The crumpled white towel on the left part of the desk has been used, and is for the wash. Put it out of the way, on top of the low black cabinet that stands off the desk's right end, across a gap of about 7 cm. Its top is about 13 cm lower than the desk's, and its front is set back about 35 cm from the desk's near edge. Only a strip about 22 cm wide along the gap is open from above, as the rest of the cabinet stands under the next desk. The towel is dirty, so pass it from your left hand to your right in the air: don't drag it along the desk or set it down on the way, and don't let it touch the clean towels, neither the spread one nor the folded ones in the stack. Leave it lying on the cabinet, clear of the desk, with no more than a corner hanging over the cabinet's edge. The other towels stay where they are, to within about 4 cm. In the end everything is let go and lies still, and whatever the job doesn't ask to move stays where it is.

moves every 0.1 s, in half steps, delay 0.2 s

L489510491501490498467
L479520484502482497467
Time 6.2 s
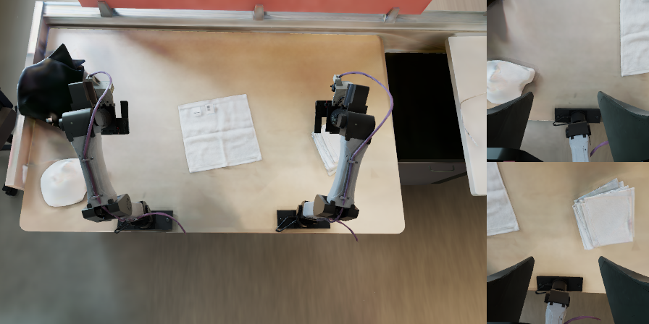C574 R577749350498587549600501502087 L400751348499589545600500503087

L461530469506466494482
L451532458512454493500
L442538447513444492500
L440546446512438489500
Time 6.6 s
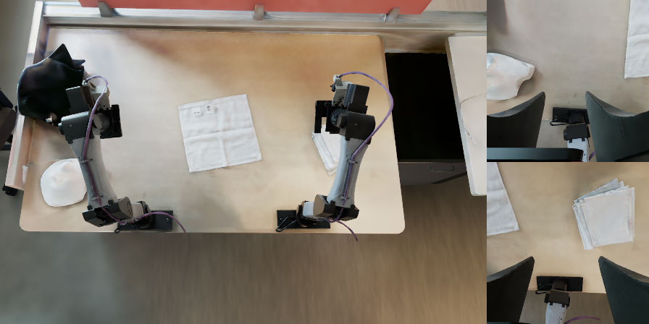C574 R577749350498587549600501502087 L394758344495590543599498516055

L440550446511436488500
L442552447512438486500
L442550450512438486500
L444548451513440487500
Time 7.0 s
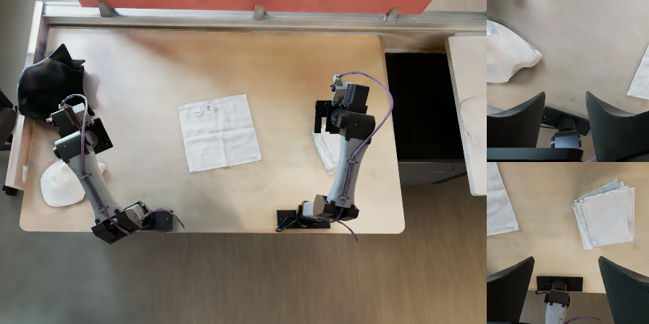C574 R577749350498587549600501502087 L382768334483589543587493549055

L446550455513440487500
L444550454513440487500
L444550454513440487500
L444550454513440487500
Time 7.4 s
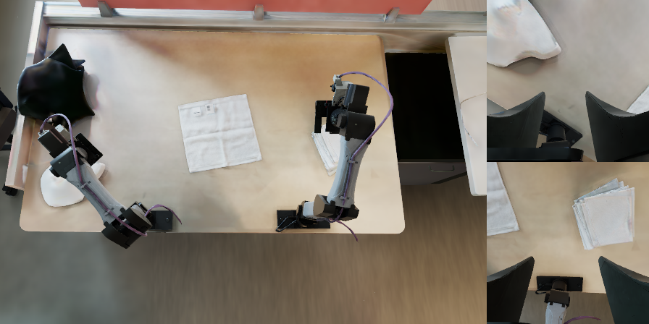C574 R577749350498587549600501502087 L371779325474589539565486575055

L444550454515440488500
L443550455514440490500
L442552454513438487500
L439558455512438486500
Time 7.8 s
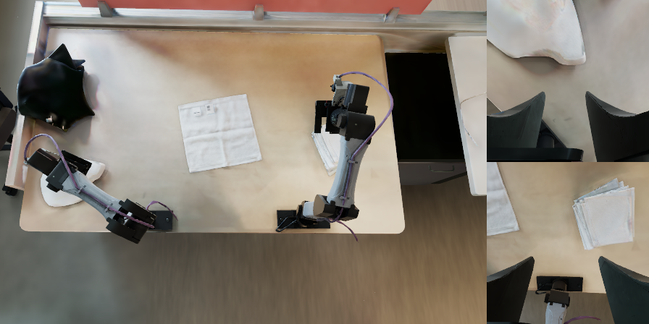C574 R577749350498587549600501502087 L361788315466588533536480591055

L440562453512436486500
L440560453512438486500
L446554455511442488500
L448548459509446489500
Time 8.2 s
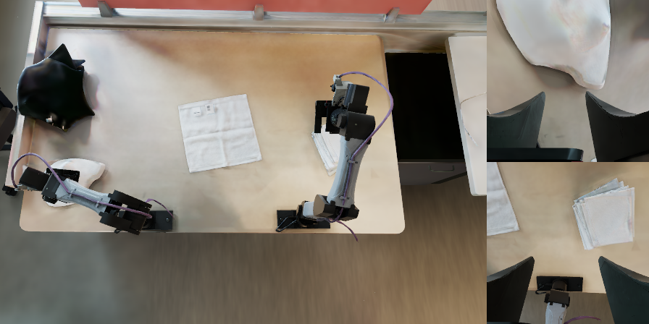C574 R577749350498587549600501502087 L350799307462589525503474597055

L463536468506456492500
L472526477504466493500
L483514486502478497500
L488506489503486499500
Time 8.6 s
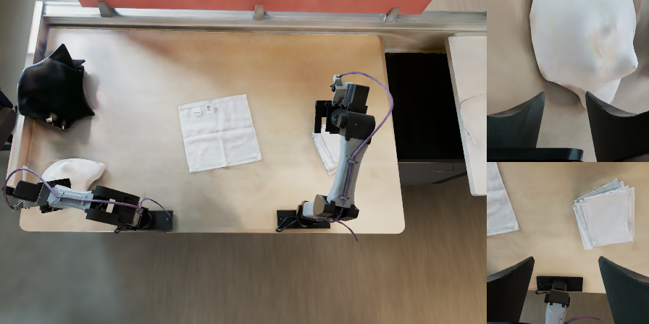C574 R577749350498587549600501502087 L344806302462591520480471594055

L492502494502490501500
L492502494501492503500
L493502496499494502500
L493500496
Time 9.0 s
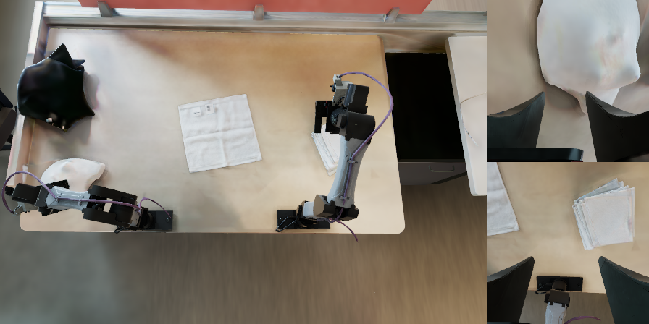C574 R577749350498587549600501502087 L343807301462591519476471592055

L495500497
L495500497
hold
hold
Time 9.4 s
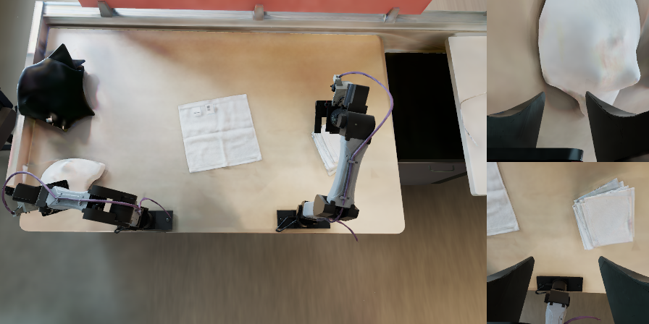C574 R577749350498587549600501502087 L342807301461590518474471592055

hold
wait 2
L494510498509502494500
L487520494515506488500
L483532493522510481500
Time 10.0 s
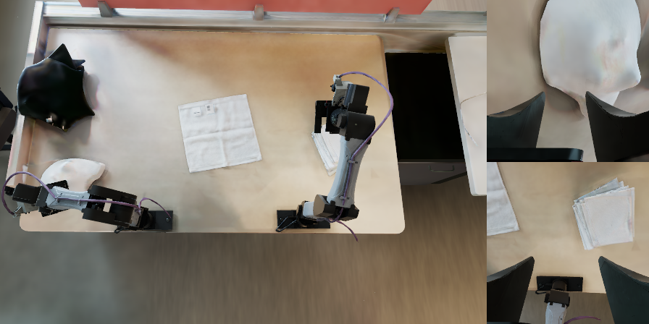C574 R577749350498587549600501502087 L342807300462591517473471592055

L474530500530518479500
L470518506530520487500
L475512512530520491500
L483510518524518497500
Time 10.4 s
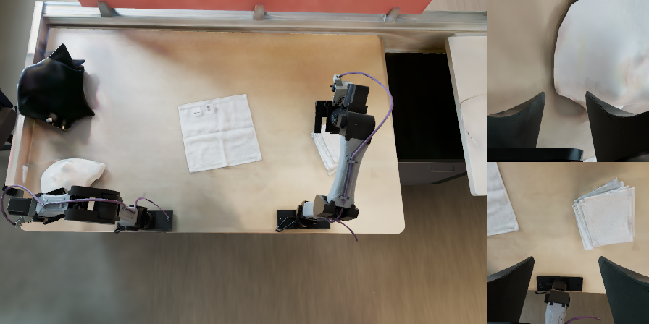C574 R577749350498587549600501502087 L340817296476594526467467588055

L483514518517516499500
L486518517512514501500
L484522513508512503500
L490516508504510501500
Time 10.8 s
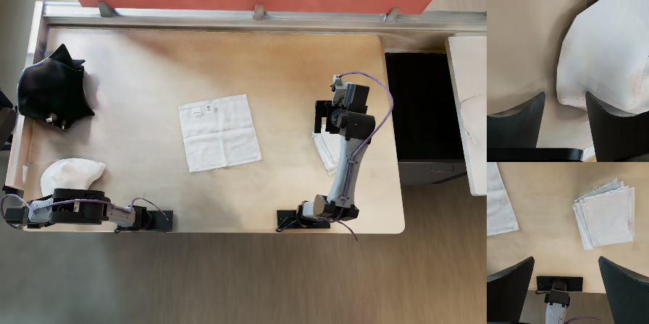C574 R577749350498587549600501502087 L339821297482592535469460587055

L494514506502508501500
L499514502500508500500
L502514501498508499500
L502516501498508499500
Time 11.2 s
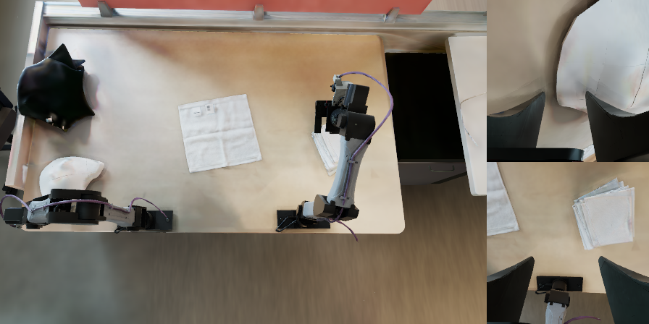C574 R577749350498587549600501502087 L337821298481590538470458586054

L502516501498508499500
L502516501498508499500
L502516501498508499500
L502516501498508499500
L502516501498508499500
L502516501498508499500
L502516501498508499500
L502516501498508499500
L498510503503508499500
L495504504508508503500
L493500507512508503500
L490496508514508504500
L491504511511508505500
L490510515510508507500
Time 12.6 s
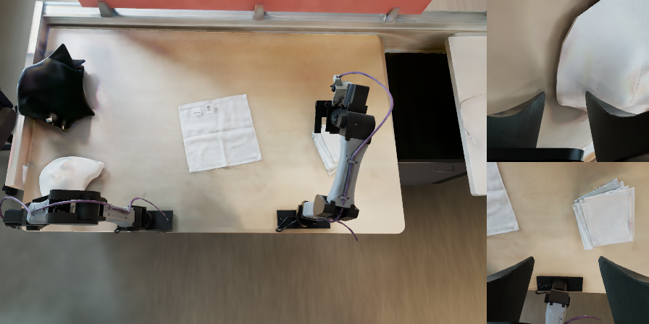C574 R577749350498587549600501502087 L337821298480589542470454584054

L494510513507508504500
L506512509504508498500
L510512507502506497500
L510512507502506497500
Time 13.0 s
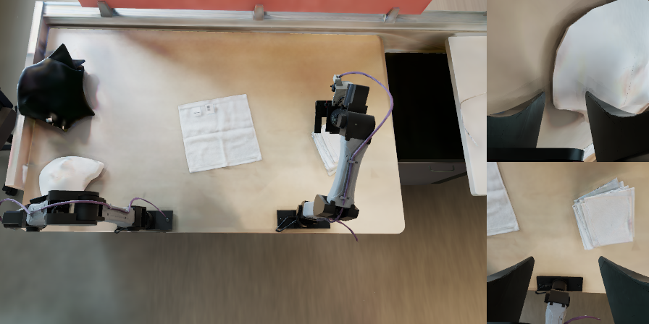C574 R577749350498587549600501502087 L334820299477586545472450582054

L510512507502506497500
L510512507502506497500
L510512507502506497500
L508512506502506497500
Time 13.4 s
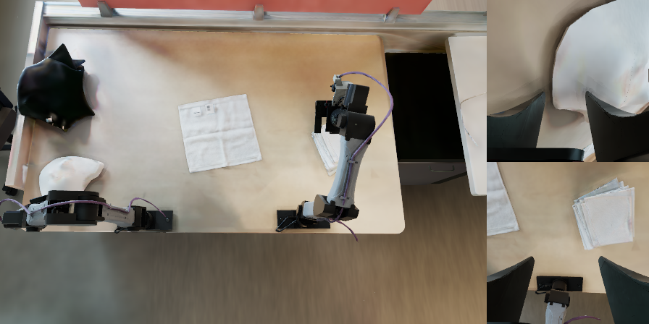C574 R577749350498587549600501502087 L334820299477586545473450582054

L509512504501506496500
L509512501
L508512503
L509512501
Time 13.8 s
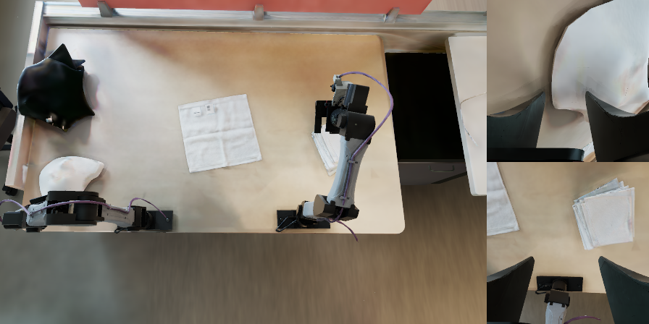C574 R577749350498587549600501502087 L334820299477586547473448581054

L509512501
L509512501
L509512501
L509512501
L509512501498504496460
L509512501498504496460
L506510499497504498461
L506506499496502499465
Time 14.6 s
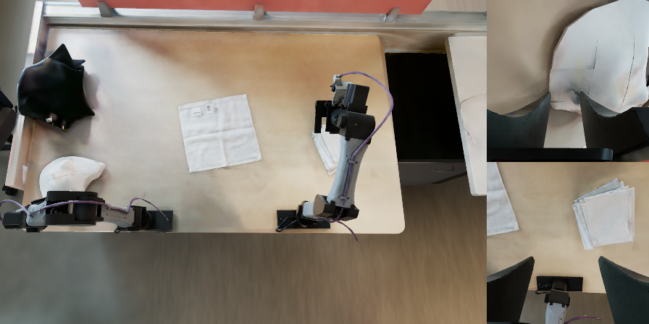C574 R577749350498587549600501502087 L335821300479585548473448581035

L503502499497502501481
L502502497494500501488
L502502497494500501488
L502502497496500499488
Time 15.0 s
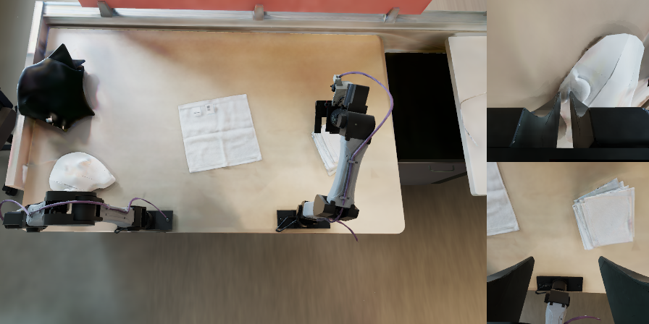C574 R577749350498587549600501502087 L335821300479585548473448581012

L503502495
L502502497
L502502497
L502502497
L502502494
L502502497
L501502496
L501502496
L501502496
L501502496
L502502494
L501502496
L501502496
L503476499492500502490
L503450502485500504490
L500416507478500507490
L483382515477498516490
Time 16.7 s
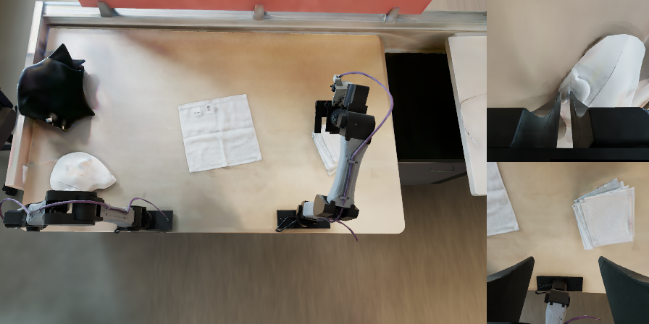C574 R577749350498587549600501502087 L338821300483588544473453584011

L466350530477500528490
L464334541475500531490
L471330551470502531490
L476332554467504531490
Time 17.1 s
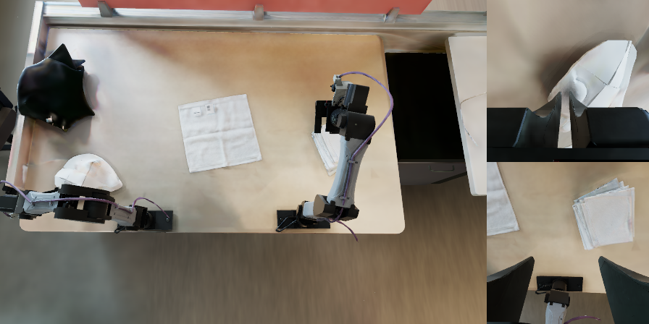C574 R577749350498587549600501502087 L341806303484595528480469593010

L480332559467516536490
L485330559467528538490
L494350563473538540490
L500380565477546535490
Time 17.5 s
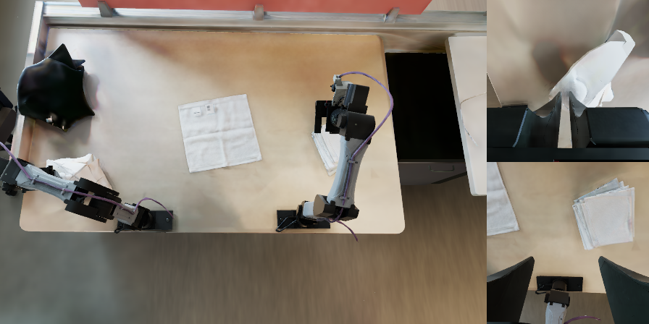C574 R577749350498587549600501502087 L342782313477597509498490600010

L512412561486556529490
L518428560492564526490
L528436559496568524490
L536434562498572521490
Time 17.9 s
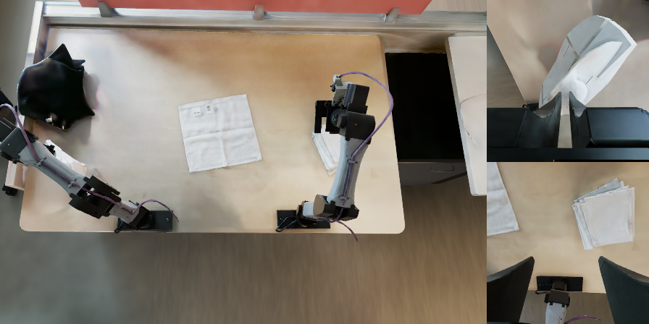C574 R577749350498587549600501502087 L344769323464593505529506596010

R477500502505492503500 L542430564502574523490
R454500501509486508500 L545426563505574522490
R412498502517472514500 L550426562505576522490
R379492501524462521500 L553422561507576522490
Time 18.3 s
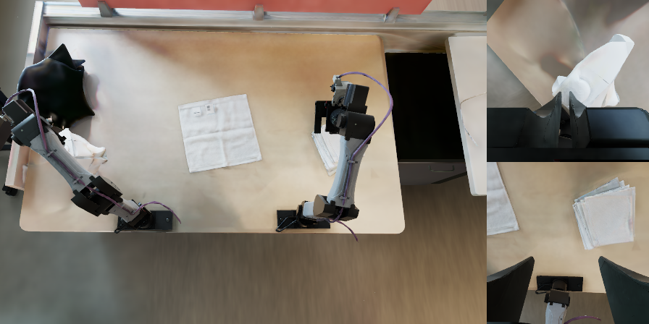C574 R575750351497587549600501504087 L351765333462592513563516576010

R355490498528456526500 L555424558513576523490
R347492495526454529500 L559424556519576522490
R341496493524452533500 L563426554524578521490
R340498492522452532500 L571436552522580517490
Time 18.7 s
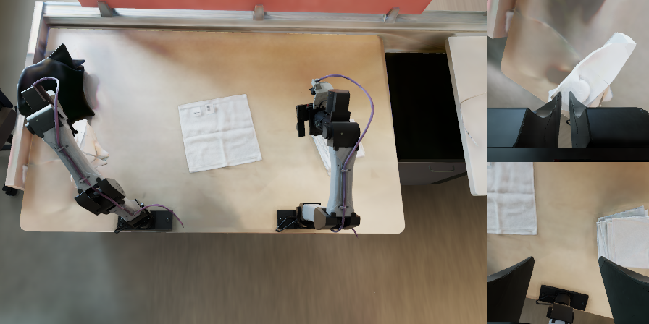C574 R558750352480579558597506525087 L357760342460589524584524549010

R342498489521450530500 L577446551520582513490
R345498484519452529500 L581452551520582513490
R350498484519452529500 L583452548520584513490
R351498483519452529500 L587450543521584512491
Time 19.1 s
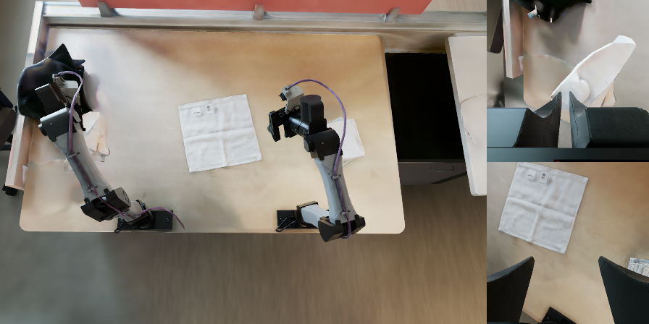C574 R529750354450562560582513555087 L367752351465582546593534510010

R353498479518450527500 L590450538521586512491
R353500479517450525500 L594452536522586510491
R351508483516448523500 L602452531527586506491
R352516484514448522500 L607450527532588502491
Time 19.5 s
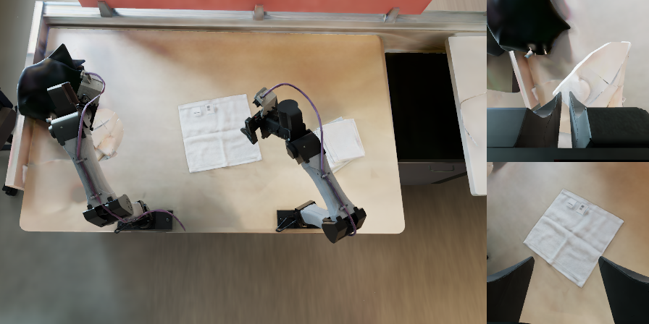C574 R505748354427543553563512577087 L378749357480578560587542474010

R352518481517446521500 L615450519535588497491
R350516480520444520500 L620450515537590495491
R362516476519448518500 L624450508538590494491
R376516478517452514500 L626450505538590494491
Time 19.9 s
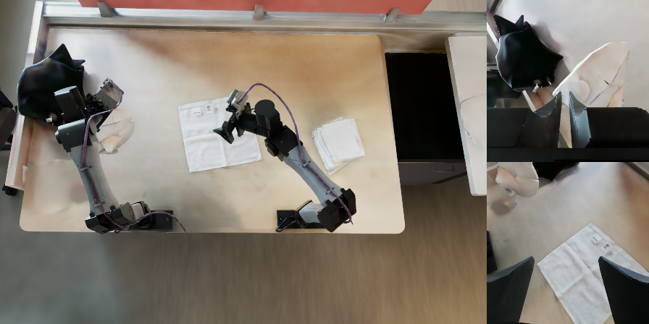C574 R480748355410524536539508592087 L390747360504571570570548447010

R408502480514462512500 L621450501536586493491
R430484482514470512500 L614448499535580494491
R457468486512480511500 L596452496532566492491
R473464487511486509500 L582456492525552490491
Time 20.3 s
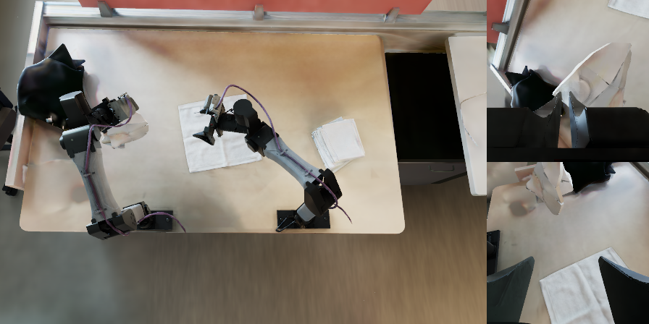C574 R465756354404519519521505598087 L403745362531564571545556430010

R482468491507490507500 L561458488521536490491
R484472492507492507500 L547460488517524489491
R484472494507494507500 L536464485513518487491
R484474494506494506500 L533466486512514486491
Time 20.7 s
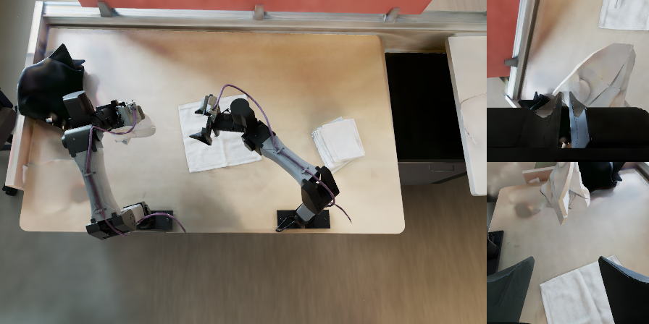C574 R463754353403517516517503598087 L409743362542560568532560427010

R487480494505494503500 L532466485511512488491
R493488496 L529466485511510488491
R497496498 L525470488509508489491
L520476492507508490491
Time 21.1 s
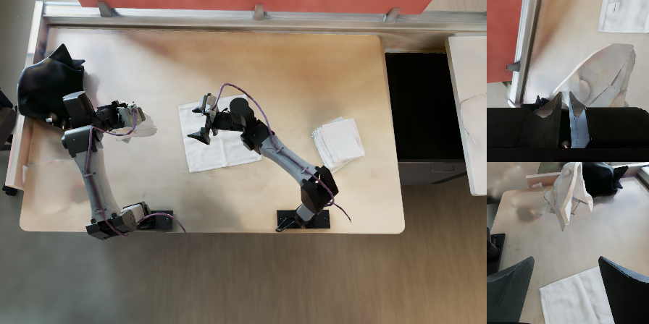C574 R461751352402514514514501599087 L411742362544558568531562427010

L514486497503506492491
L507490500502502494491
L503492502
L499492502
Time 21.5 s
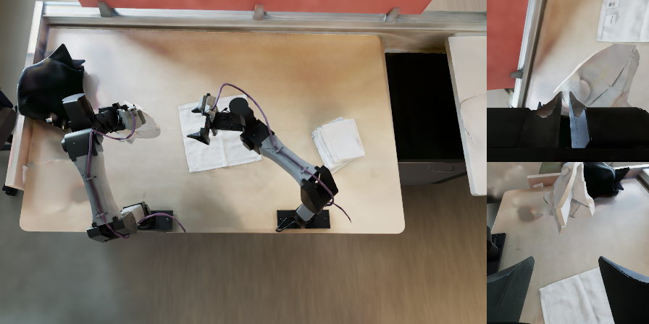C574 R461751352402514514514501599087 L414740360550555567530562428010

L498494503
L498494503
L498496503
L496496502
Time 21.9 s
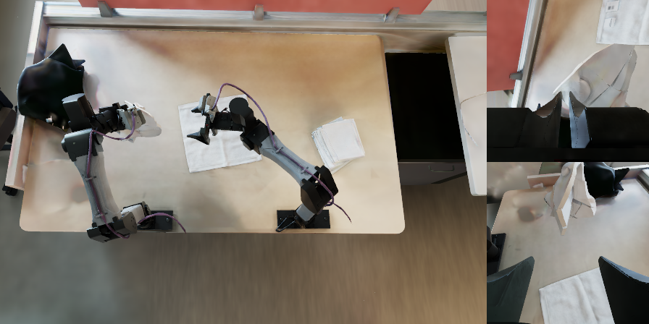C574 R461751352402514514514501599087 L414740360550554568531562428010

L496498502
hold
hold
hold
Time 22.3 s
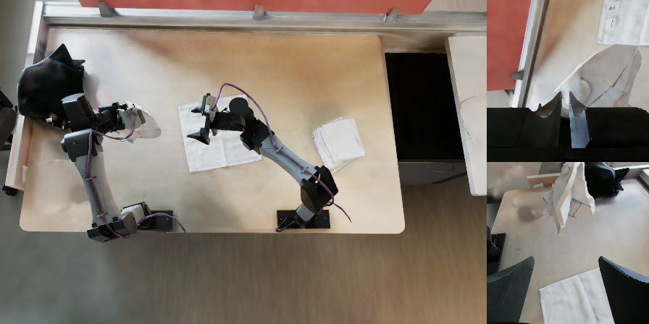C574 R461751352402514514514501599087 L414739360550554568531562428010

hold
hold
hold
hold
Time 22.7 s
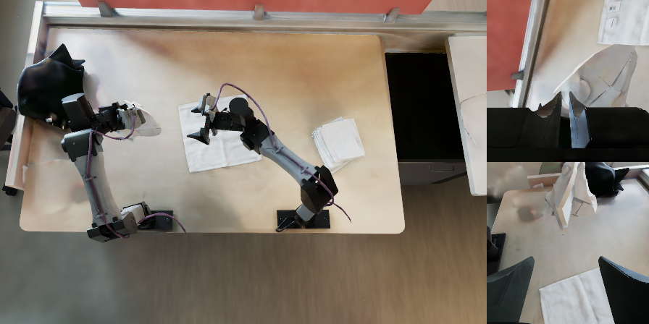C574 R461751352402514514514501599087 L414739360550554568531562428010

hold
hold
hold
hold
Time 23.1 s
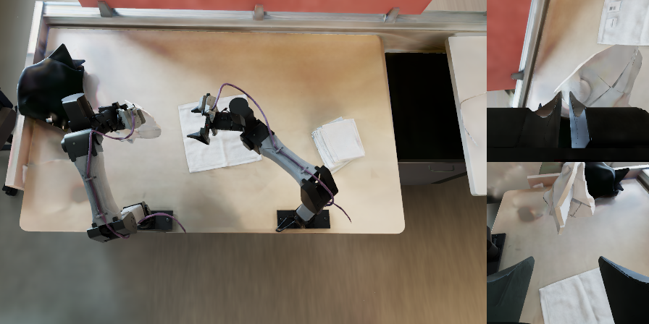C574 R461751352402514514514501599087 L414739360550554568531562428010

hold
hold
hold
hold
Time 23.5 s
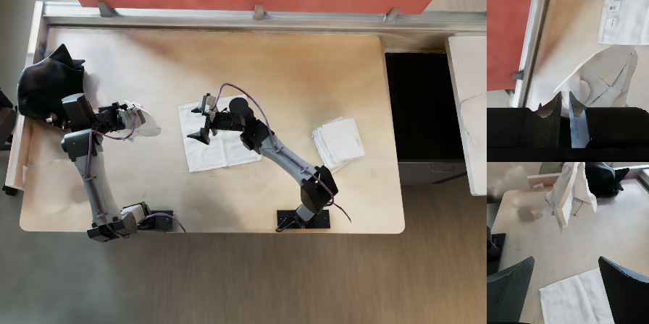C574 R461751352402514514514501599087 L414739360550554568531562428010

hold
hold
hold
hold
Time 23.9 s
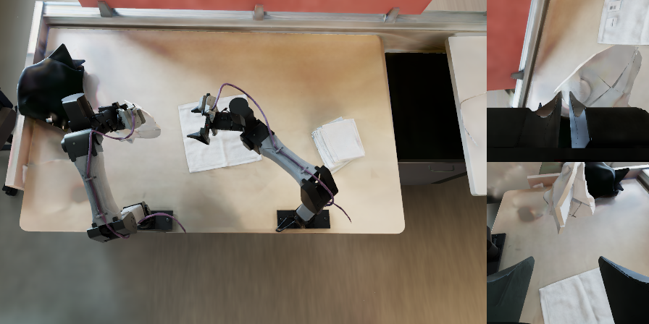C574 R461751352402514514514501599087 L414739360549554568531562428009

hold
hold
hold
hold
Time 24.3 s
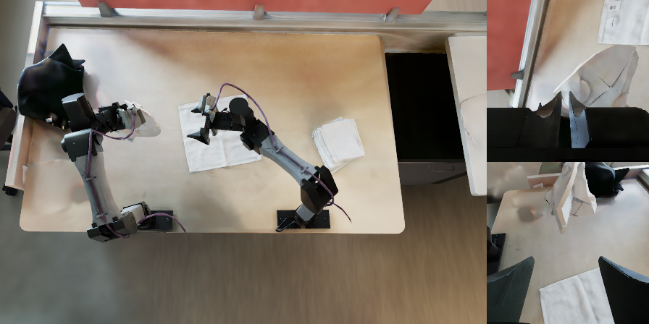C574 R461751352402514514514501599087 L414739360549554568531562428009

hold
hold
hold
hold
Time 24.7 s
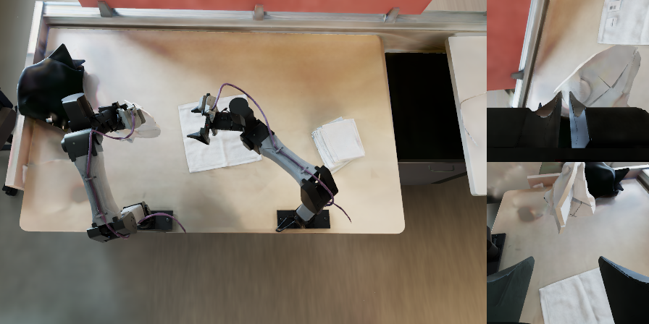C574 R461751352402514514514501599087 L414739361549554568531562428009

hold
hold
hold
hold
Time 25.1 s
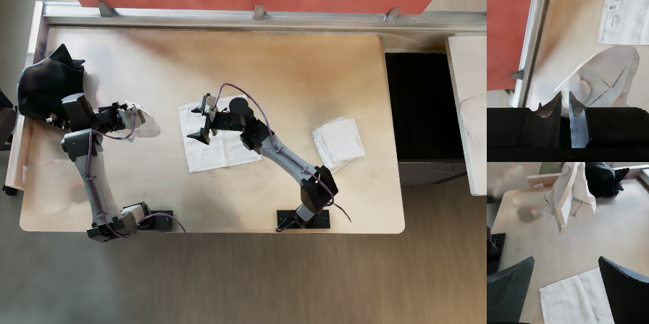C574 R461751352402514514514501599087 L414739361549554568531562428009

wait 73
R475506498499506502500
R453512495499510502500
R415524494499518502500
R393532499496526502500
R390528511496528502500
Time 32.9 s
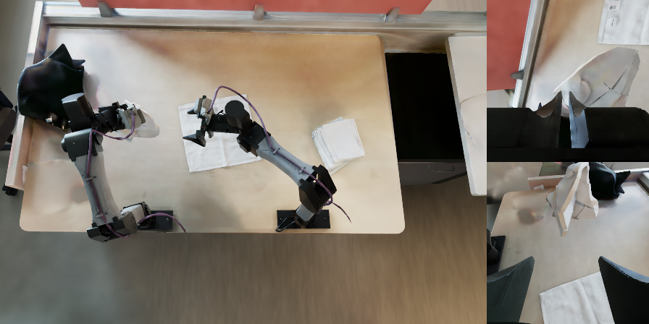C574 R454752350402513515515499599087 L414739361549554568531562428009

R399524526496526502500
R409512540498522503500
R412506545498518503500
R428504536499512502500
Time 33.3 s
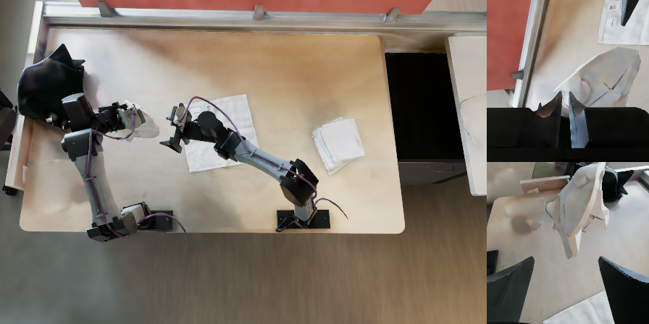C574 R435757350404513523523499597087 L414739361549554568531562428009

R444508527497508501500
R469508518496506499500
R486506510
R497506505
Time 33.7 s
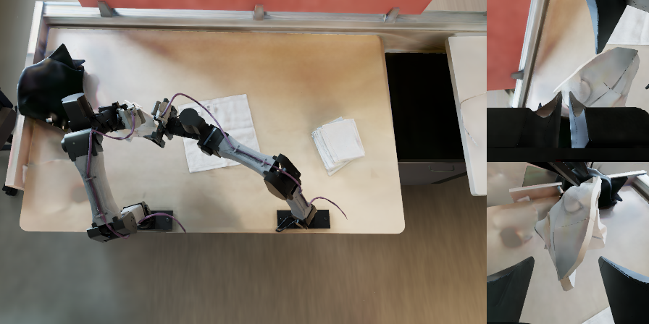C574 R424758354404512526526499597087 L414739361549554568531562428009

R498504503
R498506503
R498506503
R497508501
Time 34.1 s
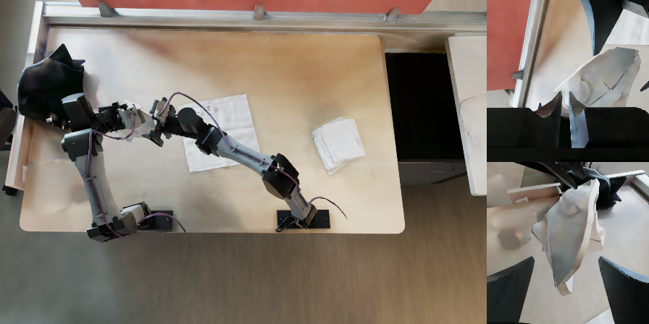C574 R424757355404512527527499596087 L414739361549554568531562428009

R497508501
R498508499
hold
hold
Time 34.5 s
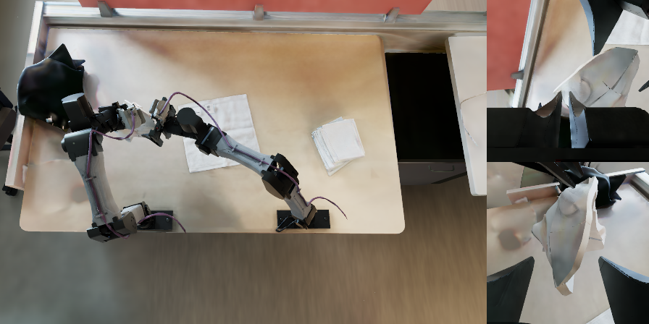C574 R424758355405513528528500596087 L414739361549554568531562428009

hold
R500500500502500501460
R500500500502500501460
R500500500500500500460
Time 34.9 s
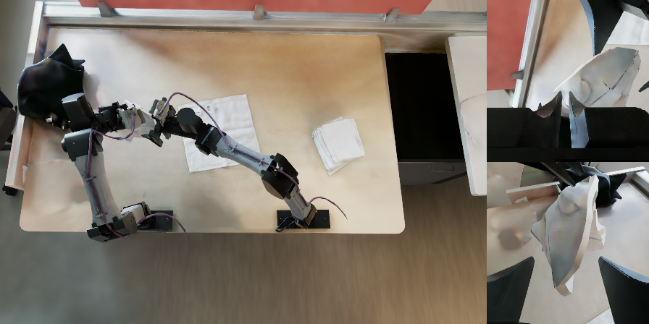C574 R423758355405513528528501596069 L414739361549554568531562428009

R500500500500500500460
R500500500502500501461
R502500501502500501480
R502500504500500500483
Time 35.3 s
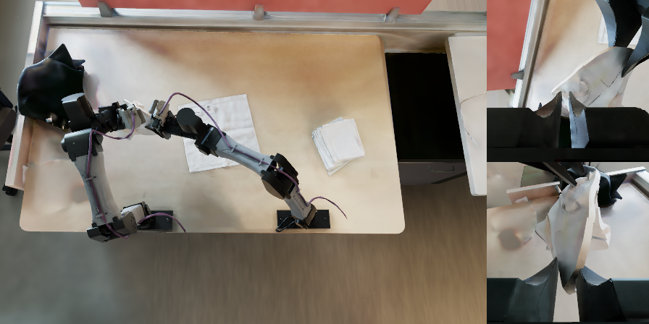C574 R423758354405513527528501596017 L414739361549554568531562428009

R502500504501500498483
R502500504500500500483
R502500504
hold
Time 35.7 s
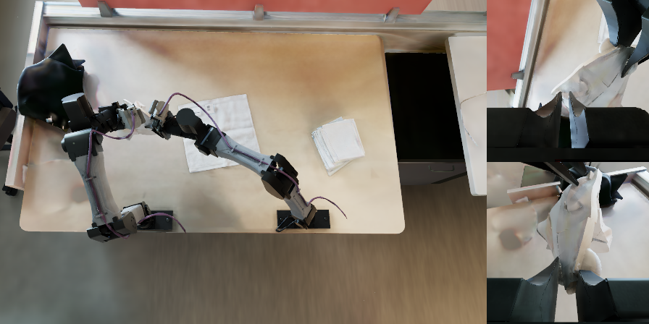C574 R423758354405513527528501596017 L414739361549554568531562428009

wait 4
L501500498500500500540
L501500498500500500540
L500500500500500500540
L500500500500500500539
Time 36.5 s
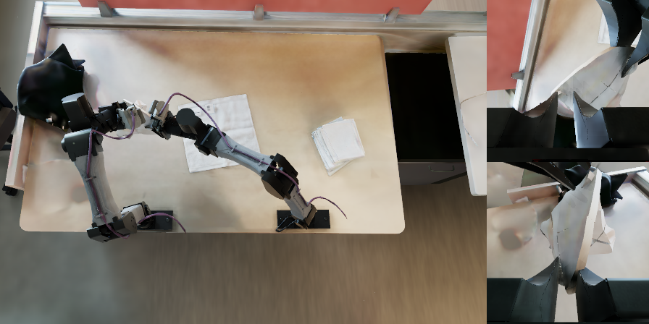C574 R423758354405513527528501596017 L414739361549554568531563428047

L500500500500500500533
L500500500500500500515
hold
hold
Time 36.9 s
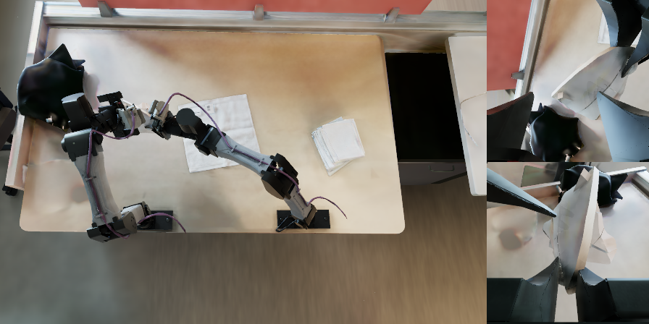C574 R423758354405513527528501596017 L414739361549554568531563428086

hold
hold
hold
L483492489
L467484478
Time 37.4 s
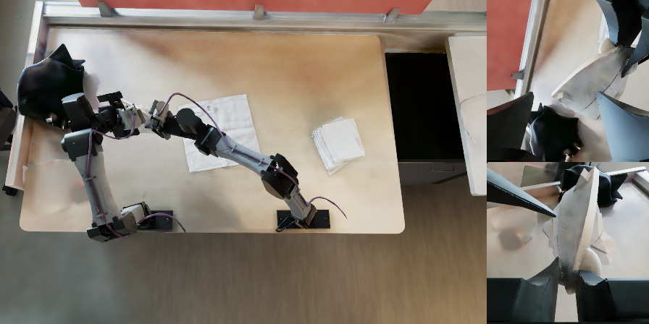C574 R423758354405513527528501596017 L414739361549554568531563428086

R527494506501506498490 L435474486506502502500
R554488512501512498490 L414460503516506506500
R602476520499520497490 L409466519520510506500
R641438533502530501490 L412470528522512507500
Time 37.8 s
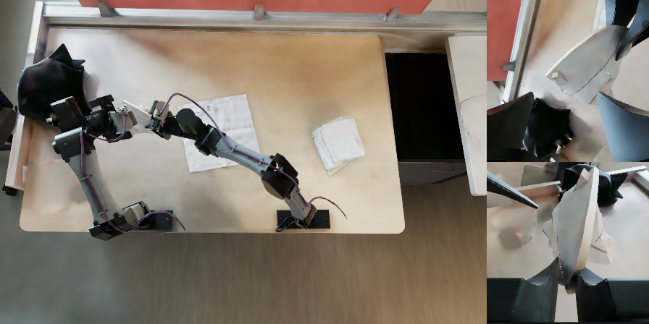C574 R425762354405516527528501596017 L403740356547557567536557426086

R668406544506536506490 L435472526522514507500
R678402543507540504490 L454470522522512507500
R681426538502540501490 L478470514519510508500
R681448538499540497490 L493470510516508506500
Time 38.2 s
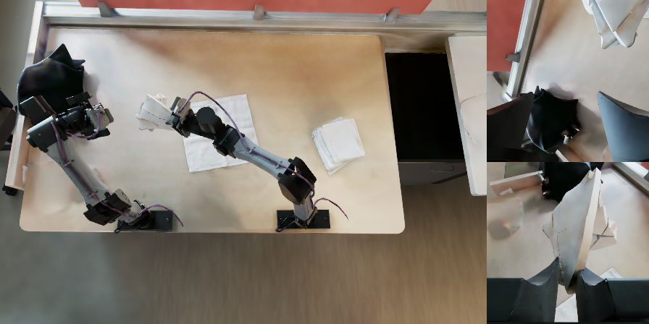C574 R448754360411517542543501590017 L390740359548555568534560428086

R680460540498540496490 L501474506512506503500
R678458539499540497490 L499478504509504501500
R677456538499540497490 L499482504507502500500
R677458538499540497490 L499482504507502500500
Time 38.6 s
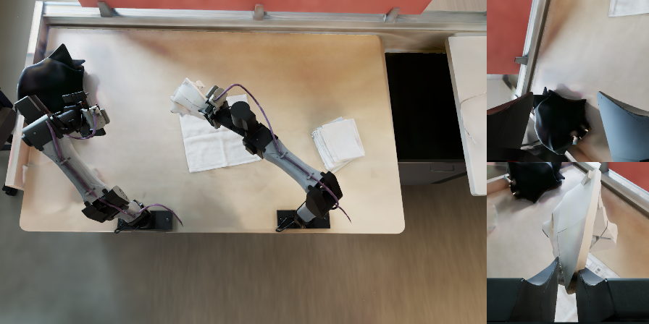C574 R477747368422519560561501579017 L389739360549553569531563429086

R677460538498542496490 L499486504
R677464538495544497490 L499490502
R674464538497544498490 L499496502
R670454541498542499490
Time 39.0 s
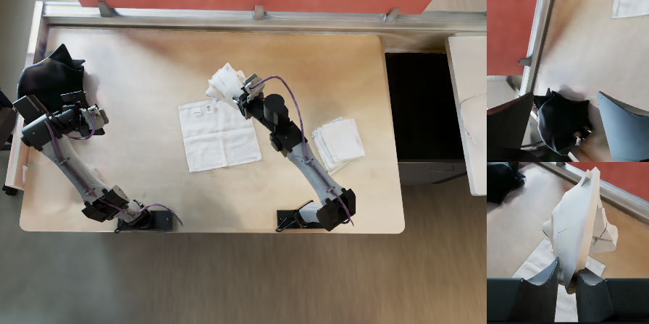C574 R507743376439524576578501563017 L389736361549551570530565431086

R667438538503540499490
R662428535506538499490
R661430532506538499490
R660440534502538497490
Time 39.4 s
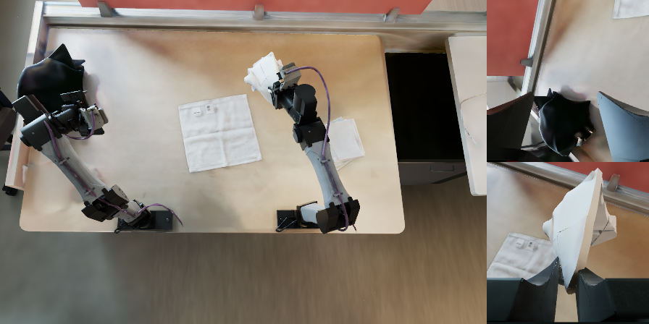C574 R536740385462529588592502539017 L389736361550551570530566431086

R662458535499538497490
R663470533498536496490
R663476526495536497490
R661474521495534497490
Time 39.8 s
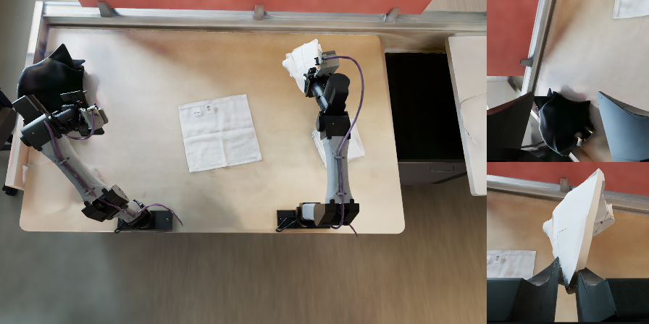C574 R566733392486531594599501515017 L389736361550551570530566431086

R660476515497534498490
R663478512497534498490
R664486506496534499490
R666490502494534501490
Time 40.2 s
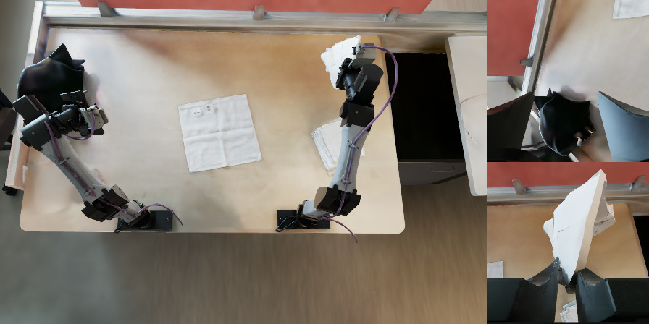C574 R595732396508535593600501491017 L389736361550551570530566431086

R667496498494534501490
R666496495496536499490
R664508491494536498490
R665516487493538500490
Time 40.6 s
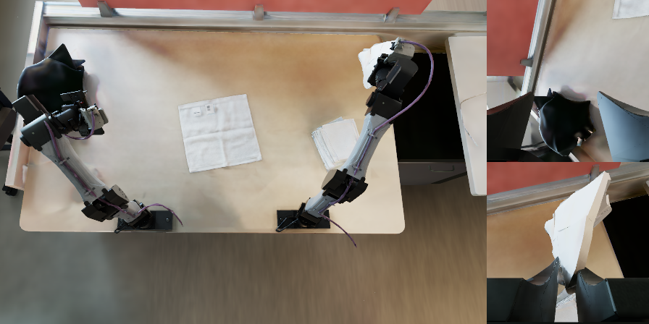C574 R625733397526539588596502471017 L389736361550551570530566431086

R662538480493538500490
R661554475493538500490
R649574467493534500490
R643582465496528499490
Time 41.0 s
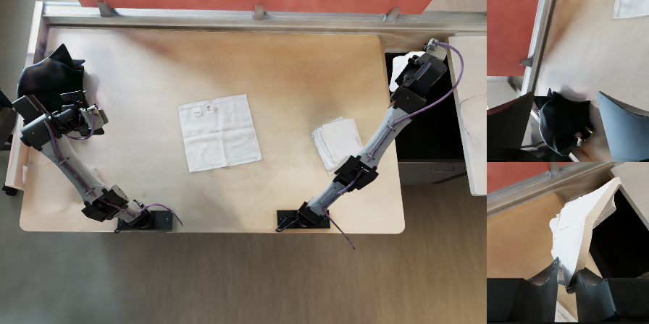C574 R652742396542545579588501452017 L389736361550551570530566431086

R626600459497524501490
R615630454492522504490
R603656453489520509490
R600660454488520511490
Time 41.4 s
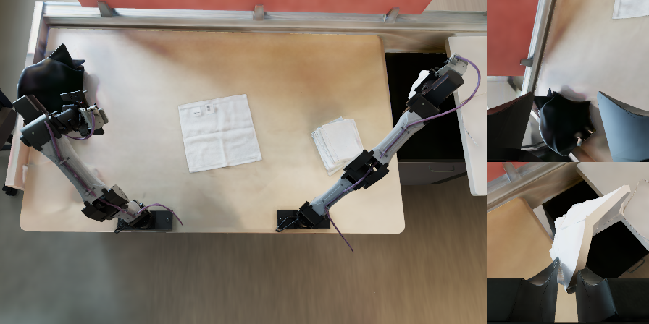C574 R675754390555542573580500440017 L389736361550551570530566431086

R592648455489518509490
R586632456490518508490
R562600464492514504490
R545574472492512504490
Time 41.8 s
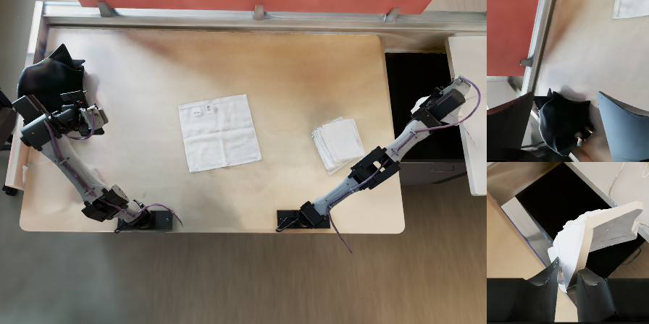C574 R692778384559547565574501432017 L389736361550551570530566431086

R522542481495506504490
R512520489
R508504491
R507500493
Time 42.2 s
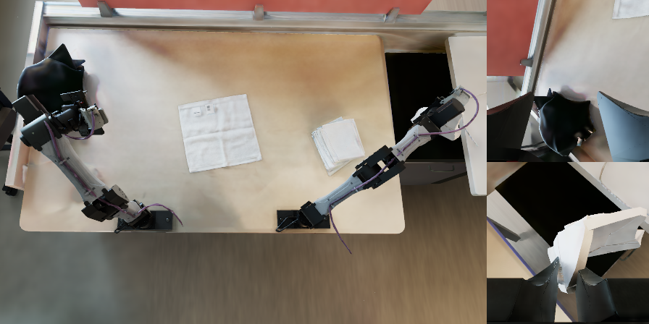C574 R696787382560550562571501430017 L389736361550551570530566431086

R507500493
R507500493
R503500495
hold
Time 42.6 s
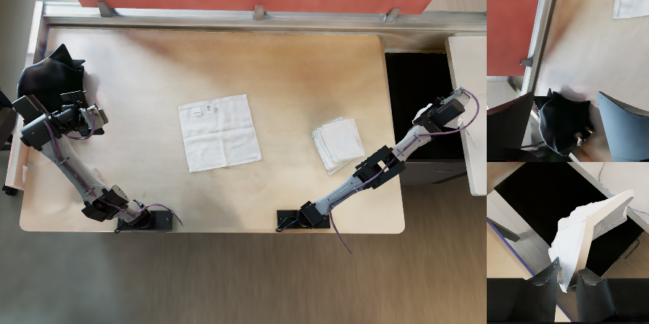C574 R697787381561550562571501429017 L389736361550551570530566431086

hold
hold
hold
hold
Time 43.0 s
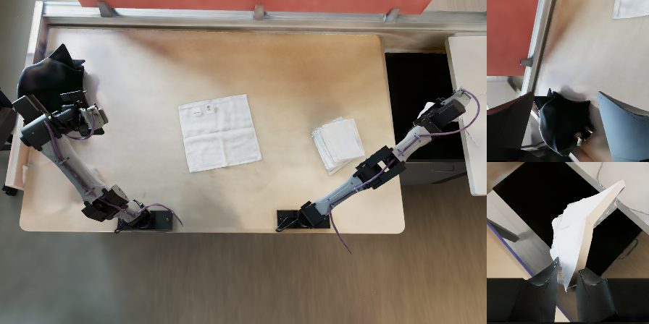C574 R697787381561550561571500429017 L389736361550551570530566431086

hold
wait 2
R508524506502502501490
R519546510
R532586517503504507490
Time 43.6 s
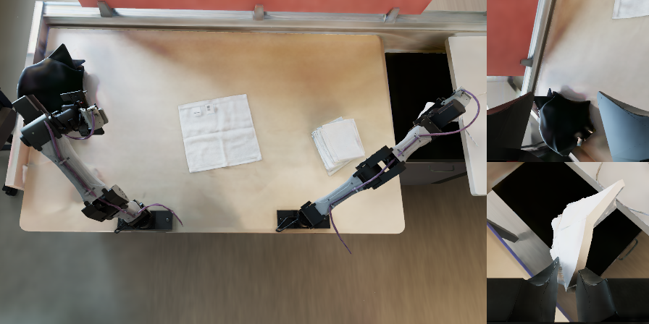C574 R698786381562549562570500429017 L389736361550551570530565431086

R541616518502506511490
R549618520507506512490
R555598522511508509490
R555576522514508507490
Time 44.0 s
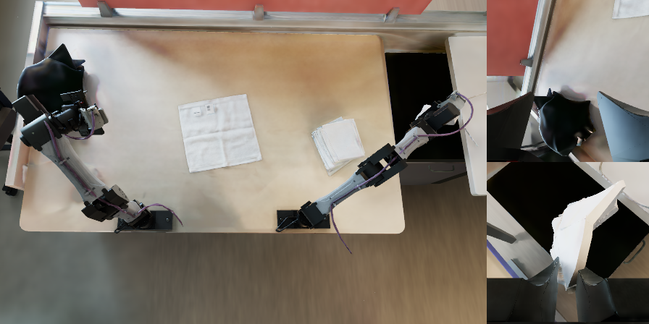C574 R703806384561552560569502428017 L389736361550551570530565431086

R552566520516508506490
R539552514519510510490
R529542507522512514490
R522534503527514518490
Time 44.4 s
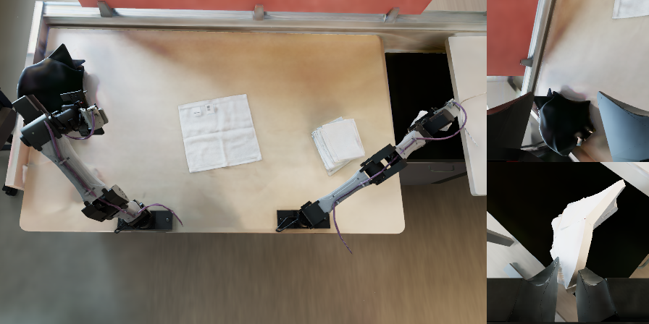C574 R711822386562552559565507425017 L389736361550551570530565431086

R517540499527514520490
R513550494527514525490
R512554493526514527490
R510548492524514525490
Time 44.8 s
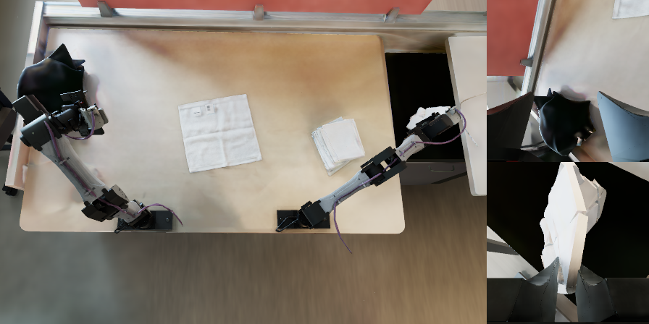C574 R714828386563550560558520421017 L389736361550551570530565431086

R512538493523514523490
R508530496522512522490
R504532498522510522490
R502532497522510522490
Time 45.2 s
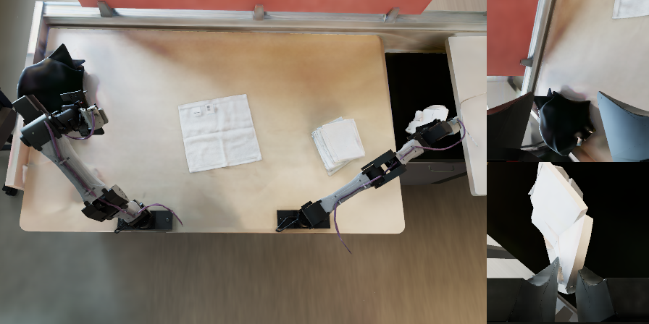C574 R717834383563550559549533419017 L389736361550551570530565431086

R502534497520510520490
R503536495520510520490
R503536495519510522490
R502536494517510521490
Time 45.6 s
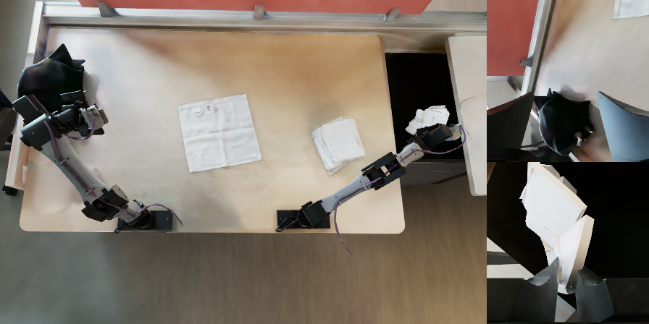C574 R718836382563549560542543420017 L389736361550551570530565431086

R501538491516510523490
R502540489514510522490
R501540488514508522490
R498538489509506518490
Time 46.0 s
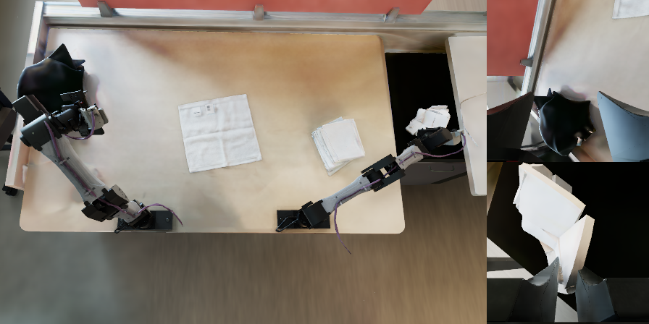C574 R720838382563547561534554423017 L389736361550551570530565431086

R495536489504504515490
R492534490499502512490
R491532492498502511490
R492532490498502511490
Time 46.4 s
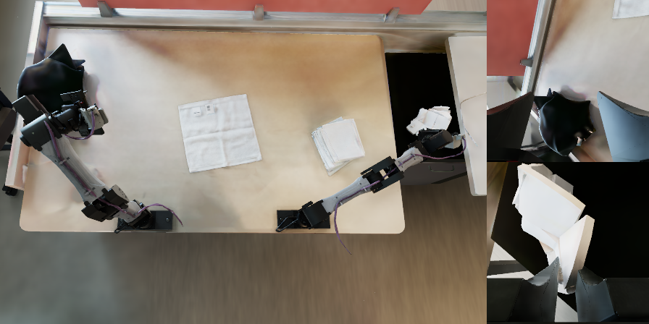C574 R721839382563547562530559425017 L389736361550551570530565431086

R492532490498502511490
R494532491497500508490
R493530493498500506490
R492528494
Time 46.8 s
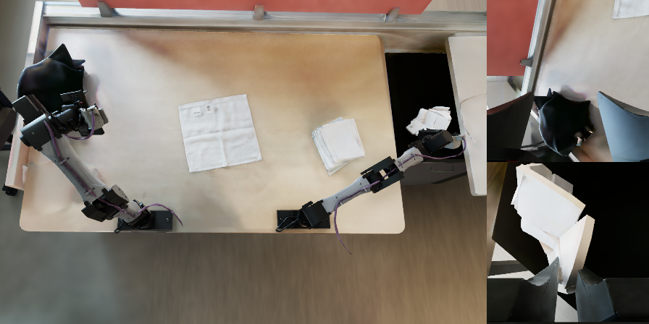C574 R721839381563547562529560425017 L389736361550551570530565431086

R491526496
R489526498
R491524499
R491520499
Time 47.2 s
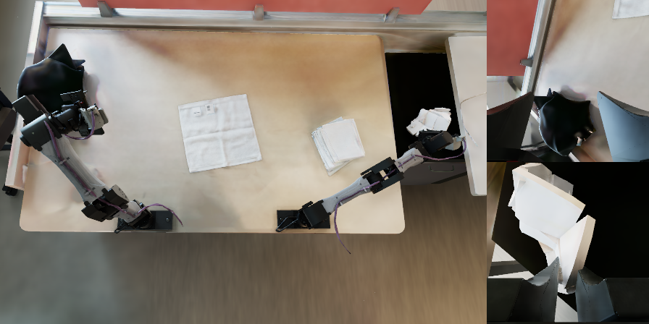C574 R721840381563548562528560425017 L389736361550551570530565431086

R492518502
R492516502
R493514500
R494512501
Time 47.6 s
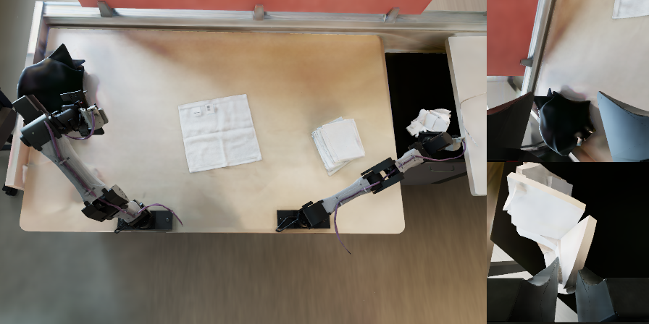C574 R721841380562548561527560425017 L389736361550551570530565431086

R496508499
R496504502
R496506502
R496504502
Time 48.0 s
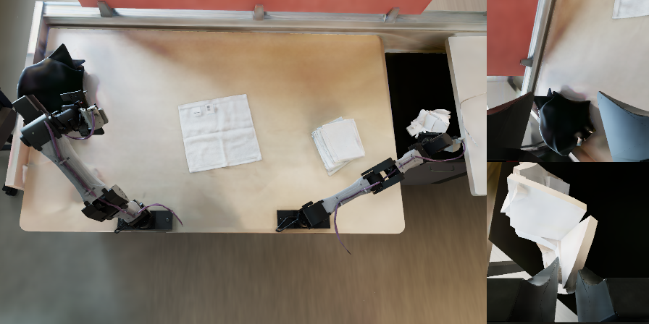C574 R721842379562549561527560425017 L389736361550551570530565431086

R498504503
R496504502
hold
hold
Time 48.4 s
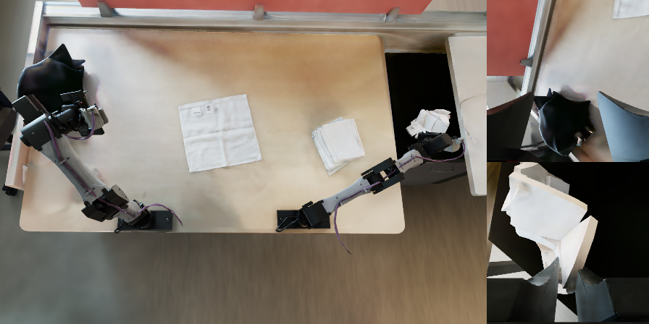C574 R721842379562549561527560425017 L389736361550551570530565431086

hold
hold
hold
hold
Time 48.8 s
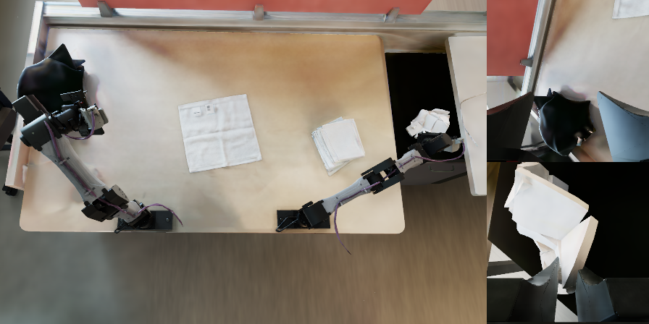C574 R721843379562549561526560425017 L389736361550551570530565431086

hold
R501496503
R501496503
R501496503
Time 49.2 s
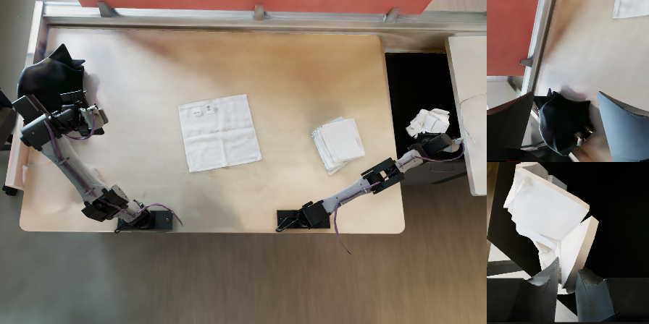C574 R721843379562549561526560424017 L389736361550551570530565431086

R501494503
R501496503
R501496503
R501496503
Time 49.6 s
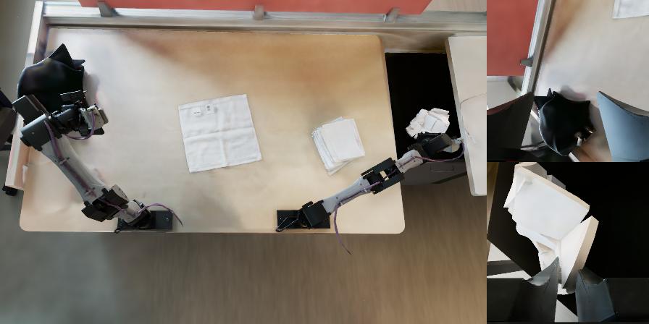C574 R721843379562549561527560424017 L389736361550551570530565431086

R502494504
R501494503
R502494504
R501496503
R501494503
R502494501
hold
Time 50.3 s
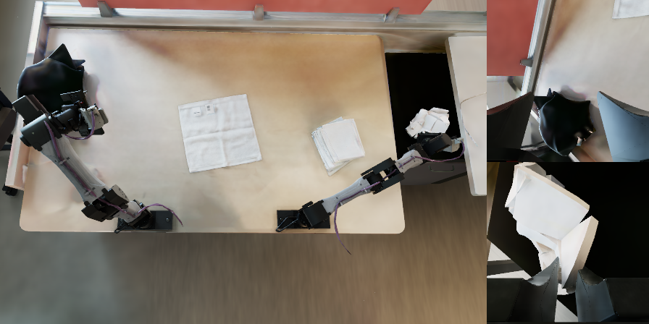C574 R721843379562549561527560425017 L389736361550551570530565431086

hold
R502496501
R502496501
R502496501
R502496501
R503496499
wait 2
R503496499
R503496499
R503498499
R502500497
R502500497
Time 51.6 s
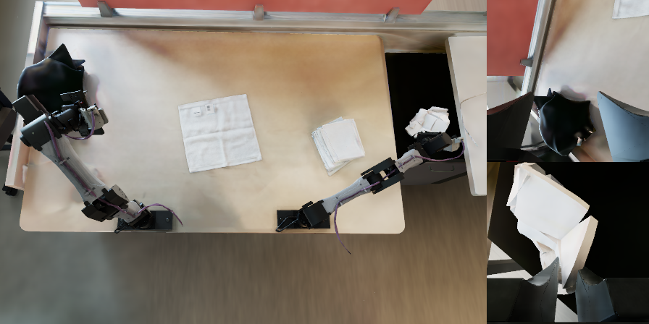C574 R720843380562549561527560425017 L389736361550551570530565431086

hold
R502500497500500500540
R502502497500500500540
R504498498500500500540
R511470502503502495531
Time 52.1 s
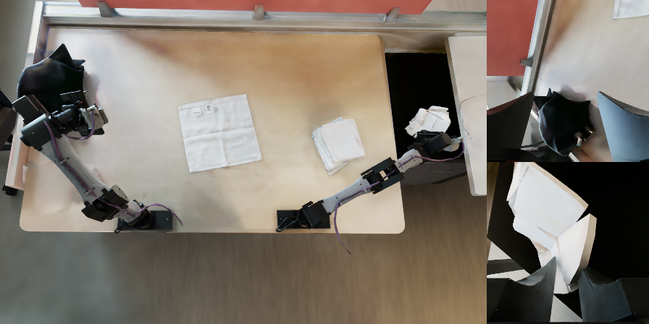C574 R719847379560552560526559423055 L389736361550551570530565431086

R516454506506502492526
R513466502503502495512
R512472496
R512472496
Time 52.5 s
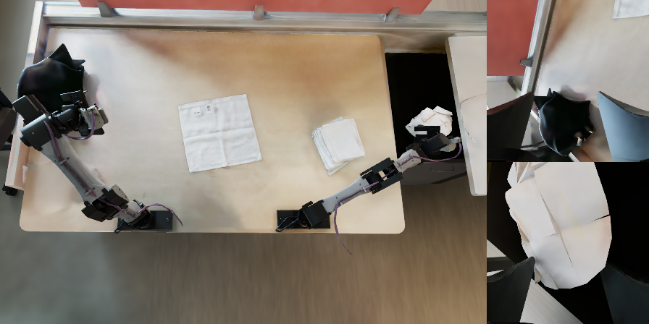C574 R719847380560552561527559424085 L389736361550551570530565431086

R512472496
R511474498
R509474501
R508474503
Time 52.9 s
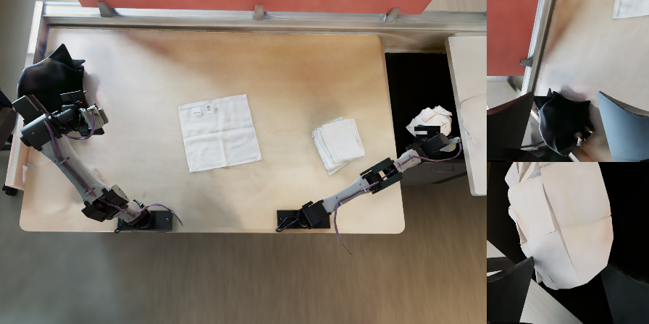C574 R719847380560552561527559424086 L389736361550551570530565431086

R507474504
R507452504
R507430507
R509406508503500495500
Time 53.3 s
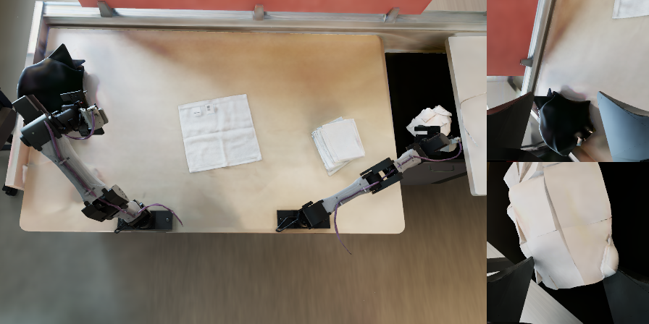C574 R719847379560553560526558423086 L389736361550551570530565431086

R509390508504500493500
R507370504507498493500
R501358503506498494500
R486368496493490488500
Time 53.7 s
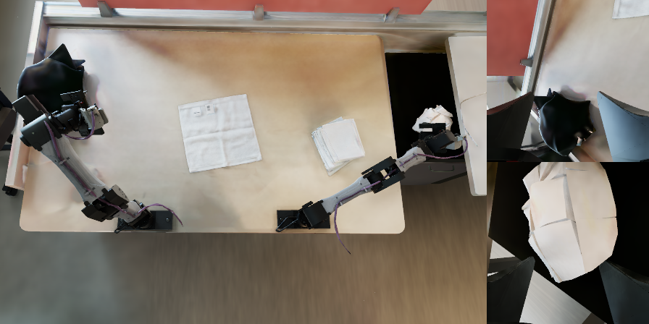C574 R719836380561553560526558423086 L389736361550551570530565431086

R473392490483484482500
R461416479471476476500
R456432473461470472500
R457438471459468468500
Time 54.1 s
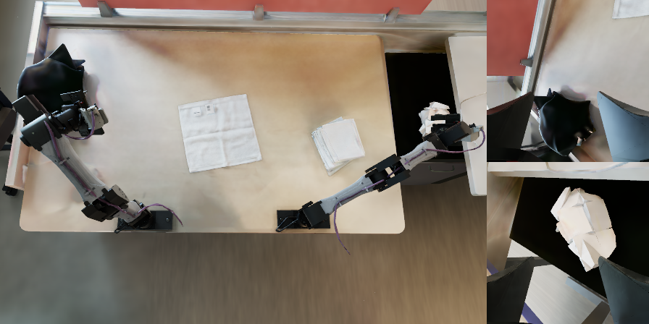C574 R718810378562550560534552422086 L389736361550551570530565431086

R456438473457468467500
R463454480466472472500
R469470489471476478500
R476496501480482487500
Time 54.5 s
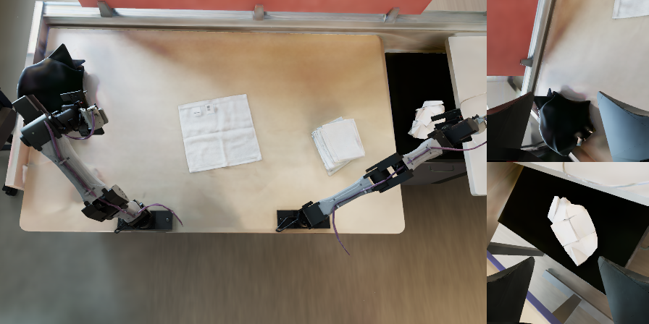C574 R713796372563551559551531420086 L389736361550551570530565431086

R479518506486488496500
R482526509492492502500
R482524512494494501500
R482522512496494502500
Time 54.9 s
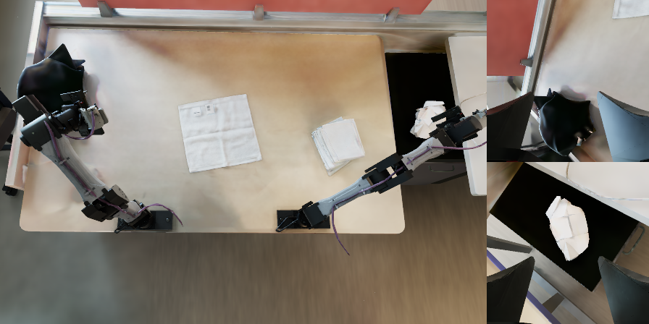C574 R712793371563551559556522420086 L389736361550551570530565431086

R482520512496494502500
R489508512
R494500508
R498500503
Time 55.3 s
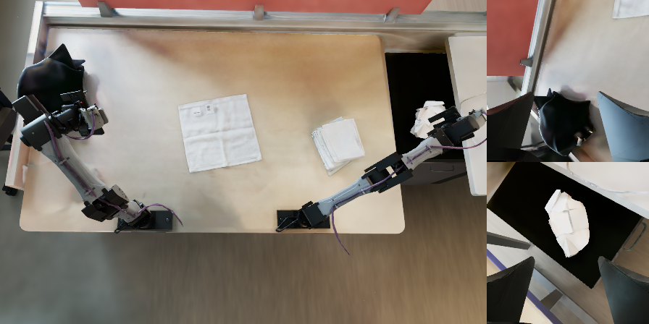C574 R710796372561553559558521421086 L389736361550551570530565431086

hold
hold
R500496500
hold
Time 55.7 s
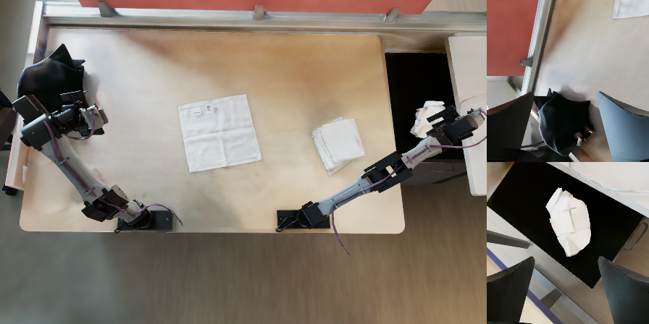C574 R710796372561553559558521421086 L389736361550551570530565431086

hold
R500496500
hold
hold
hold
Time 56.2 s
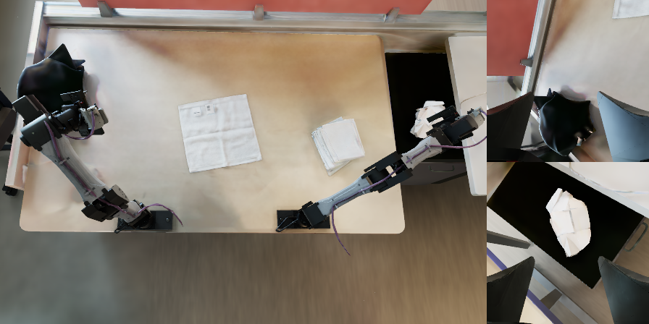C574 R710796372561553559558521421086 L389736361550551570530565431086

hold
hold
hold
hold
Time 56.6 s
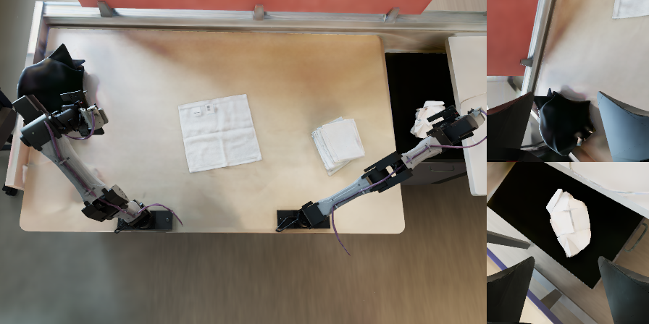C574 R710796372561553559558521421086 L389736361550551570530565431086

hold
hold
hold
hold
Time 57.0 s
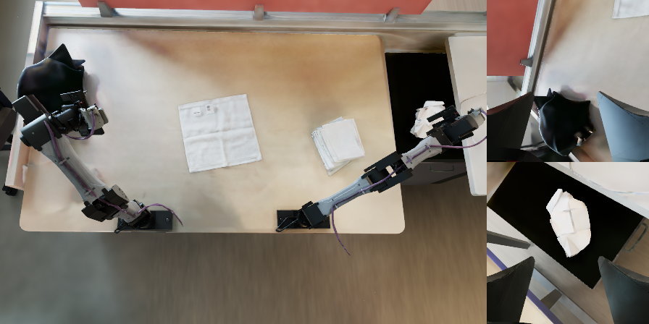C574 R710796372561553559558521421086 L389736361550551570530565431086

done
